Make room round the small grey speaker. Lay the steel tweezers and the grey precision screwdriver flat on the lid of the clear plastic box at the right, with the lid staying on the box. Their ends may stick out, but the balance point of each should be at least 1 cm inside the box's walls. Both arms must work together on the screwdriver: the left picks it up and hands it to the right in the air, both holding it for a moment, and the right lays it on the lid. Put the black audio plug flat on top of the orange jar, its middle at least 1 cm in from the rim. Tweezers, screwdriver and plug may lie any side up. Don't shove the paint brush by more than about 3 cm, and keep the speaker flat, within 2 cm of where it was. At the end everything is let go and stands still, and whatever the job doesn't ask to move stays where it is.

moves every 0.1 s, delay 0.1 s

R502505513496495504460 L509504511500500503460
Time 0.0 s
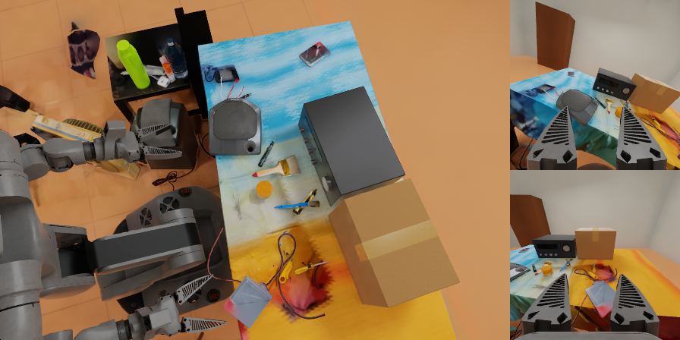C572 R476774244590535527528502404119e318733217 L439777373589536527539467414119e289733307

R505511527493489508460 L518508522499501507460
R506505523494490505460 L519501517499501504460e524549534
R507503524494491504467 L523497517500502503460e530548541
R507508529493488507475 L523505522500502506466
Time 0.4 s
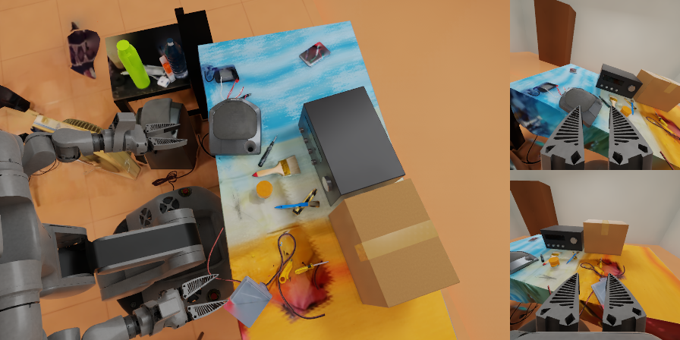C572 R477778252582546533539498408056e328746212 L443780380586543526541469414054e298748315

R506503524495490505495 L521501516500502504491
R509500523494491504500 L523499517500501504500e547536536
R507507529494488504500 L523505524500501506500e546530557
R507501521497491501500 L518500517501502503500
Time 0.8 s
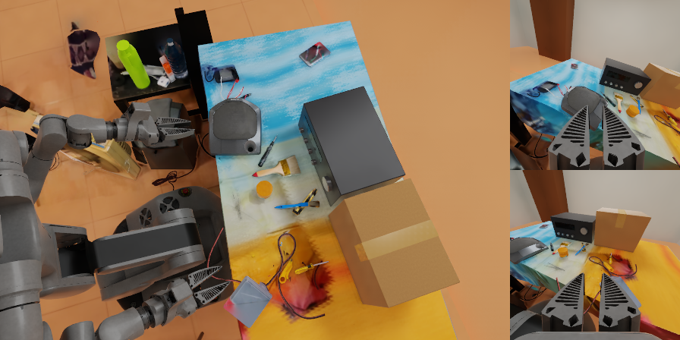C572 R479782261572556540552495415040e349763207 L450783387582551524543472414031e314764328

R504499508497497502500e532504476 L508496508
R501501506497499503500e543499461 L504500503500500501500
R506506509492495506500e598492440 L512505513499501505500e510499547
R505505509493495506500e589489446 L510504514500501504500e505496546
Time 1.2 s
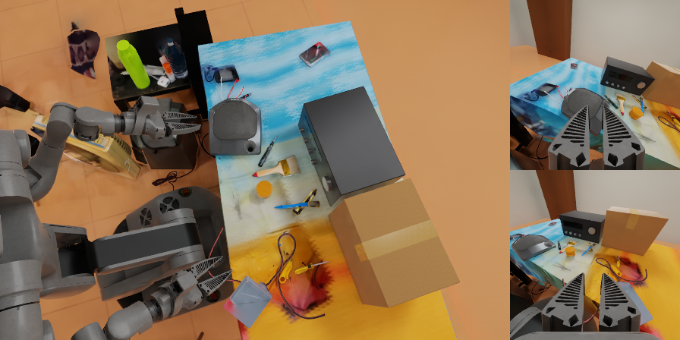C572 R480782268568558545558495418040e365767200 L454783390581553523542473414031e321767340

R509507515490491508500e615482450 L514505524501501506500e514494555
R510505511490492507500e606476455 L513504519501500505500
R514507516487489509500e620465460 L516502524502500505500
R515510522485486510500e628452468 L521506523500502507500e526488550
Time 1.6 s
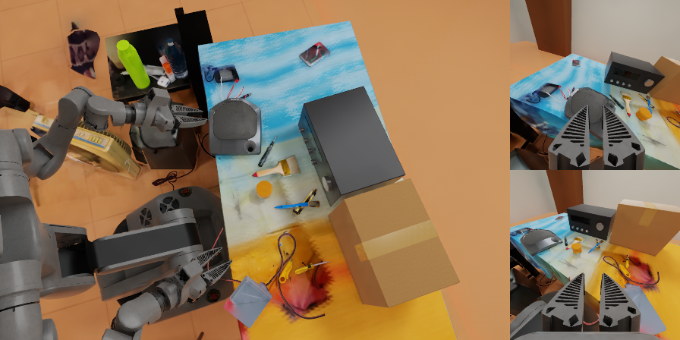C572 R479785276560564548565496424040e387764189 L459786397577559522544476413031e327766358

R520507512486489507500e605451475 L517504522501501505500e516484545
R529504508486491505500e594449489 L517502525501500505500
R529501516489491504500 L520506526500501507500
R525493516495494501500 L517502523501501505500e513474540
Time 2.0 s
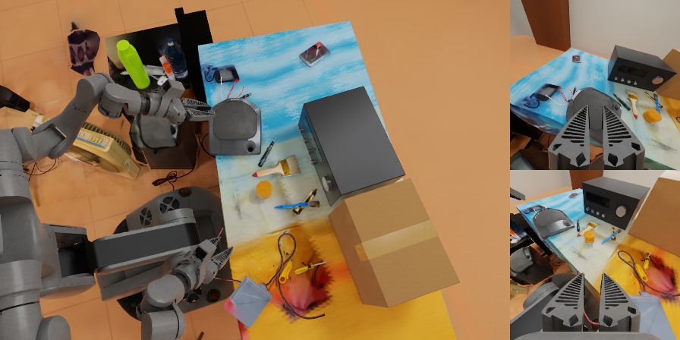C572 R480792285540580545579496438040e422750183 L465789405572566520544479413031e335760374

R522493520495492502500e546478522 L517501523501501505500e510466542
R509506529493488507500e550478534 L519506526500501507500
R517494522495492503500 L515502525500500505500
R514493525496492503500 L516500524500500505500e517467529
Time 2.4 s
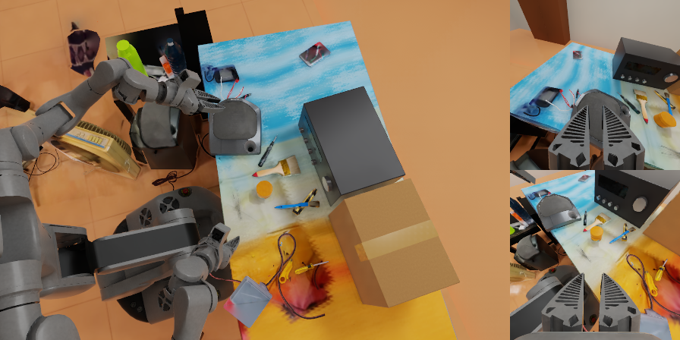C572 R485795293528586542586497449040e441742193 L472792414566572519544483412031e343749389

R508503530493489506500 L520505525500501507500e523458533
R509498524495491503500 L515499527501500505500
R515491526495491499500 L517497527501500504500
R506502529491487500500 L521503525500501506500e531463520
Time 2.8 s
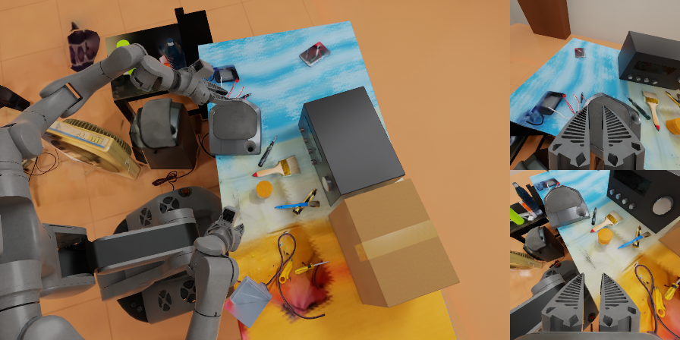C572 R487797302516591537592500461040e455733205 L479795422560578518545486412031e352737399

R508495525494490499500e525463531 L517498523500500504500e522462518
R509491528494490498500 L518492531501499504500
R506499531492488499500 L521501530500500506500
R502497526494490500500 L519494525500500503500
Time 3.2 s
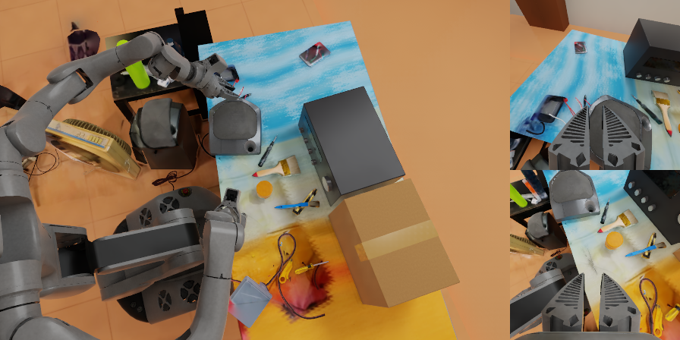C572 R488800312509596528597497476040e464720219 L485799430552584517544490411031e364726404

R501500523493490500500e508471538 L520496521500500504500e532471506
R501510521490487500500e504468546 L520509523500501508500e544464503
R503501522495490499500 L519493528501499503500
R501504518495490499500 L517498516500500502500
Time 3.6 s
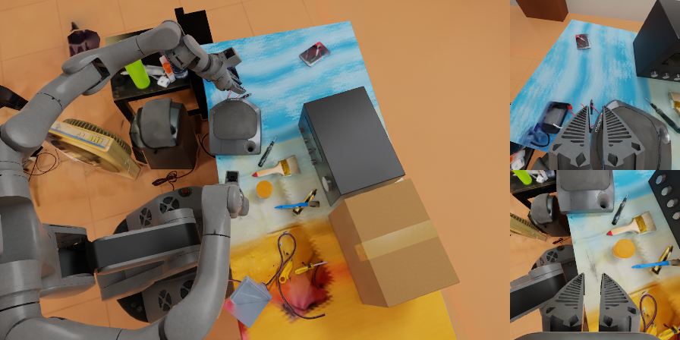C572 R489803320505598518600497492040e467710236 L491803438544588516544494411031e379716405

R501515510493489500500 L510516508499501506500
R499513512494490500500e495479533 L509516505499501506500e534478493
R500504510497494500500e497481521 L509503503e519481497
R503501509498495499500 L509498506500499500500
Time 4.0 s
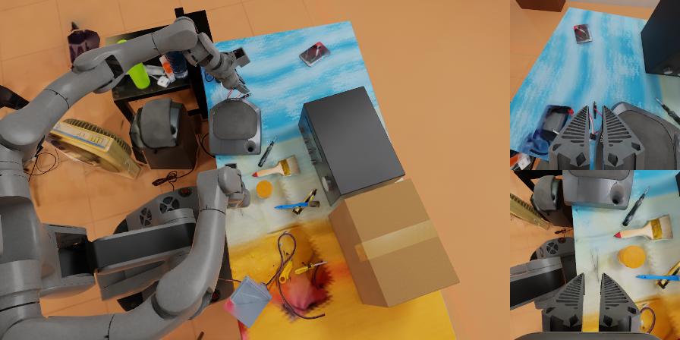C572 R489809323502600509600497505040e466704247 L493809441537592515543498410031e391710403

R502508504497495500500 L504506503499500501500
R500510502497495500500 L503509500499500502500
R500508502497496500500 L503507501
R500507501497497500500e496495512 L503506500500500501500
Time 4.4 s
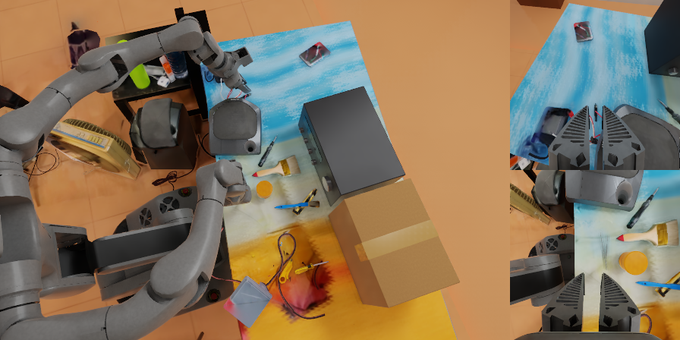C572 R489812324502600505599498512040e464702252 L494812442535593514544498410031e396707401

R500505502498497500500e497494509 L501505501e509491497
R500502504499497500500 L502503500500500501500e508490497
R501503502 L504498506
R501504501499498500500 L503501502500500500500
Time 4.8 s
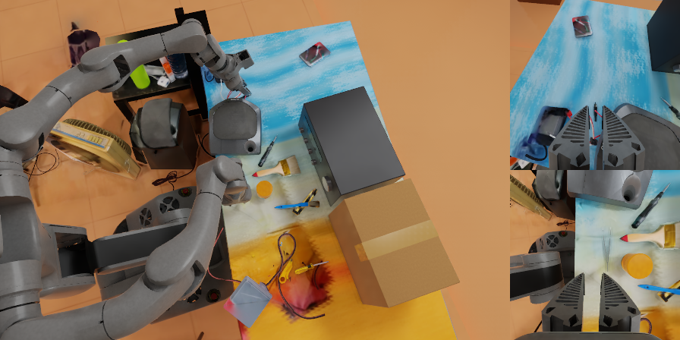C572 R489814325501600503599498515040e463701256 L494815442533593514543498410031e399705400

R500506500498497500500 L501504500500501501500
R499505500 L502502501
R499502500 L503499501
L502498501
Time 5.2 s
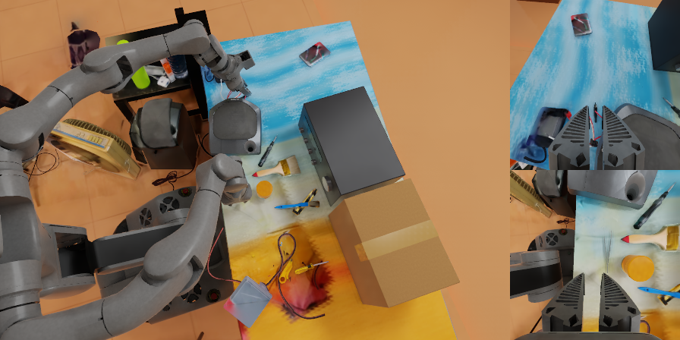C572 R489815325501600501598499518040e462702258 L494816442532594514543499410031e401704399

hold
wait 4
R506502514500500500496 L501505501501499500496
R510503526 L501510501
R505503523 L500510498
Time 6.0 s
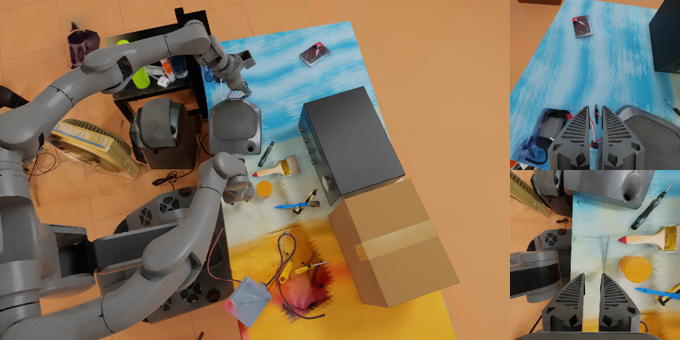C572 R492815328501600500598499518037e460703261 L495816443532593515543500410029e401704398

R503503520 L499509498499499500500
R505503519 L499509499
R503503521 L499510499
R501503518501499500500 L499508499
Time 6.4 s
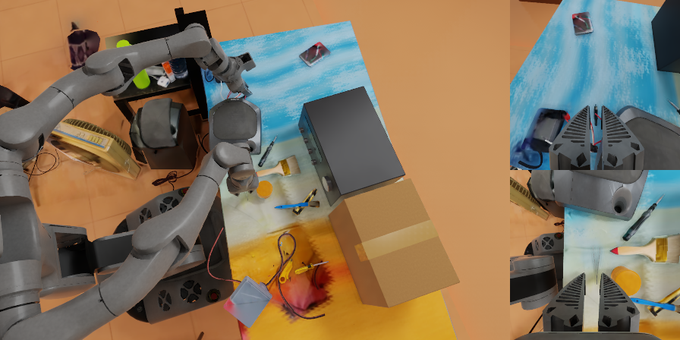C572 R495816335502600500598498518036e453709271 L495819442532593515544499410027e402706398

R499503512 L498506500
R498506505e482520511 L498506500500499501500e504497498
R498508502e484519508 L499507499e505497498
R494512498500502503500e486516507 L503501501
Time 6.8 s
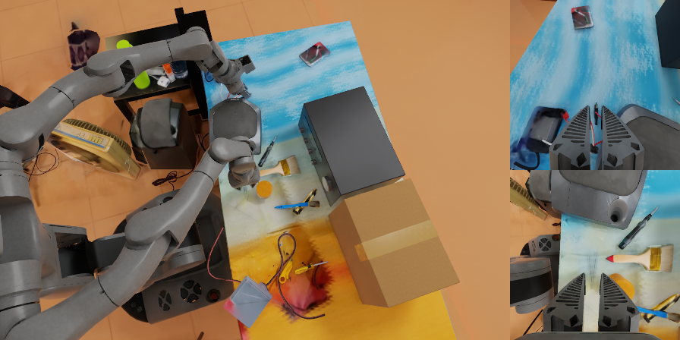C572 R497816340503600501598496521036e446716276 L494822442531594515545500411027e403706397

R494512496 L502502500
R496508501 L500504499
R498507501 L500504499
R499507501 L499504499
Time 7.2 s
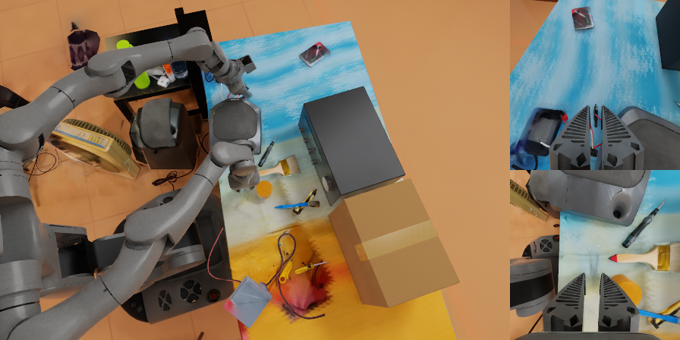C572 R496820339501600501598498519036e441721279 L495823442532594515545499411027e404706396

R498505501 L499505499
R497503501 L498504500
R497501502 L499503500
R497500502 L499502500
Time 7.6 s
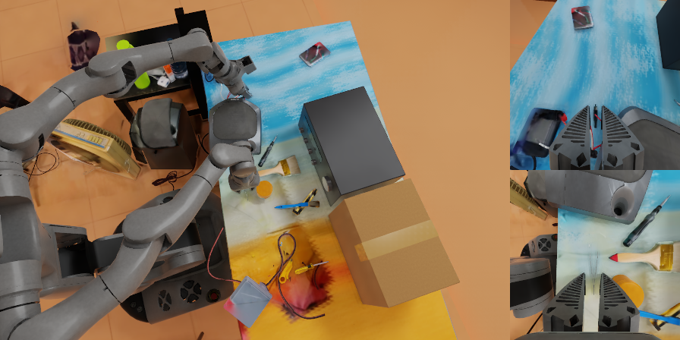C572 R496821338502600501598498519036e440723279 L495823442532594515545499411027e404706396

R497500503
R498500503e504498498
R498500502e504498498
hold
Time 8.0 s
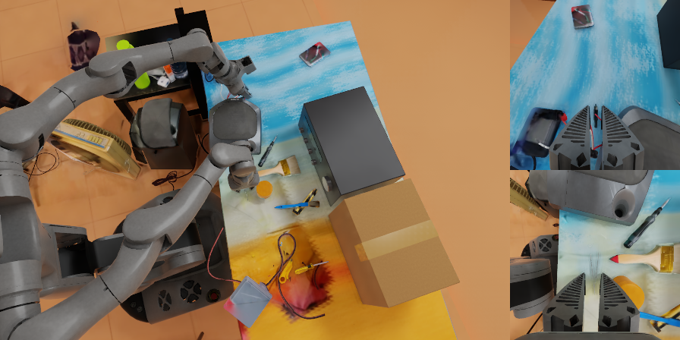C572 R495821339501600501598498519036e440723280 L495824442531594515545499411027e404706396

hold
hold
hold
hold
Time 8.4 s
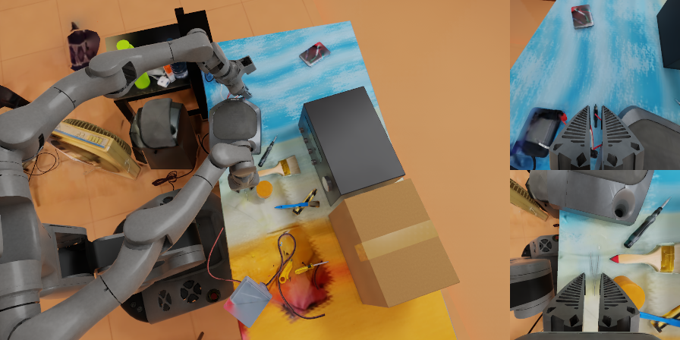C572 R495821339501600502598499519036e440723279 L495824442531594515545499411027e404706396

R500500500500500500464 L500500500500499500473
R500500500500500500464 L500500500500499500473
R500500500500500500485 L500500499499499500493
R500500500500500500492 L499502498
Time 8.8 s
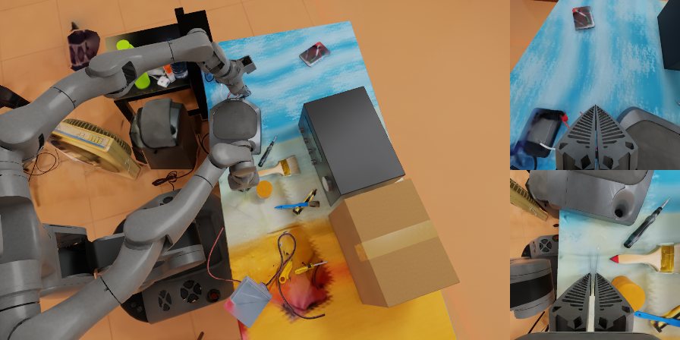C572 R495821339501600502598499519008e440723279 L495823443531594516546500411000e405706396

R500500500500500500492 L499501498
R500500500500500500492 L499501498
R500485500 L497501502
R500471499 L494501507
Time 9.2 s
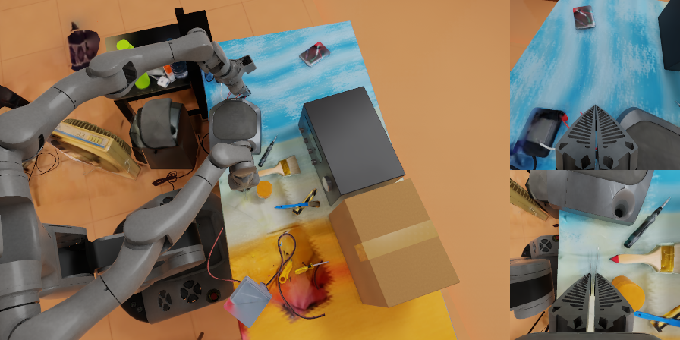C572 R495820339501600501598499519008e443720277 L495823443532594515546499411000e404705396

R502462496501503499492e541467474 L495478506
R506458490500507499492e532468478 L495455505
R508461486499510499492 L499443495
R506463487500511499492 L498444490
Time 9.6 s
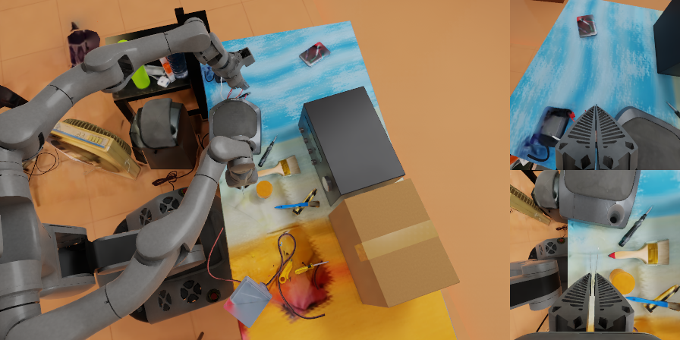C572 R494808337500600502599499513008e452712271 L494812444531594515546499411000e402702398

R504477493500507500492 L498468493
R504491496 L498491498
R501499499 L498499499
hold
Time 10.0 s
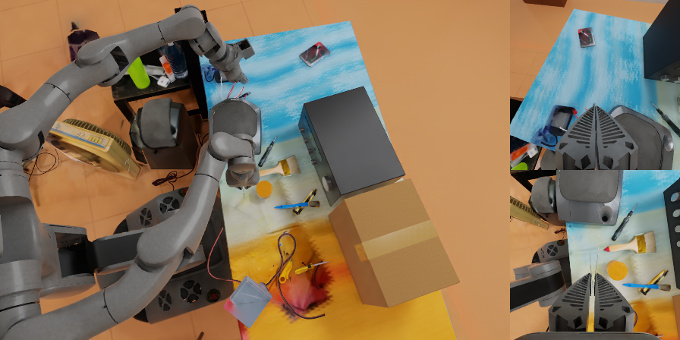C572 R495800335501600502600499505008e455707269 L494801442531594516546499411000e398699401

hold
hold
hold
hold
hold
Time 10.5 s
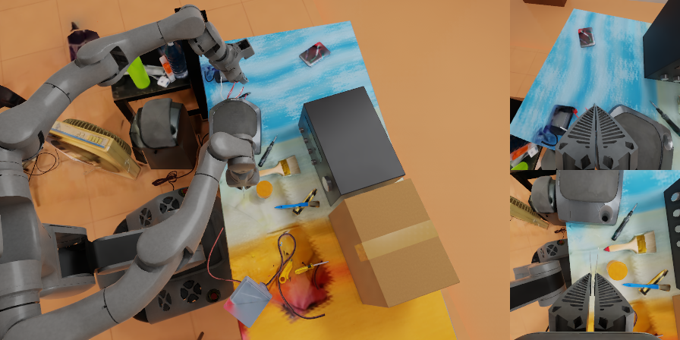C572 R495800335501600501600499505008e455707269 L494801442531594515546499411000e398699401

hold
R501499485 L501504500500501500527
R503499470 L501508501500501500527
R506498462 L502510504501500499518
R505498475 L503506503
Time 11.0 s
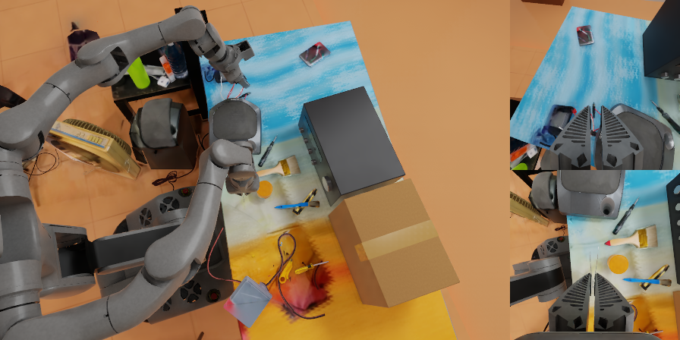C572 R495800328501600501600499506008e460706261 L494803442531594515545499411025e399699400

R504498475 L501508503e504495498
R503497470501500500492e514490465 L501509503e507493497
R505497463e514487460 L506502506
R508497475 L505501504
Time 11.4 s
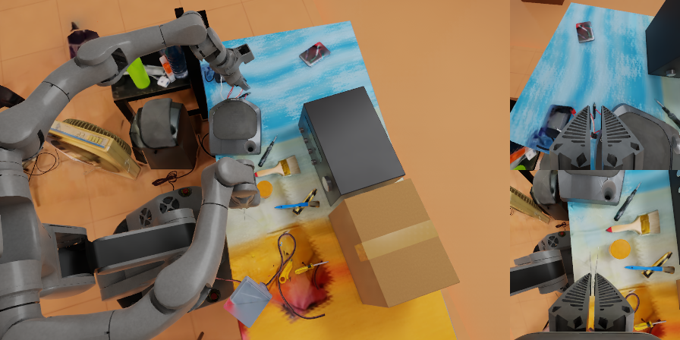C572 R496800316500600501600500506008e465704249 L494807442531594515545499411026e399698400

R506498476 L503505503
R504499469500499499492 L502508503
R505499462 L502510503
R503499474e504486476 L501507503e507498496
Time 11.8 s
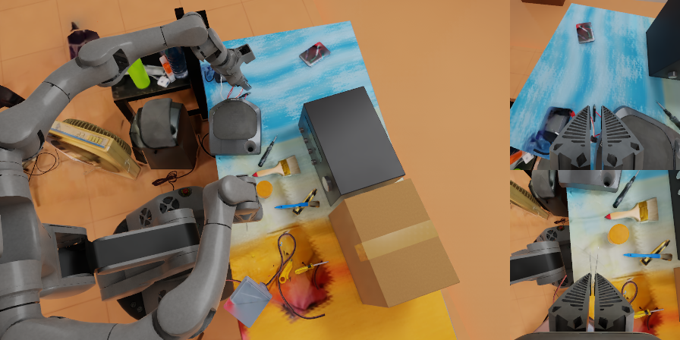C572 R497799305501600502600499507008e468701237 L495809443532594515545499411026e401698399

R504499474e502484477 L501507502e508497496
R508495472 L506503503
R506497465 L505506503
R504499477 L503505502
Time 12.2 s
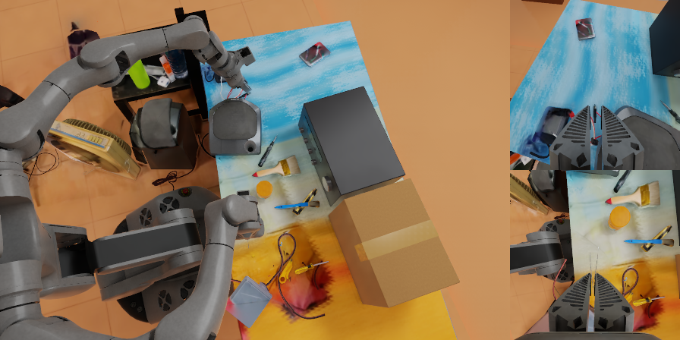C572 R498799293501600501600499507008e469696226 L495813443532594515546499411026e402698398

R505498477500499500492 L501507502
R505498469e496485471 L500510502
R505497464e494484466 L500512502
R506495480 L501508502
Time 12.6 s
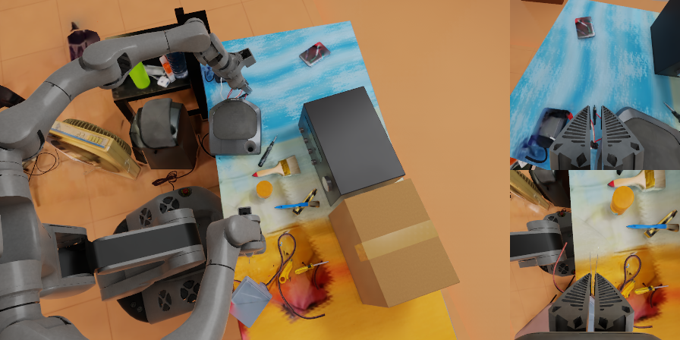C572 R499800281500600500600500508008e468693215 L495815443532594515546499411026e403699398

R505497479 L501508502
R504499470 L500509502
R504498464 L500511502
R503497478 L500508502e506501495
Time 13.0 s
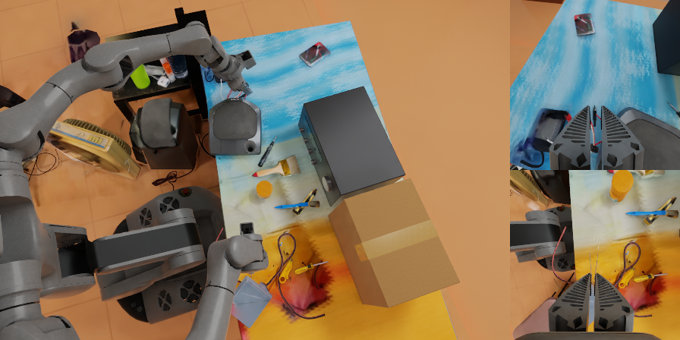C572 R501799269501600501600499508008e465690206 L495818443532594515546499411026e405700397

R503497478501499500492 L500508501
R503498470 L505505501
R504498465 L503508501
R503497480 L501507501
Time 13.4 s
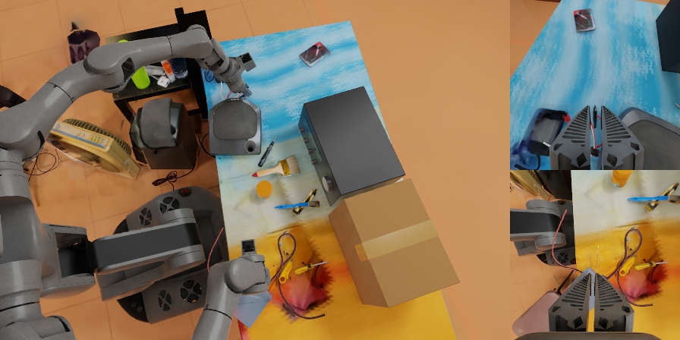C572 R502799256501600501600499509008e460689195 L495822443532594515546499411026e406701395

R503499480 L500505501
R503503471 L500503502
R503503468 L499503502
R502501481 L500503502
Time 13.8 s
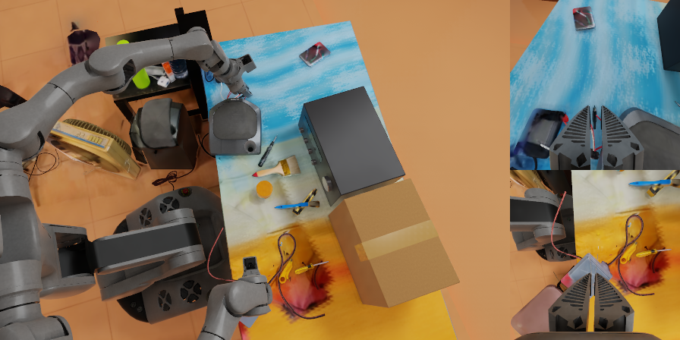C572 R503800246501600501600499509008e456688188 L495823443532594515546499411026e407702395

R501508492501499499492 L500502502
R500515495 L500502502
R499517496 L500502502
R499515496 L500502502
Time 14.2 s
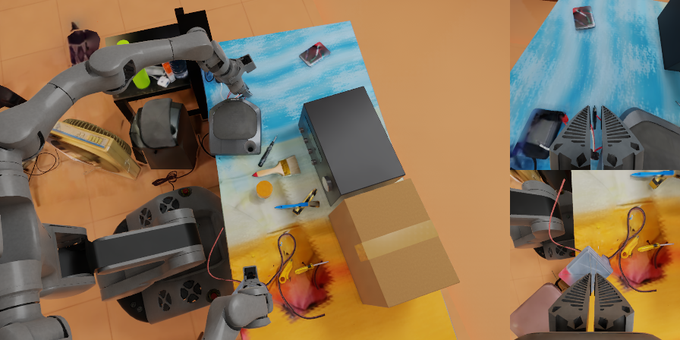C572 R503803242501600502600498510008e453690185 L495824443532594515546499411026e407702395

R500513496 L500502502
R501510497 L500501502
R501508497 L500501502
R501508498 L500501502
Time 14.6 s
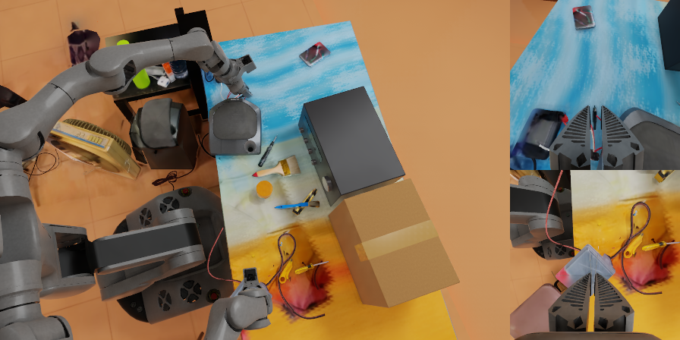C572 R503807241501600502600499510008e453692184 L495824443532594515546499411026e407702395

R500508498 L500501502
R500507498 L500501502
R501507498 L500501502
R501505498
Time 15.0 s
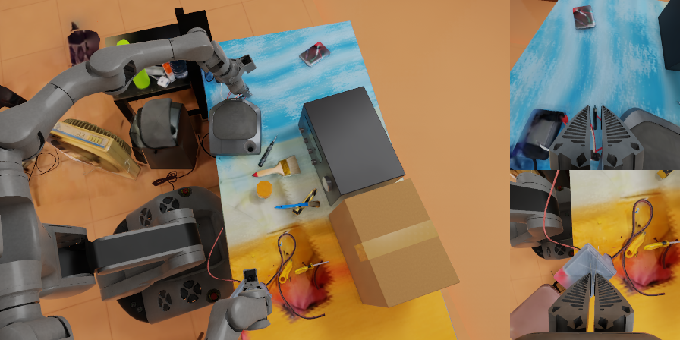C572 R503809241501600502600499510008e453693184 L495824444532594515546499411026e407702395

R500503499
R501502499
hold
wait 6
R500500500500500500534 L500500500500500500474
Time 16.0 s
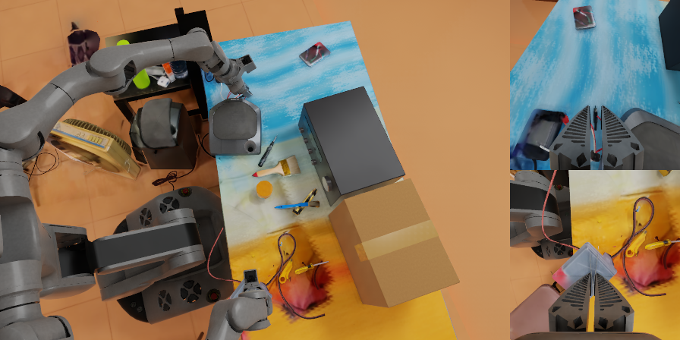C572 R503810241501600502600499510008e453693184 L495824444532593515546499411026e407702395

R500500500500500500534 L500500500500500500474
R500500500500500500525 L500500500500500500493
R500500500500500500505 L499500499e503499498
hold
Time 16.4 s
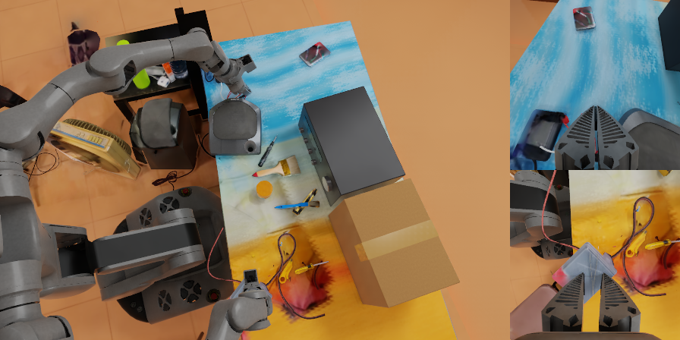C572 R503810241501600502600499510041e453693184 L496824444532593515546499411002e407702395

hold
hold
R500485500
R500472500
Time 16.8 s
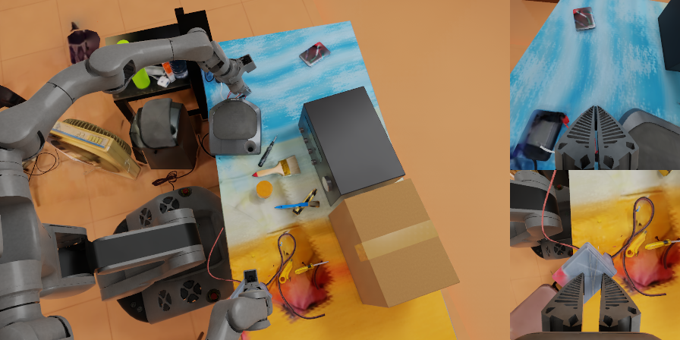C572 R503810241501600502600499510041e453693184 L496824444532593516545499411002e408701395

R501466500
R501479500
R501483503
R499483505
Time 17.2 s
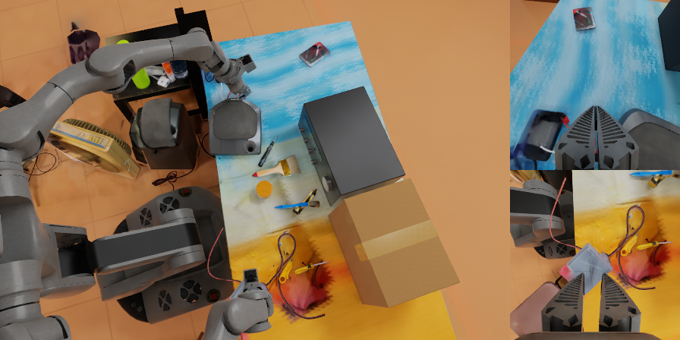C572 R503801241501600502599498510041e452689183 L496824444532593516545499411002e408701395

R499483507
R499484507
R499486507
R499488506
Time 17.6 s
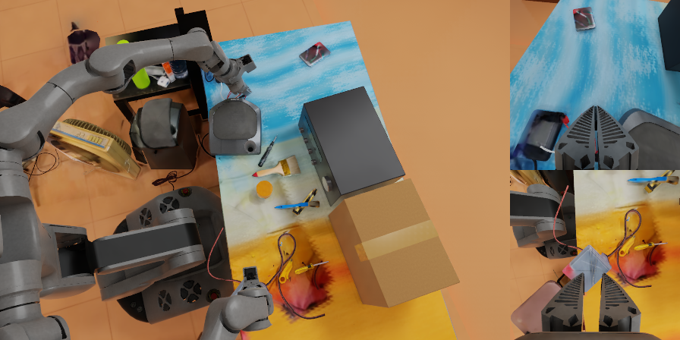C572 R503796242501600501600499510041e452687184 L496824444532593516545499411002e408701395

R499490506
R500491505
R499491505e501502500
R499491505e500502500
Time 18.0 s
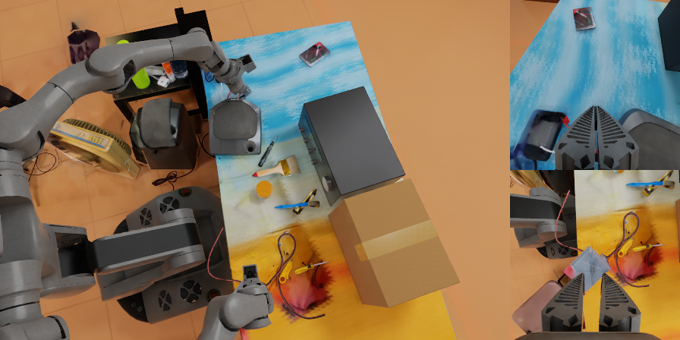C572 R503793243502600501599498510041e453685184 L496824444532593516545499411002e408701395

R497494503
R498495502
R500496503
R500496503
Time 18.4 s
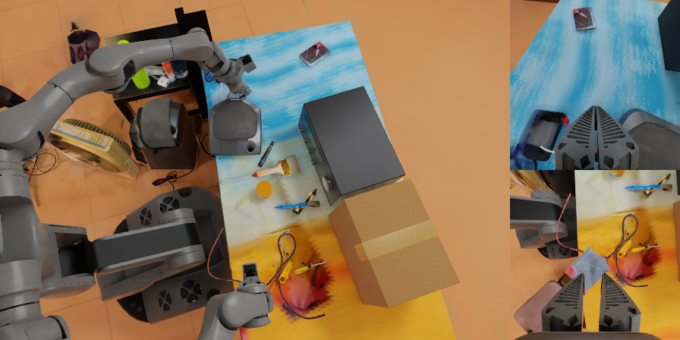C572 R503791244501600501600499510041e453686184 L496824444532593516545499411002e408701395

R500496502
R500497502
R500497502
R500497502
R500497502
R500497502
R500497501
R499498501
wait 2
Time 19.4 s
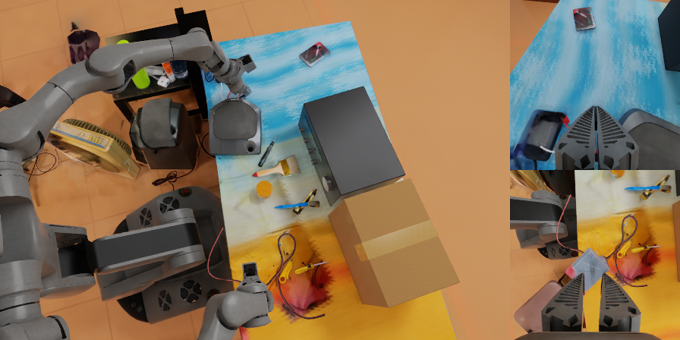C572 R503791244501600501600499510041e453686184 L496824444532593516545499411002e408701394

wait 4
L498501499499500501518
L497500499499500501518
L497500498500501501513
hold
hold
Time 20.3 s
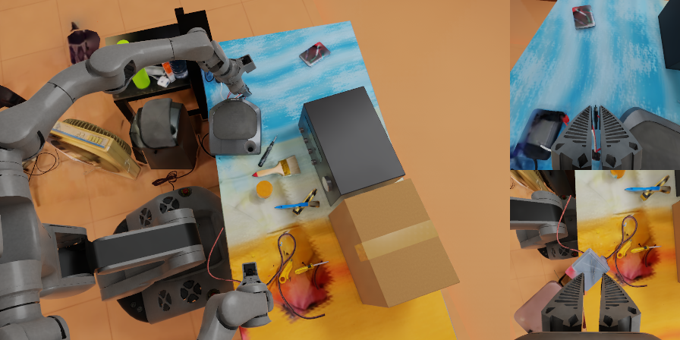C572 R503791244501600501600499510041e453686184 L495824444532594515545499411018e408701394

hold
hold
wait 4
L501500499500500500489
L501500499500500500489
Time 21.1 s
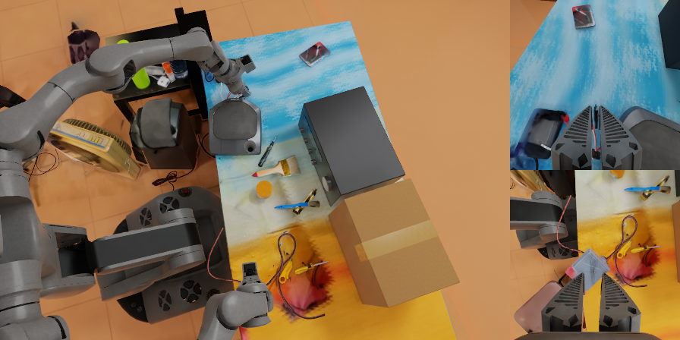C572 R503791244501600501600499510041e453686184 L495824444531594515545499411014e408701394

hold
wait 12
L500500500
L499499502
L498496502
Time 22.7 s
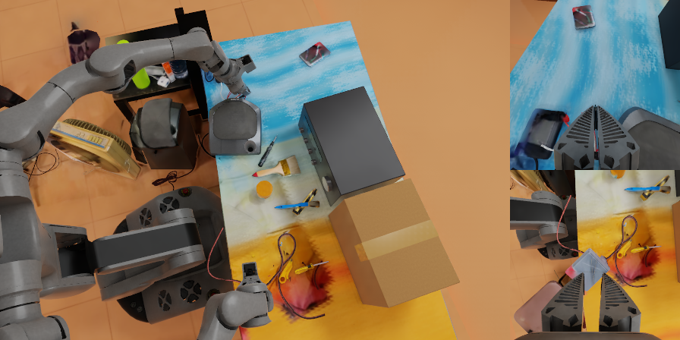C572 R503791244501600501600499510041e453686184 L495824444532594515545499411005e408701394

L498493504
L499484504
L500475502
L500482502
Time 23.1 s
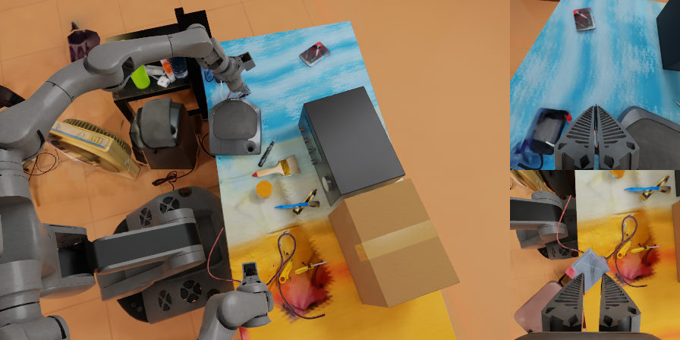C572 R503791244501600502600499510041e453686184 L494820444531594515545499411004e407699395

L500493503
L500499502
hold
hold
L498502499499499502520
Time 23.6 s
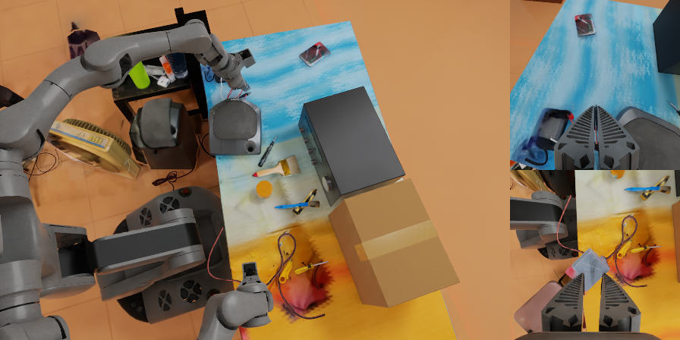C572 R503791244501600502600499510041e453686184 L495817444531594515545499411004e406697396

L496505497498498503520
L497506496498498504511
L496506497499499504500
L500502496
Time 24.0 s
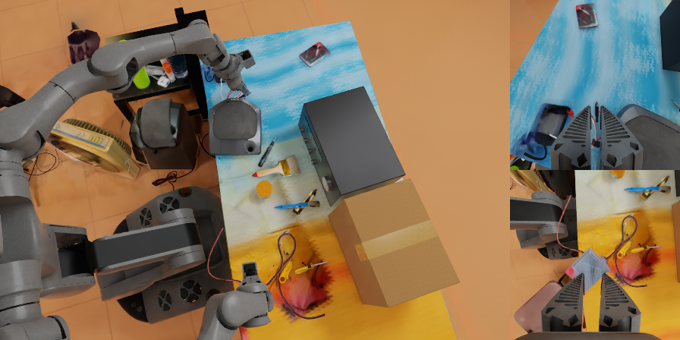C572 R503791244501600502600499510041e453686184 L492819443527595513547499412023e411697392

L501503499e510500490
L499505502e510501490
L507498503
L506500501
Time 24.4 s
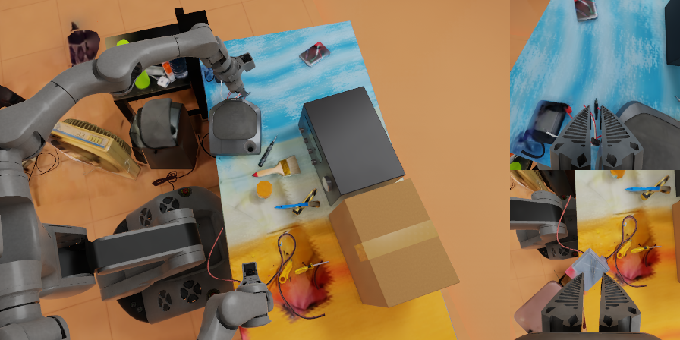C572 R503791244501600502600499510041e453686184 L491821442525596513547500412023e415697388

L503503500
L501505501e506506493
L500504501e505506494
L504499501
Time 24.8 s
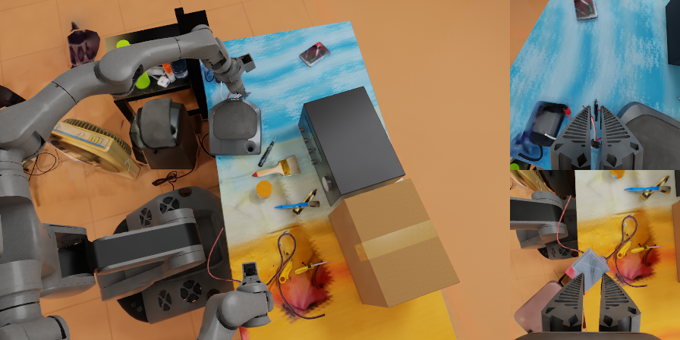C572 R503791244501600502600499510041e453686184 L491823442525596513547499412023e417697387

L503498502e501504498
L502499501
L501499502
L500500502
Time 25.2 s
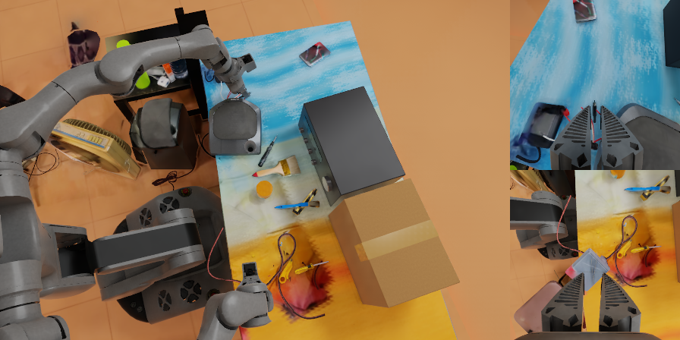C572 R503791244501600502600499510041e453686184 L493823442526596512547499412023e417697386

L500500502
L500500502
L500500502
L500500503
L500500502
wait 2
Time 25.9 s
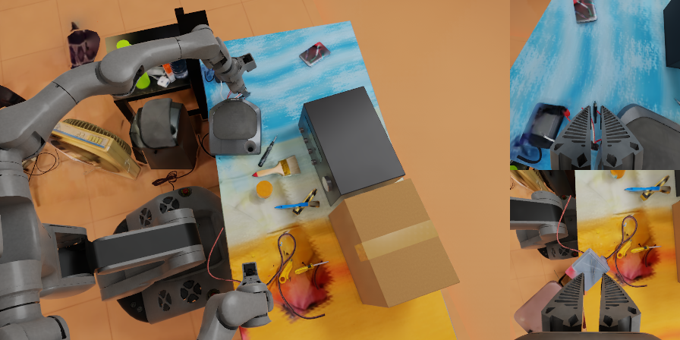C572 R503791244501600502600499510041e453686184 L493822442526596513547499412023e418697386

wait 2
L499503501e508503491
L499505501e510505488
L509495501
L509496500
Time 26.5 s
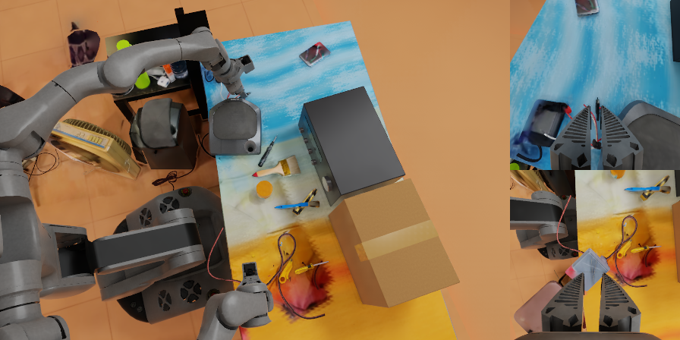C572 R503791244501600502600499510041e453686184 L491825443525596513547500412023e419698383

L504500499e504506494
L501503499
L503500499
L503500499
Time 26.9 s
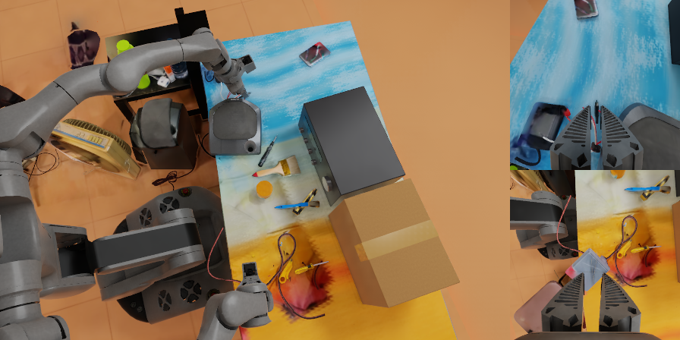C572 R503791244501600502600499510041e453686184 L492825443526596513547500412023e421699381

hold
hold
hold
hold
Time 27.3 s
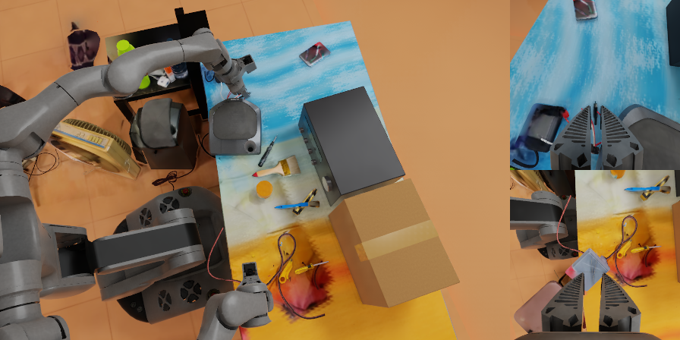C572 R503791244501600502600499510041e453686184 L493825443526596513547499412023e422700380

hold
Le505505492
L499501500e506506491
L500500500
L500500500
L497502499
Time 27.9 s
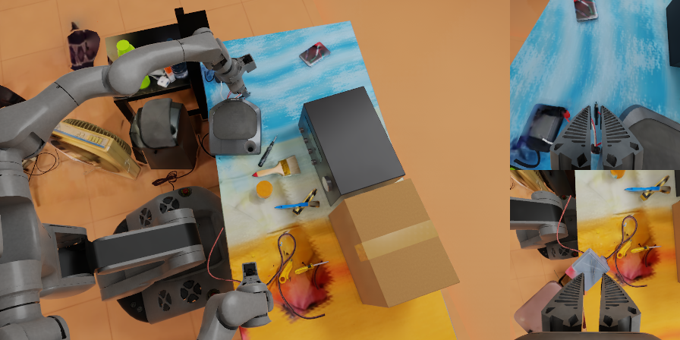C572 R503791244501600502600499510041e453686184 L492825443526596513547499412023e422700380

hold
hold
Le505504494
Le505504493
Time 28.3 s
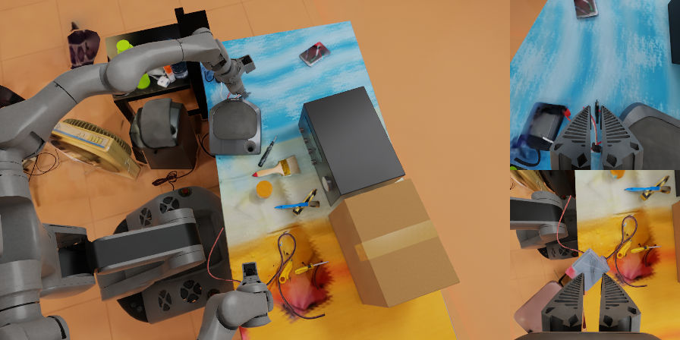C572 R503791244501600502600499510041e453686184 L492825443526596513547499412023e421699381

L498503499e505506493
L502501498e504505494
L504500497e504504495
L509496498e503502496
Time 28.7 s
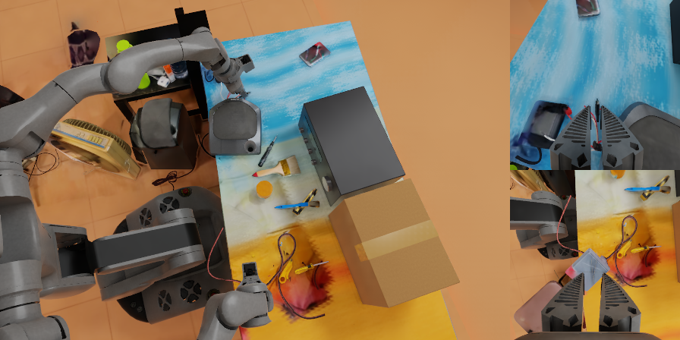C572 R503791244501600502600499510041e453686184 L491825443525596513548499412024e421699381

L502503499e504505495
L509499497e502502497
L508500496e502503497
L509501496e503504496
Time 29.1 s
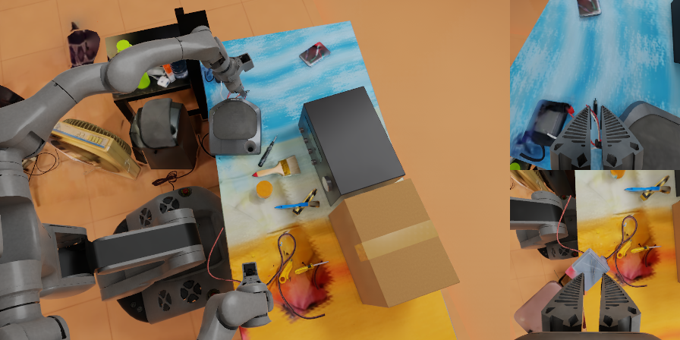C572 R503791244501600502600499510041e453686184 L489825444524596513548500412024e421699381

L511500495e502503497
L513499494e502503497
L510499495
L508500494
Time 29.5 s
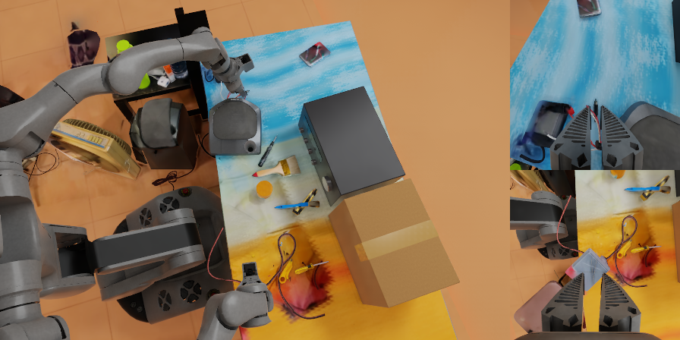C572 R503791244501600502600499510041e453686184 L490825444525596514547500412023e422699380

L505500496
L502499499
L502499498
L501500498
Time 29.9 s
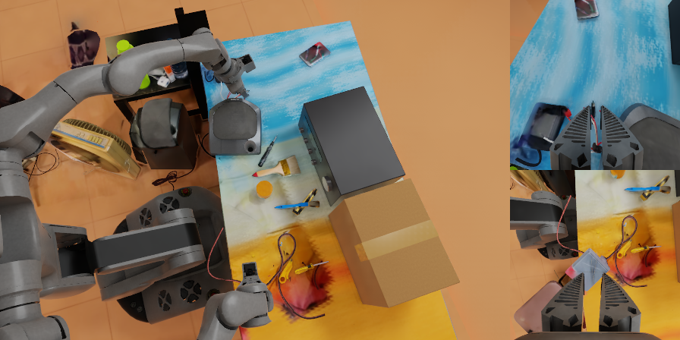C572 R503791244501600502600499510041e453686184 L492825443525596513547500412023e422700380

L502499499
L502499499
L502499499
L502499499499500500477e503503496
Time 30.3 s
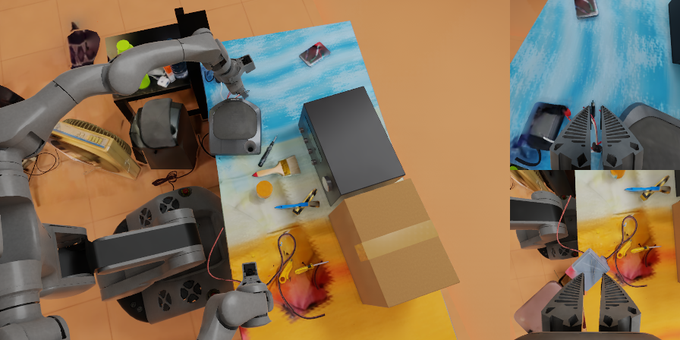C572 R503791244501600502600499510041e453686184 L491825443525596513547500412023e422700380

L502499499499500500477e503504496
L500502498500500500491
L496504499500499501491
L497501500500499500491
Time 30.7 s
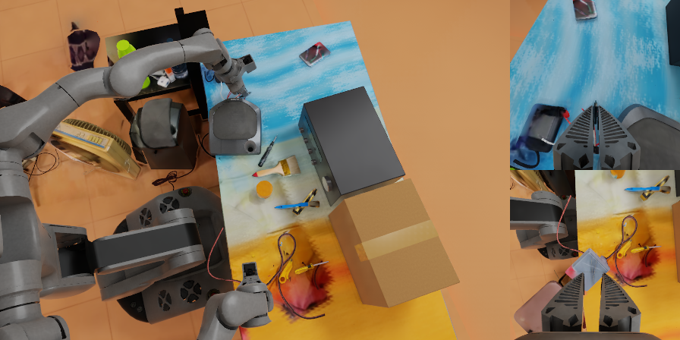C572 R503791244501600502600499510041e453686184 L493825443526596513547499412009e422700379

hold
Le504503494
Le507506489
L500500500500500500491
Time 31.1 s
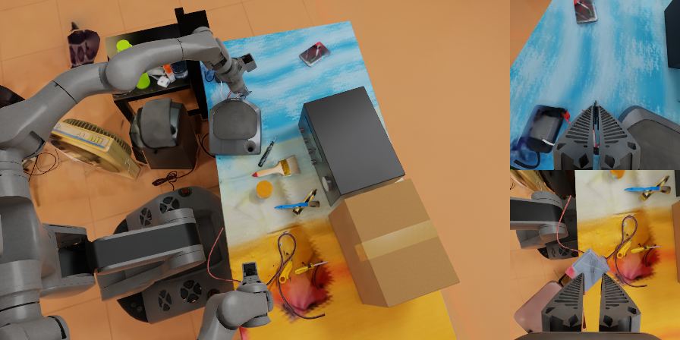C572 R503791244501600502600499510041e453686184 L493824443527595513547499412009e420698382

L500500500
L495503501
hold
hold
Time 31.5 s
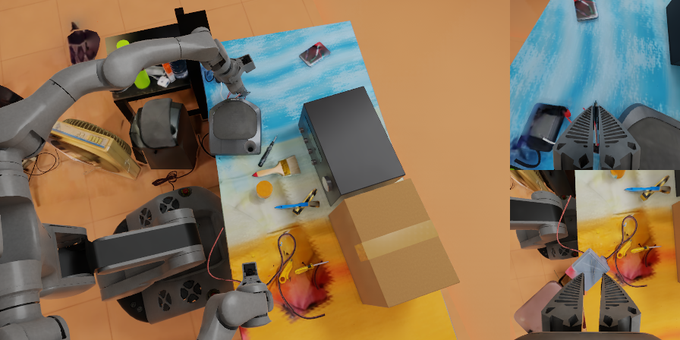C572 R503791244501600502600499510041e453686184 L492825443527595513547499412009e419697384

Le508506489
Le508506489
L498504498e509508488
L508495498e507504491
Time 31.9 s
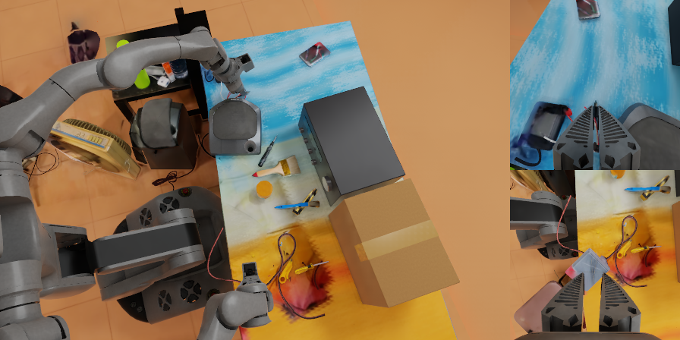C572 R503791244501600502600499510041e453686184 L491825444527595513548499412010e420697383

L503499499e505506493
L510494497e504503494
L500503500e506507492
L508498497e504505495
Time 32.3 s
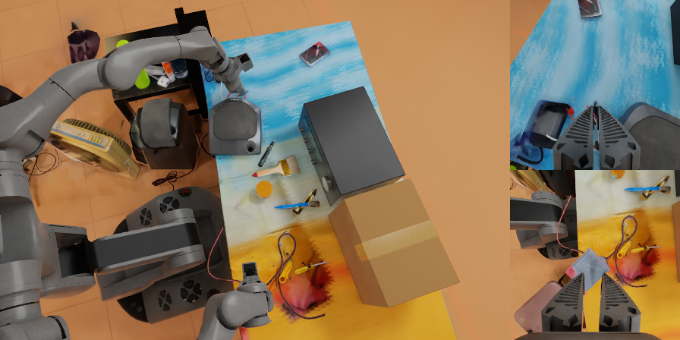C572 R503791244501600502600499510041e453686184 L490825444526596513548499412010e420697382

L508497497
L503499498
hold
L501499501e500505499
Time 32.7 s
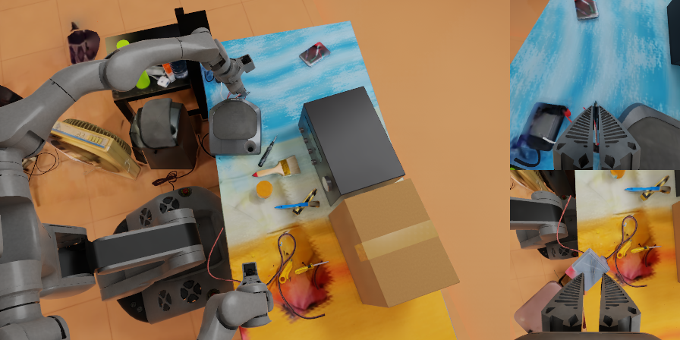C572 R503791244501600502600499510041e453686184 L492825443526596513547499412010e421698381

L502498501e501505499
L503497500
L503498499e500504501
L502498500e499504501
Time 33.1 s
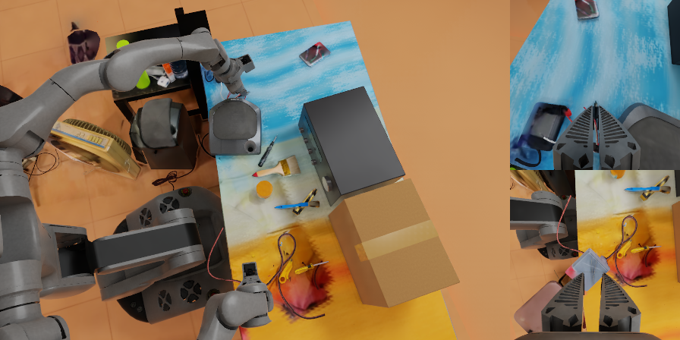C572 R503791244501600502600499510041e453686184 L492825444526596513547499412010e421698381

L502499500e499505501
Le500505500
L498501501
hold
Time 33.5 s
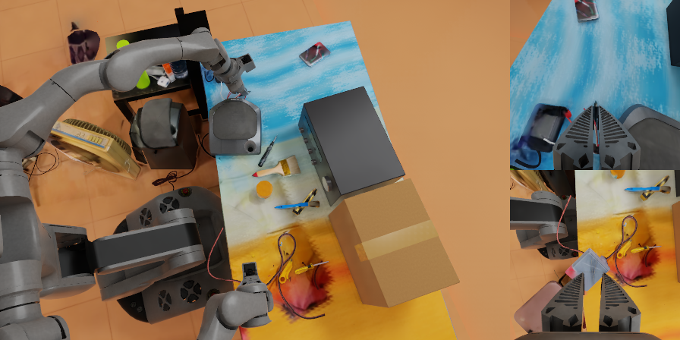C572 R503791244501600502600499510041e453686184 L492825444527595514547500412010e421698381

L501499498
L500500498
L500500498
hold
hold
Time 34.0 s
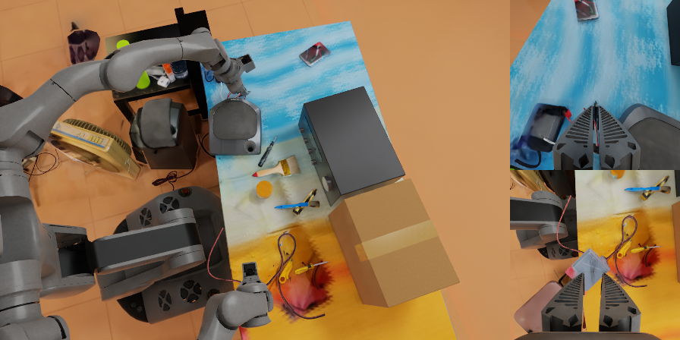C572 R503791244501600502600499510041e453686184 L492825444527595514547499412010e421697381

hold
L501489499e501494500
L500479500e497484505
L508461500e489470513
L503456502e484467517
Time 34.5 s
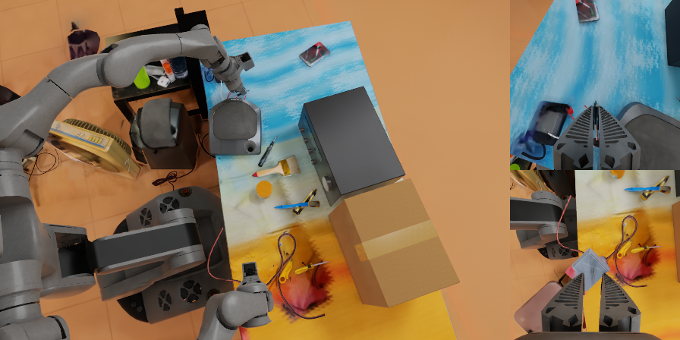C572 R503791244501600502600499510041e453686184 L492820443526596513547499412010e420692382

L496454500
L495452495
L500469495
L502487498e494497505
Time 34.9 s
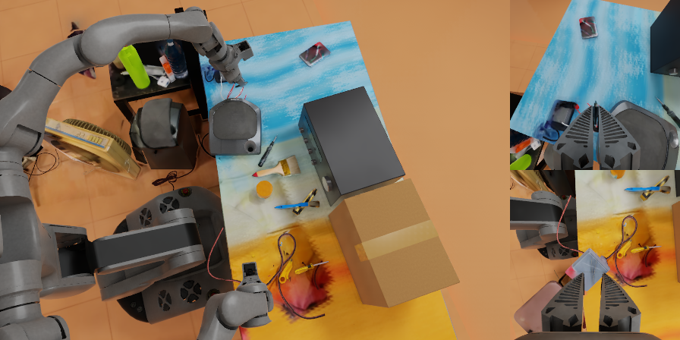C572 R503791244501600502600499510041e453686184 L490803443526595514547500412010e413679388

L501498499e498504503
L496503501
L496503502
L498501501
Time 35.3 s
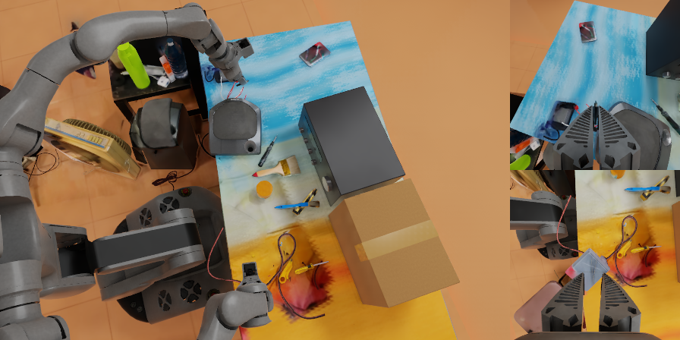C572 R503791244501600502600499510041e453686184 L491801442527595513547499412010e411677390

hold
hold
L503501485e498498501
L506501470e494494503
L510497465
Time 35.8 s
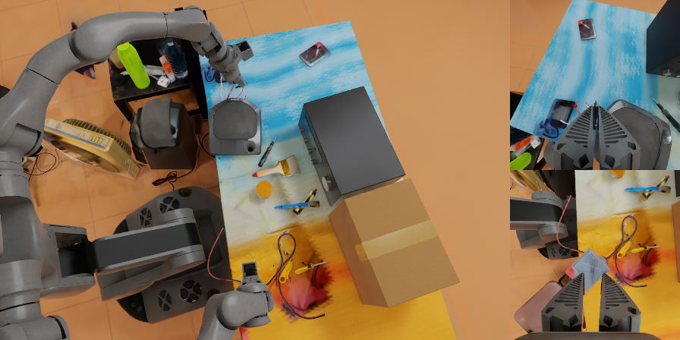C572 R503791244501600502600499510041e453686184 L491802438526596514547500412010e411676390

L510497466
L511497465
L511497465
L510497465499501500491e498501502
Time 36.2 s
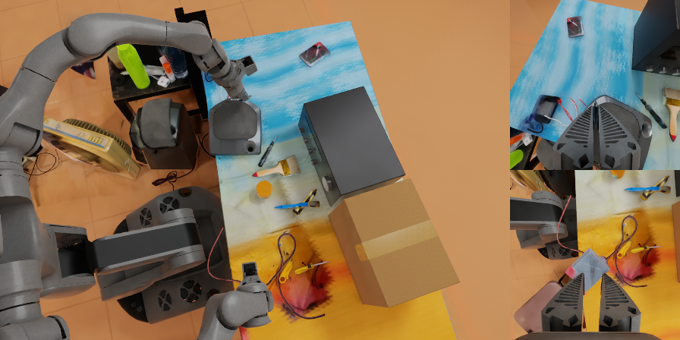C572 R503791244501600502600499510041e453686184 L494802424526596514547500412010e408674391

L511498464e499503502
L503505465
L505503465
L509500463
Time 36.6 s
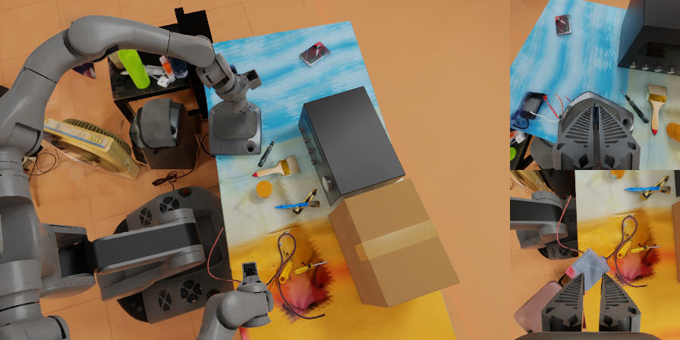C572 R503791244501600502600499510041e453686184 L497801410526596513547499412010e409674391

L510499464
L510500464
L509500463
L508500463
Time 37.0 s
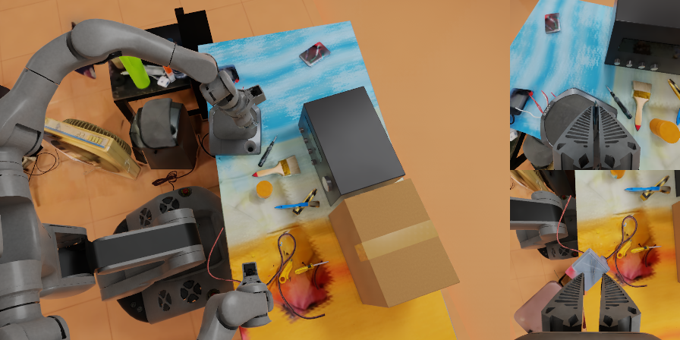C572 R503791244501600502600499510041e453686184 L500801396526596513547499412010e411673389

L508500463
L509501462
L509501463
L508501463
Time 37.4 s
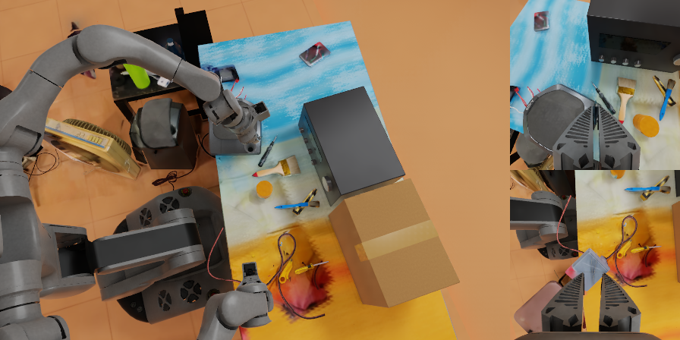C572 R503791244501600502600499510041e453686184 L503801382526596513547499412010e415673384

L508501463500501500491
L508501463
L507501463
L507501462
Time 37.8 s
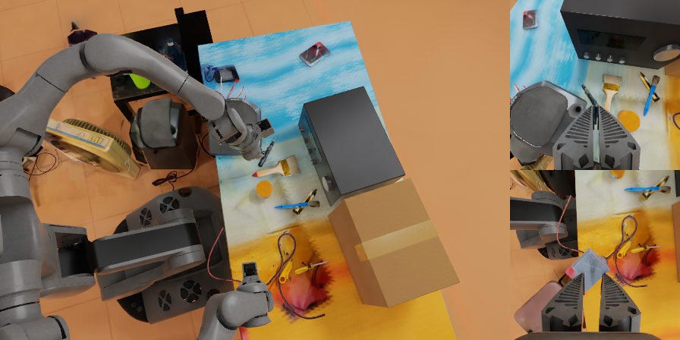C572 R503791244501600502600499510041e453686184 L506800368526596513546499411010e420673379

L507501463
L508501463
L509502463
L508503465
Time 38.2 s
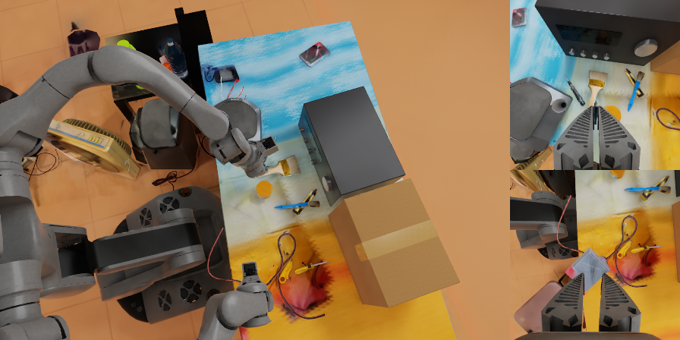C572 R503791244501600502600499510041e453686184 L509800353526596513546499411010e424674372

L504502478
L502510488500501500491
L502516492
L502517493
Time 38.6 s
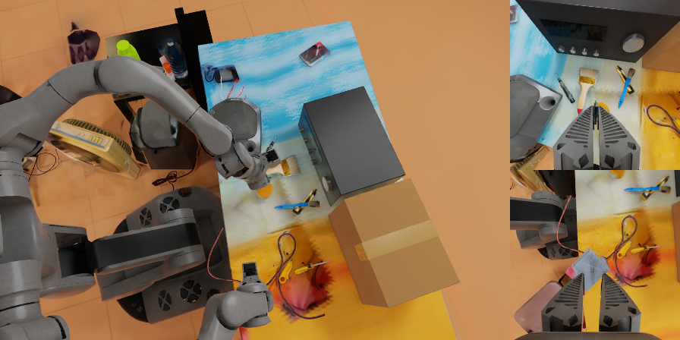C572 R503791244501600502600499510041e453686184 L510804345526596512545499411010e428676366

L502514494
L502512496
L502510497
L501508498
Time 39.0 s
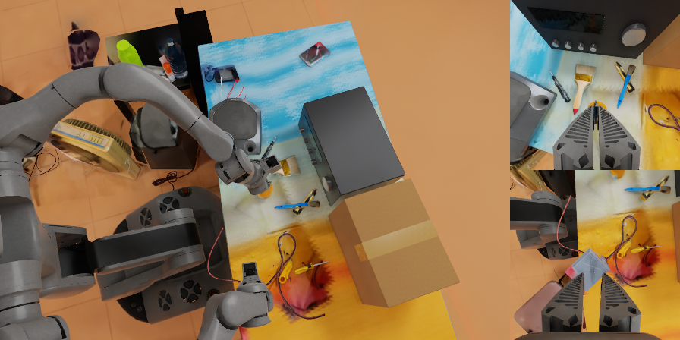C572 R503791244501600502600499510041e453686184 L511808343526596512545499411010e429679364

L501507498
L502506498
L502506499
L501506500
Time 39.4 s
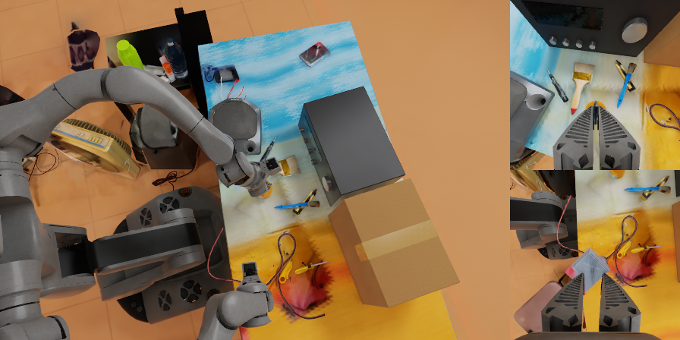C572 R503791244501600502600499510041e453686184 L511810342526596512545499411010e430681363

L501505500
L502503500
L502502501
hold
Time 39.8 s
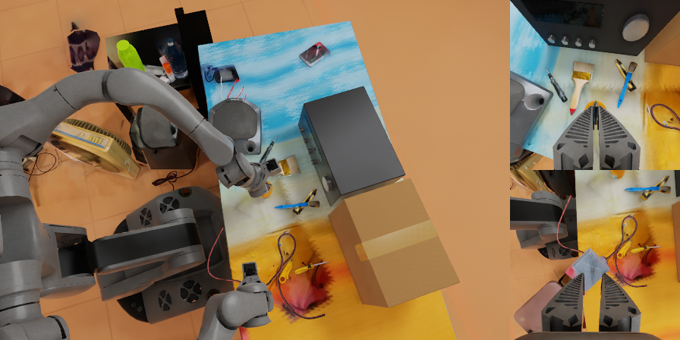C572 R503791244501600502600499510041e453686184 L511811342526596512545499411010e430682363

hold
hold
L501501500500500500526
L501500500500500500526
L500500500500500500520
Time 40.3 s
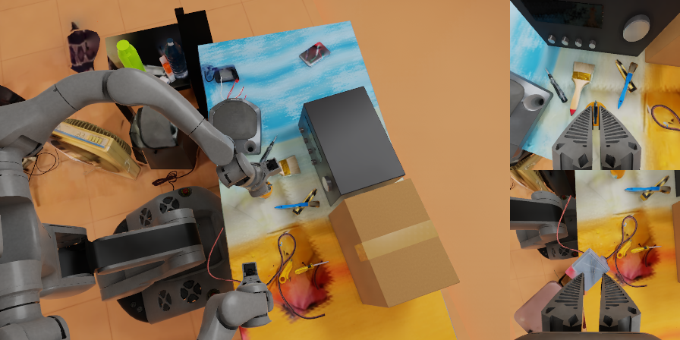C572 R503791244501600502600499510041e453686184 L511812342526596512545499411023e430682363

hold
hold
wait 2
L499483505500499500500
L498465511501497499500
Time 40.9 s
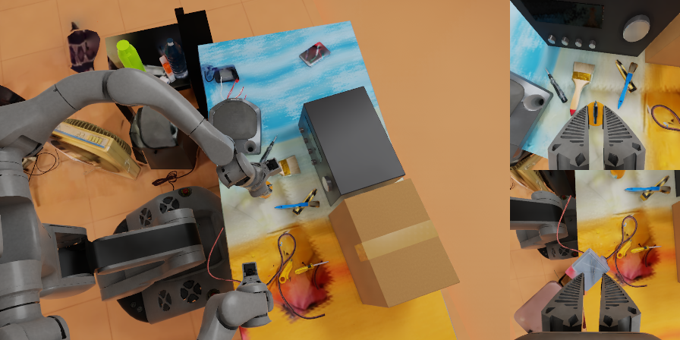C572 R503791244501600502600499510041e453686184 L511811343526596513545499411034e430681363

L499470522503491496500
L499485531505485494500
L496497537505484495500
L496500537505484495500
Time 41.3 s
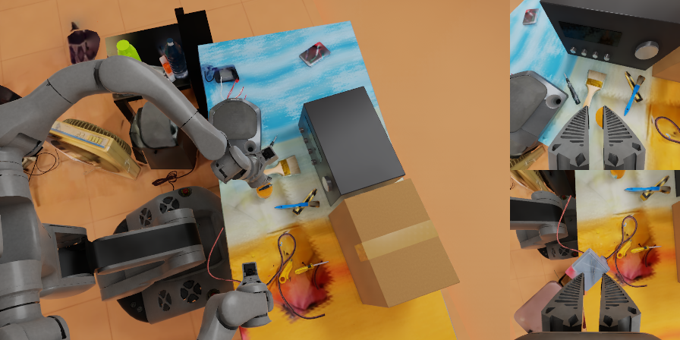C572 R503791244501600502600499510041e453686184 L509803351529593521557501418034e427676368

L498500525504489496500
L499501522504489496500
L497504528505486495500
L499502517503491496500
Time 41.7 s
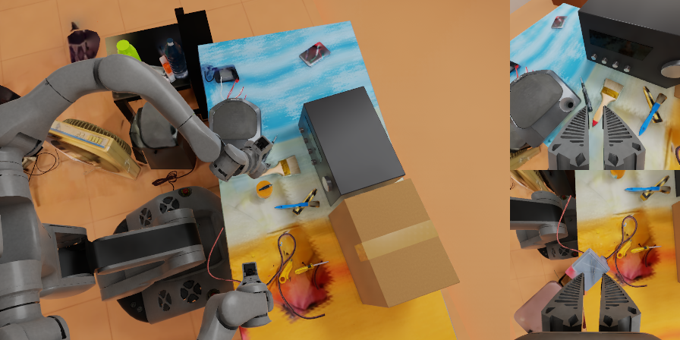C572 R503791244501600502600499510041e453686184 L508804363530590532571502430034e427677368

L499508509503491496500
L499515510504488496500
L497516507503490497500
L498514502502493498500
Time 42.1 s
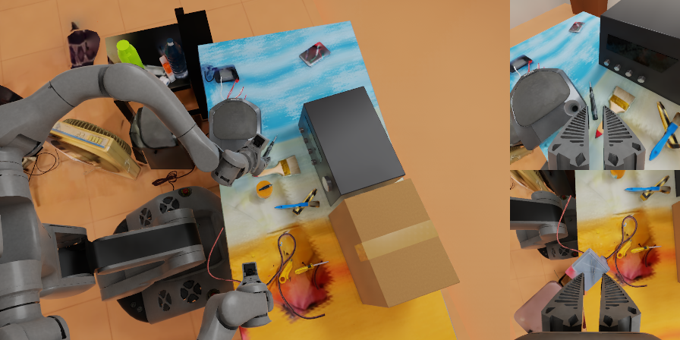C572 R503791244501600502600499510041e453686184 L507808368530586541581500441034e430680364

L498514501502493498500
L498513499502494499500
L498511499501496499500
L499509499501497499500
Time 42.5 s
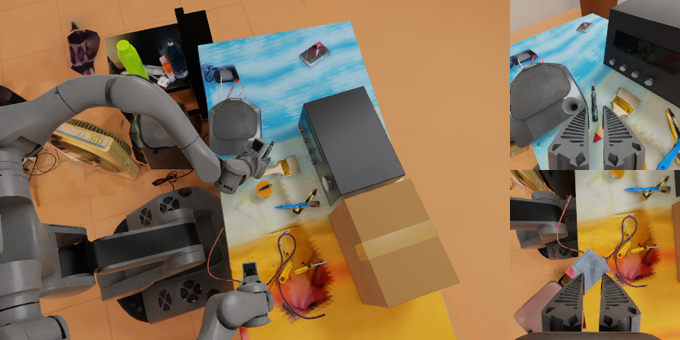C572 R503791244501600502600499510041e453686184 L507813368528584546585499448034e432684358

L499508500501497499500
L499507500501497499500
L498506501501497500500
L498506500501497500500
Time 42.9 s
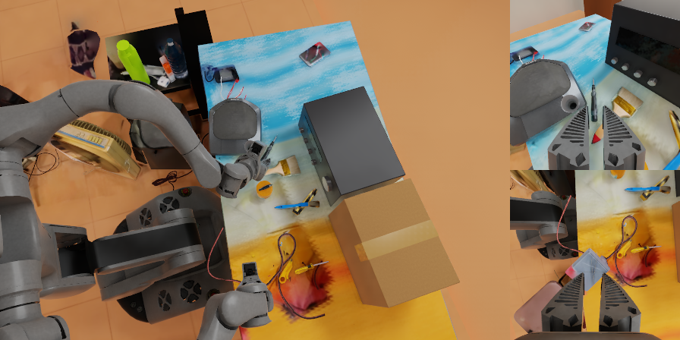C572 R503791244501600502600499510041e453686184 L507816368528583548587499451034e433687356

L499505500
L498504500
L498502500
hold
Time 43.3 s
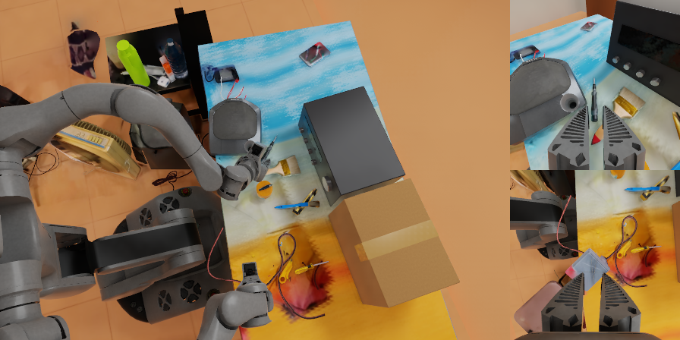C572 R503791244501600502600499510041e453686184 L507817368528583549588499452034e434689354

hold
L498505501500498500500
L498509501
L498510500
L499506500
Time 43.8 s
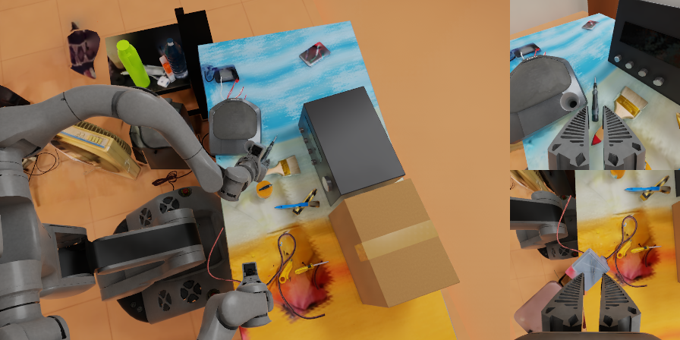C572 R503791244501600502600499510041e453686184 L506819368527583550589499454034e434691353

L500505500
L501505500
L501505500
L501505500
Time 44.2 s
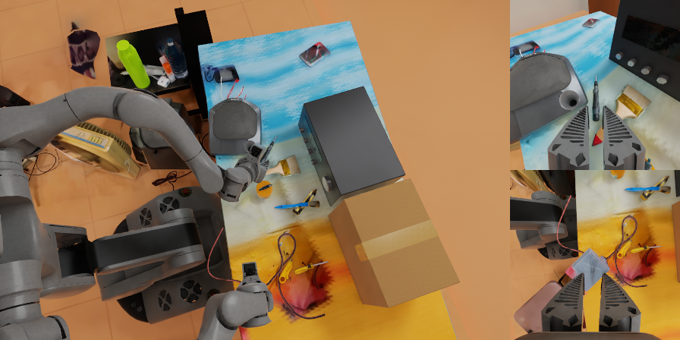C572 R503791244501600502600499510041e453686184 L506822368526583550589499454034e434692353

L501504500
L501503499e499506503
L501503499
L499503501
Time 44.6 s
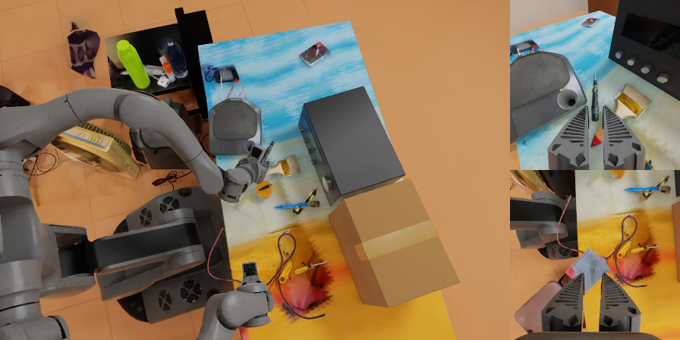C572 R503791244501600502600499510041e453686184 L506823368527583550589499454034e434694353

hold
hold
hold
hold
hold
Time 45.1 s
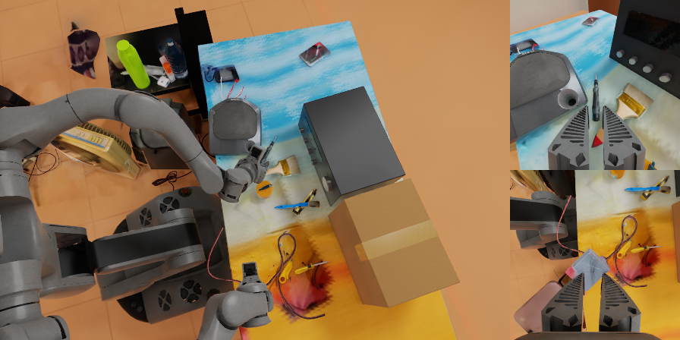C572 R503791244501600502600499510041e453686184 L506824368527583550589499454034e434695353

hold
L500500500500499500466
L500500500500499500466
L499500498500500500484
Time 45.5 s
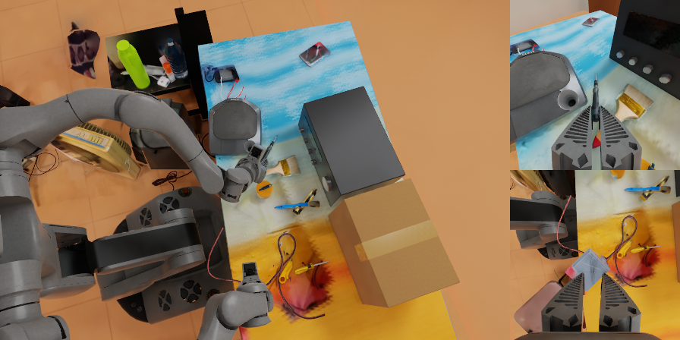C572 R503791244501600502600499510041e453686184 L506823369527583550589499454016e434695353

L499501498499500500485
L499500499499500500485
L500479500
L500458500
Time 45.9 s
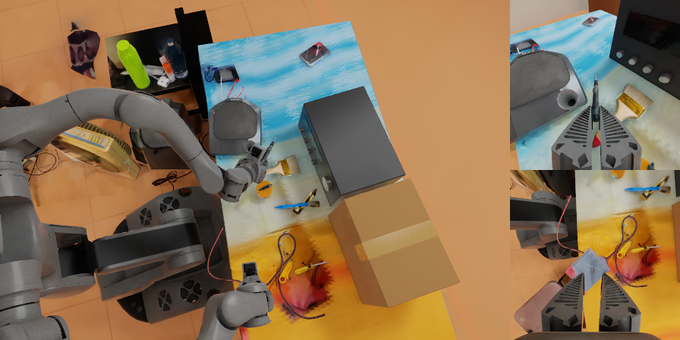C572 R503791244501600502600499510041e453686184 L506823368526583549589499454016e434693354

L500444494501508499490
L498440487501516499490
L500462492500510499490
L503484500500503498490
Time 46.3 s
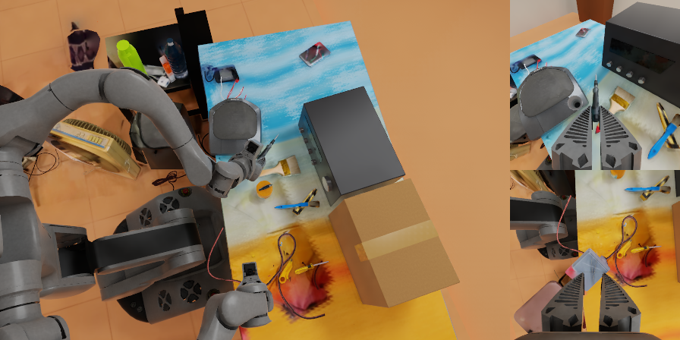C572 R503791244501600502600499510041e453686184 L504804365532583546583500444016e431677358

L501497500
L501498500
L502498501
L502499501
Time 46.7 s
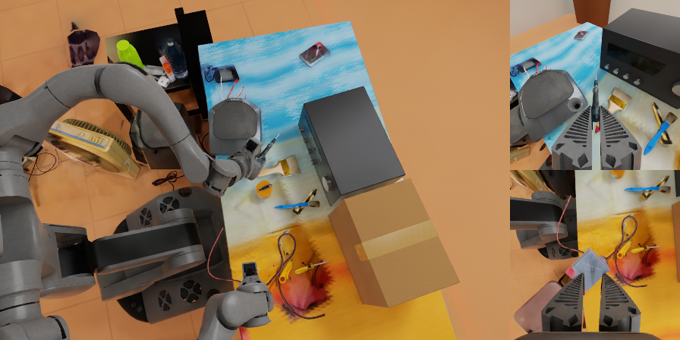C572 R503791244501600502600499510041e453686184 L505802365533583545582499442016e429673360

L502499501
L502498501
L502499501
L501499501
L501499501
L501499501
L502499501
R500499511503498501500 L499498496500508500490
R499499522506497502500 L496498491500516500490
R498499528507497502500 L493498489500519500490
R497500528507497502500 L494497489500519500490e486489523
R498499528507497502500 L494497489499519500490e485489522
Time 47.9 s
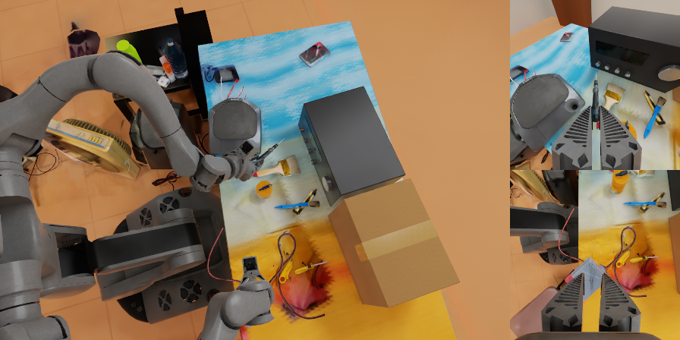C572 R503790252499600509599500513041e454687185 L504802363542582537567499426016e426670365

R499499528507497502500 L491500490499519500490
R499500528507497502500 L493498489500519500490
R498500528507497502500 L494497488500519500490
R498500528507497502500 L494497489499520500490
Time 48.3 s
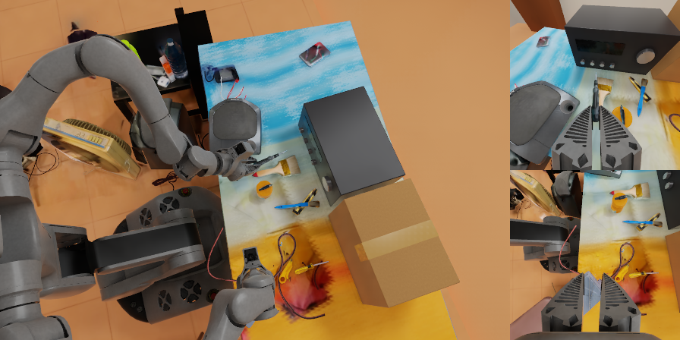C572 R502789263496598519599501517041e455688187 L502802359551583524544499410016e421665372

R499499528507496502500e505512506 L493497489499520500490
R499499528507496502500e505513506 L493496489500519500490
R496503526506497503500 L493497489500519500490
R495502527506497503500 L493497489500519500490
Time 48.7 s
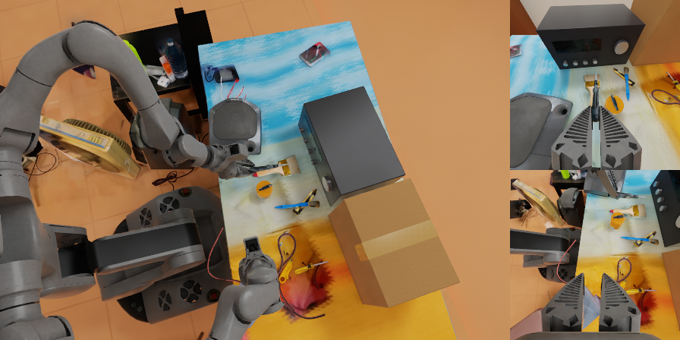C572 R503788274493596528598501522041e457692189 L501802355556583508517498401016e416661376

R497500528507497502500 L493497489500519500490
R498499528507497502500 L494497489500519500490
R498499528507497502500 L494498490500519500490e488498512
R497500529507497502500 L494497491500519500490e488501514
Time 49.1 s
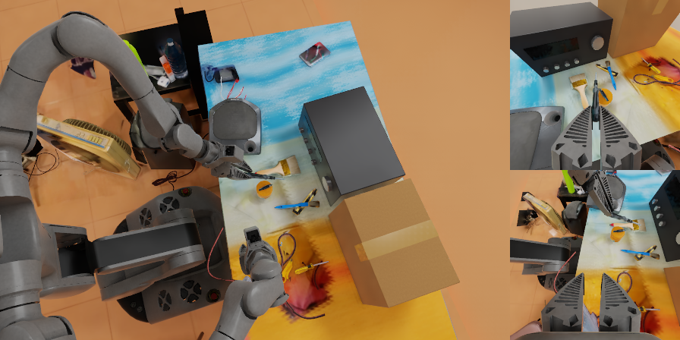C572 R502788285489592537597502525041e459694192 L499802350556583492488498401016e413658379

R497500529507497502500 L492499492499518500490
R495500528507496502500e503516508 L493499492500518500490
R494501528508496502500e503517507 L494498491500519500490
R490507525507497503500 L494498491500519500490e493504510
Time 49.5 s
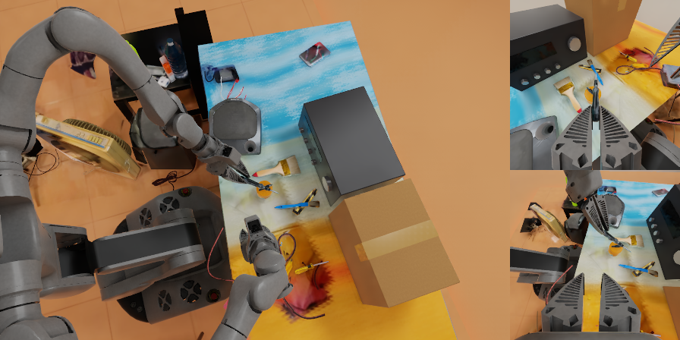C572 R501787298484587546595501531041e461699196 L497801345550582474457498410016e409658383

R490504526507497502500 L494499492500518500490e493507512
R490502527507497502500 L492502493500518501490
R489503527507497502500 L492501491500518500490
R493503517504498501500 L493500490500519500490e501507503
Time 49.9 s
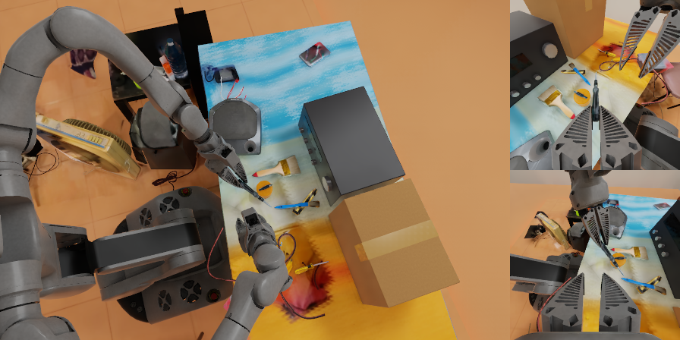C572 R498789306481583553594500534041e462703198 L496801341543582463437498423016e408659385

R497501506 L493500489500519500490e502509504
R500499502 L493501492500518501490
R500499502 L494500491500518501490
R500499502 L498496488499518500490
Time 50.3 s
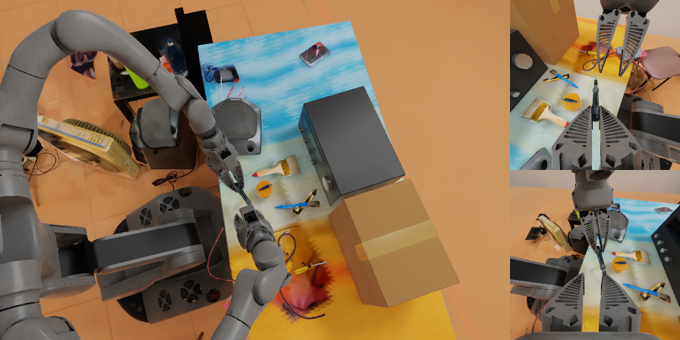C572 R496789309479582554594500535041e462704199 L494801336531583453418498443016e410662384

R500499502 L498495486499518499490
R500499502 L501492484500511499490
L503489484500504500490
L504489486e499496499
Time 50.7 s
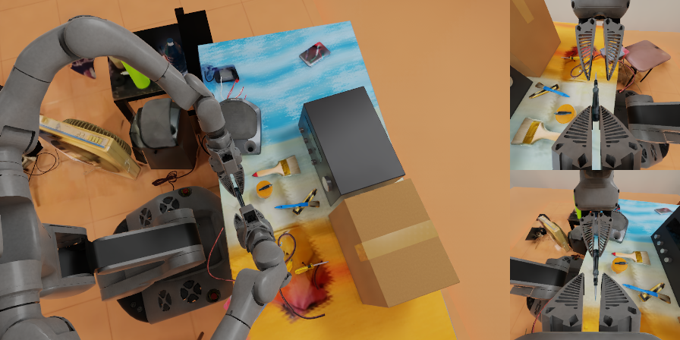C572 R496789309479581554594500535041e462704199 L495798330522582447408499460016e413663381

L503490488e498497501
L499495492
L500496493
L502494493
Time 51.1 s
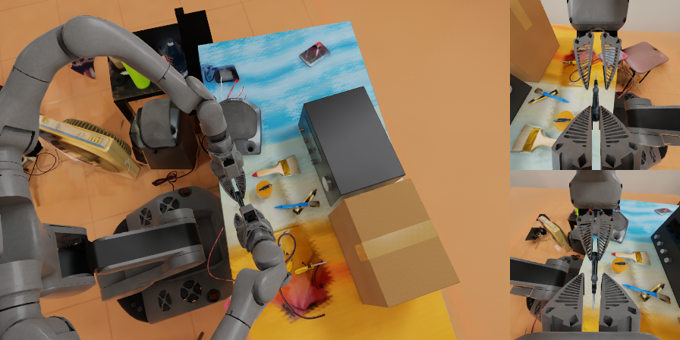C572 R496789309479581554594500535041e462704199 L495795326521582447408498461016e413662381

L502495494
L502495495
L502495495
L502495494
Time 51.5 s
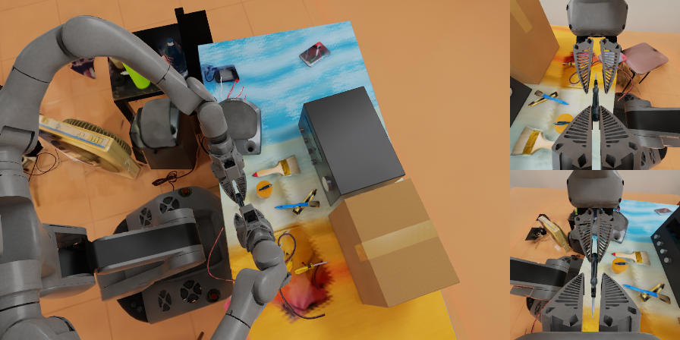C572 R496789309479581554594500535041e462704199 L496793324521582447408498461016e413661380

L501496495
L501497497
L501498498
L501499499
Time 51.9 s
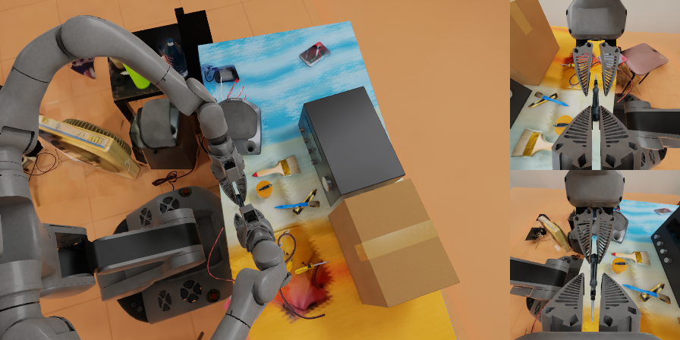C572 R496789309479581554594500535041e462704199 L496792323521582447408498461016e413660379

hold
L501499499
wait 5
R500500500500500500460
R500500500500500500460
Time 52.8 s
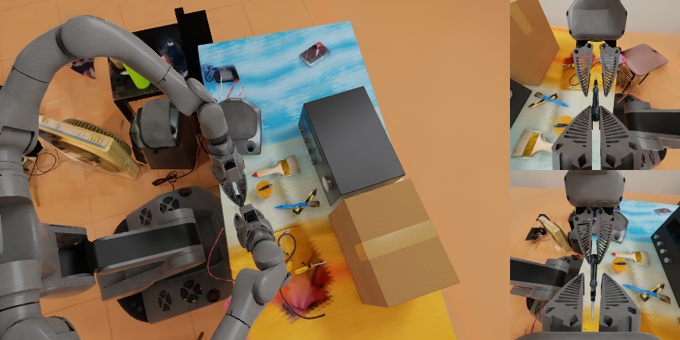C572 R496789309479581554594500535031e462704199 L496792322521582447408498461016e414660379

R500500500500500500479
R500500500500500500485
R500500500500500500485
R500500500500500500485
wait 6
L500499500500500500530
L500499500500500500530
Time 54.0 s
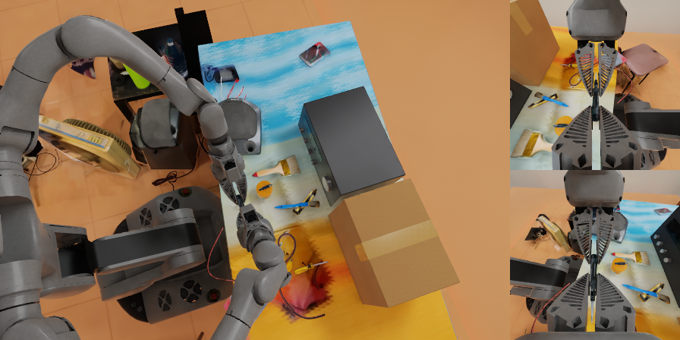C572 R496789309480581554594500535016e462704199 L496792322521582447408498461019e414660379

L499500500500500500524
hold
hold
hold
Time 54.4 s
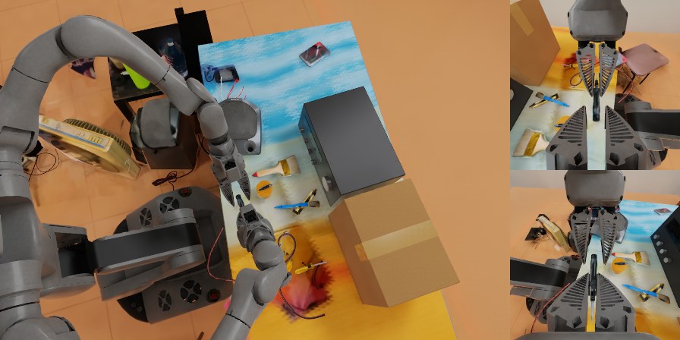C572 R496789309480581555594500535016e461704198 L497792322521582447408498460044e413660380

hold
R499501485500501500490 L496495507
R499502470500503500490 L493490514
R501504461500503500490 L492487518
R502503472 L495490512
R500503472500502500490 L496490511
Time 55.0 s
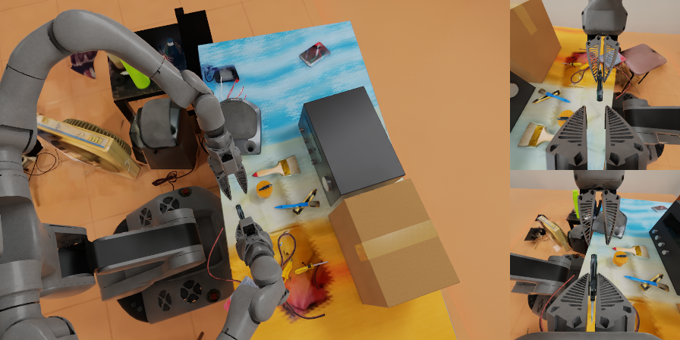C572 R496790300481581556595500532016e457704191 L494789328521582447408498460044e410657382

R498504466499503500490 L493488514
R498504460499504500490 L492486517
R499502473e484506481 L495489511
R499502473500502500490e484507483 L496490511e487498510
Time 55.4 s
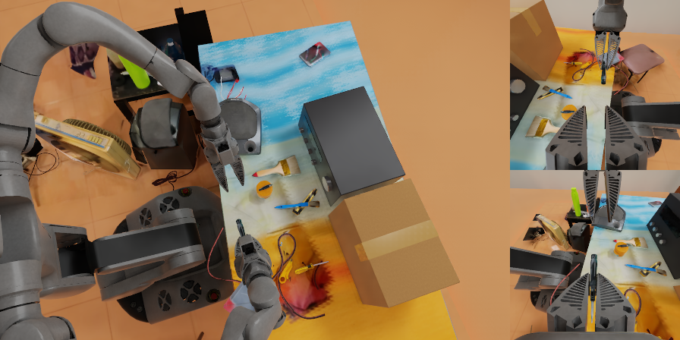C572 R496790288484581556596499529016e451705182 L492784333521582447408498460044e405655385

R497506465500503501490 L493489515e485498511
R497506460500503501490 L492487518
R497505472 L494491513
R497504473499502501490 L498495505
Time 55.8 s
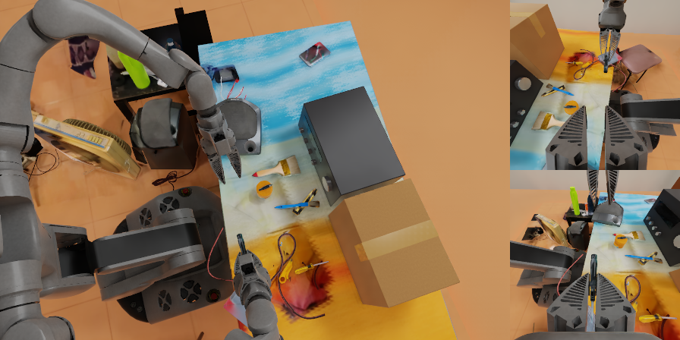C572 R496791276486581557597499525016e443706175 L490780339521582447408498460044e400654388

R496505466499503500490
R497505461500503500490
R498503473 L498501500
R499504473499503501490 L498501500
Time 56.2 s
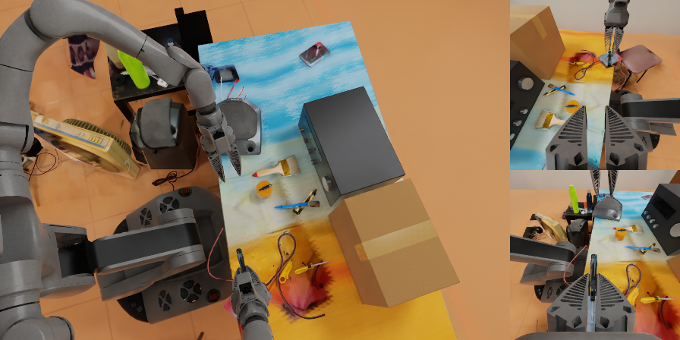C572 R495792264487581558598499522016e436707170 L490779340522582447408498460044e399654388

R497505466499503501490
R497505460500503500490
R498504472
R512495476501503496490
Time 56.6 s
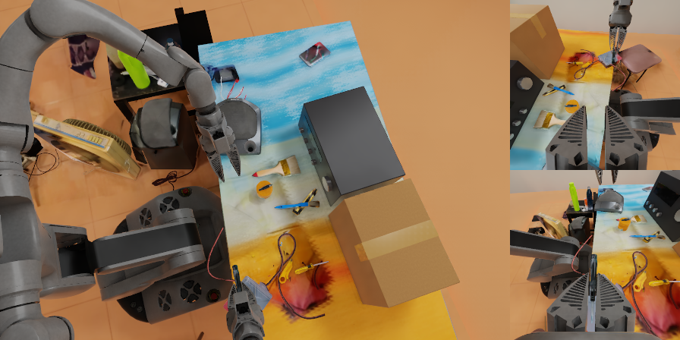C572 R490797251486581557598504519016e429706166 L489779340521582447408498460044e399654388

R517495473501504495490
R517496473501504495490
R516493484501503496490
R513501494501502497490
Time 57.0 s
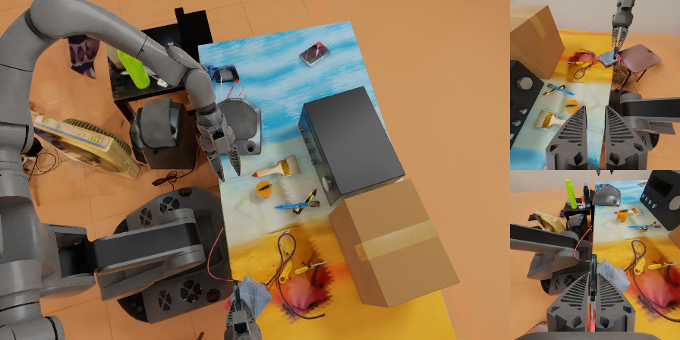C572 R492799240490581557599502514016e425702164 L489779340521582447408498460044e399654388

R503514497
R497521495500501501490
R497518496499502501490
R498514497
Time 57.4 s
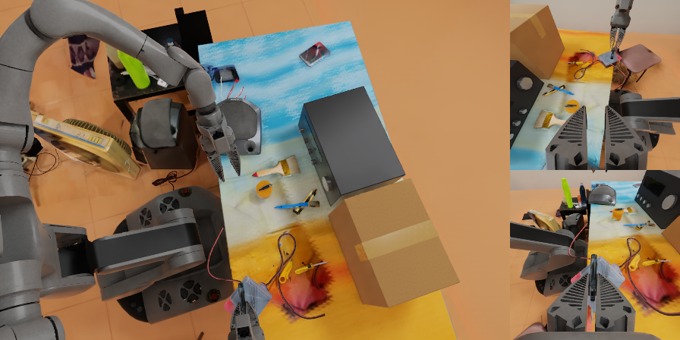C572 R494803239493581558599500512016e426701165 L489779340521582447408498460044e399654388

R498511498
R498509498
R499506499
R500505499500501500490
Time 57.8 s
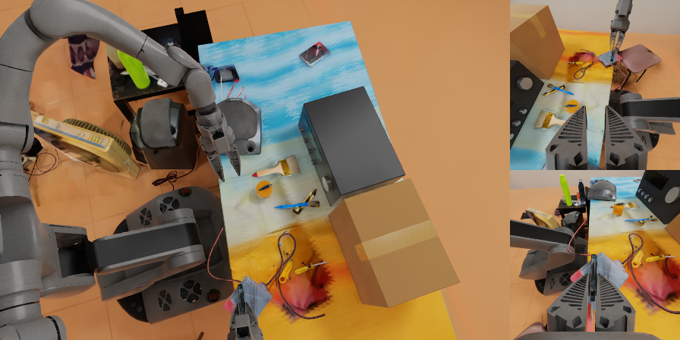C572 R494807238493581558599501511016e427701165 L489779340521582447408498460044e399654388

R501505499
R501506499
R500505500
R500503500
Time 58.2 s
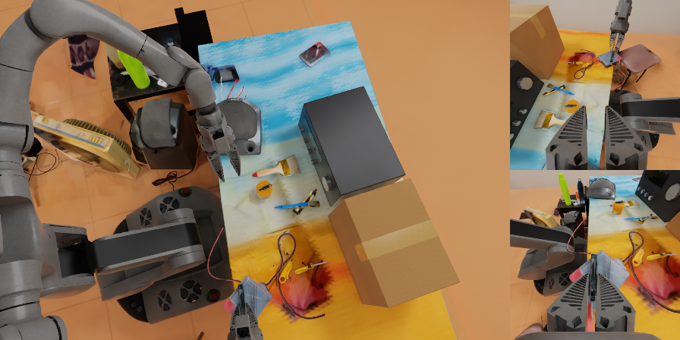C572 R494809237494581558599501510016e427701165 L489779340521582447408498460044e399654388

hold
hold
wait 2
R500500499500501499518
R500500499500501499518
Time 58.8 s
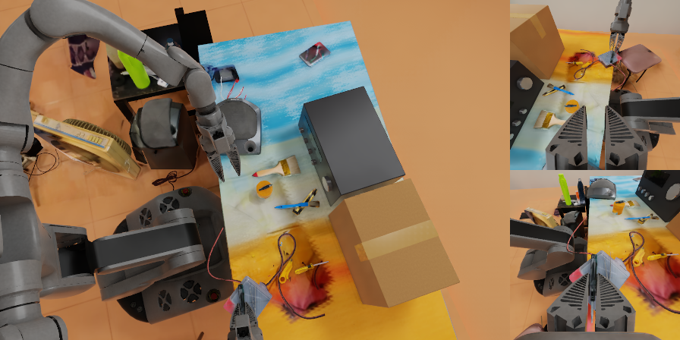C572 R494809238494581558600500510017e427701165 L489779340521582447408498460044e399654388

R499501500500500500516
R498502499
R498501499
hold
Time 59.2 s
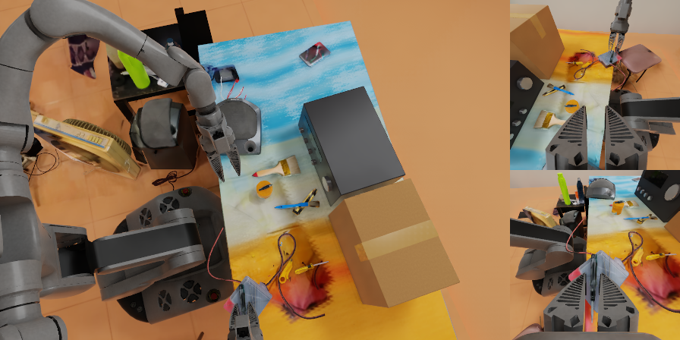C572 R494809237495581558600500510032e426701165 L489779340521582447408498460044e399654388

hold
R499479496
R499457492
R505464497
R513474503502500497500
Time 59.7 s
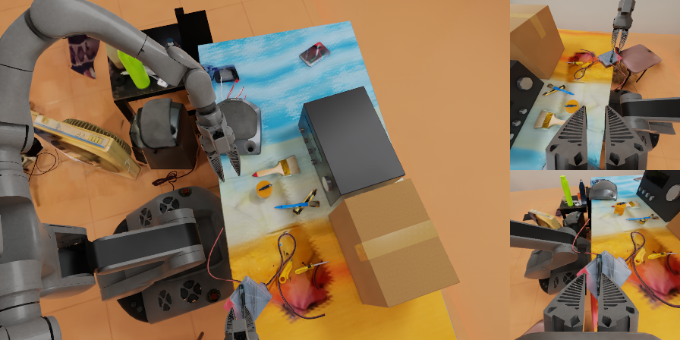C572 R491803235492582557599502510032e423701164 L489779340521582447408498460044e399654388

R508488503
hold
hold
hold
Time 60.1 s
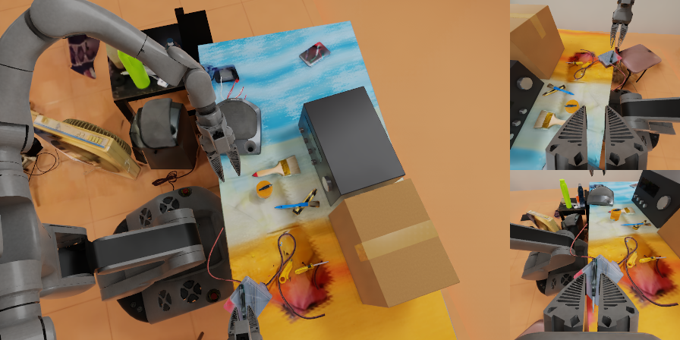C572 R494799235494581558600500510032e423700163 L489779340521582447408498460044e399654388

hold
hold
hold
hold
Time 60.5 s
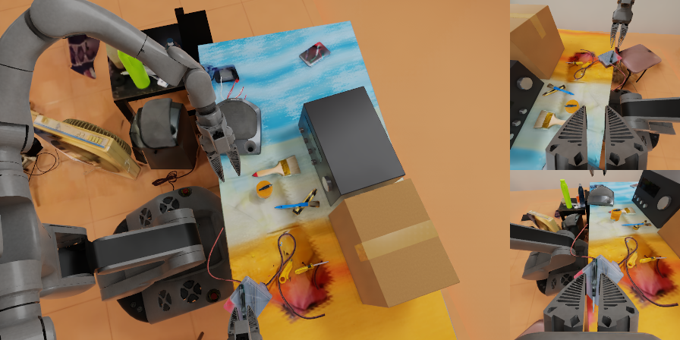C572 R494798235494581558599500510032e423700163 L489779340521582447408498460044e399654388

hold
hold
hold
hold
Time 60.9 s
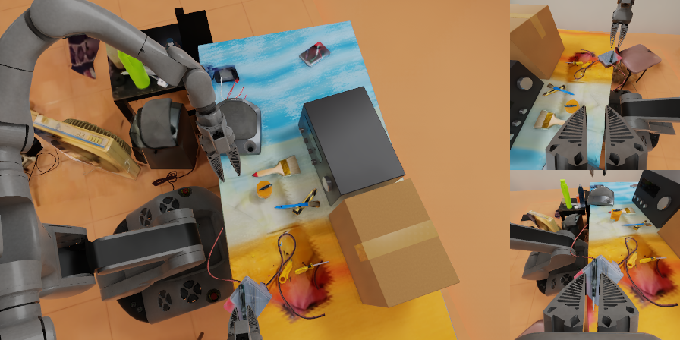C572 R494798235494581558599500510032e423700163 L489779340521582447408498460044e399654388

hold
hold
hold
hold
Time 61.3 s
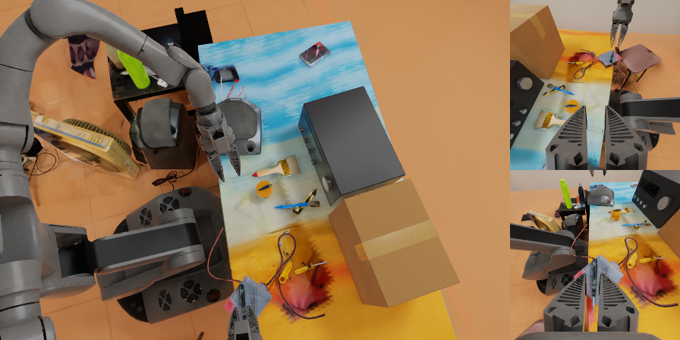C572 R494798235494581558599500510032e423700163 L489779340521582447408498460044e399654388

done
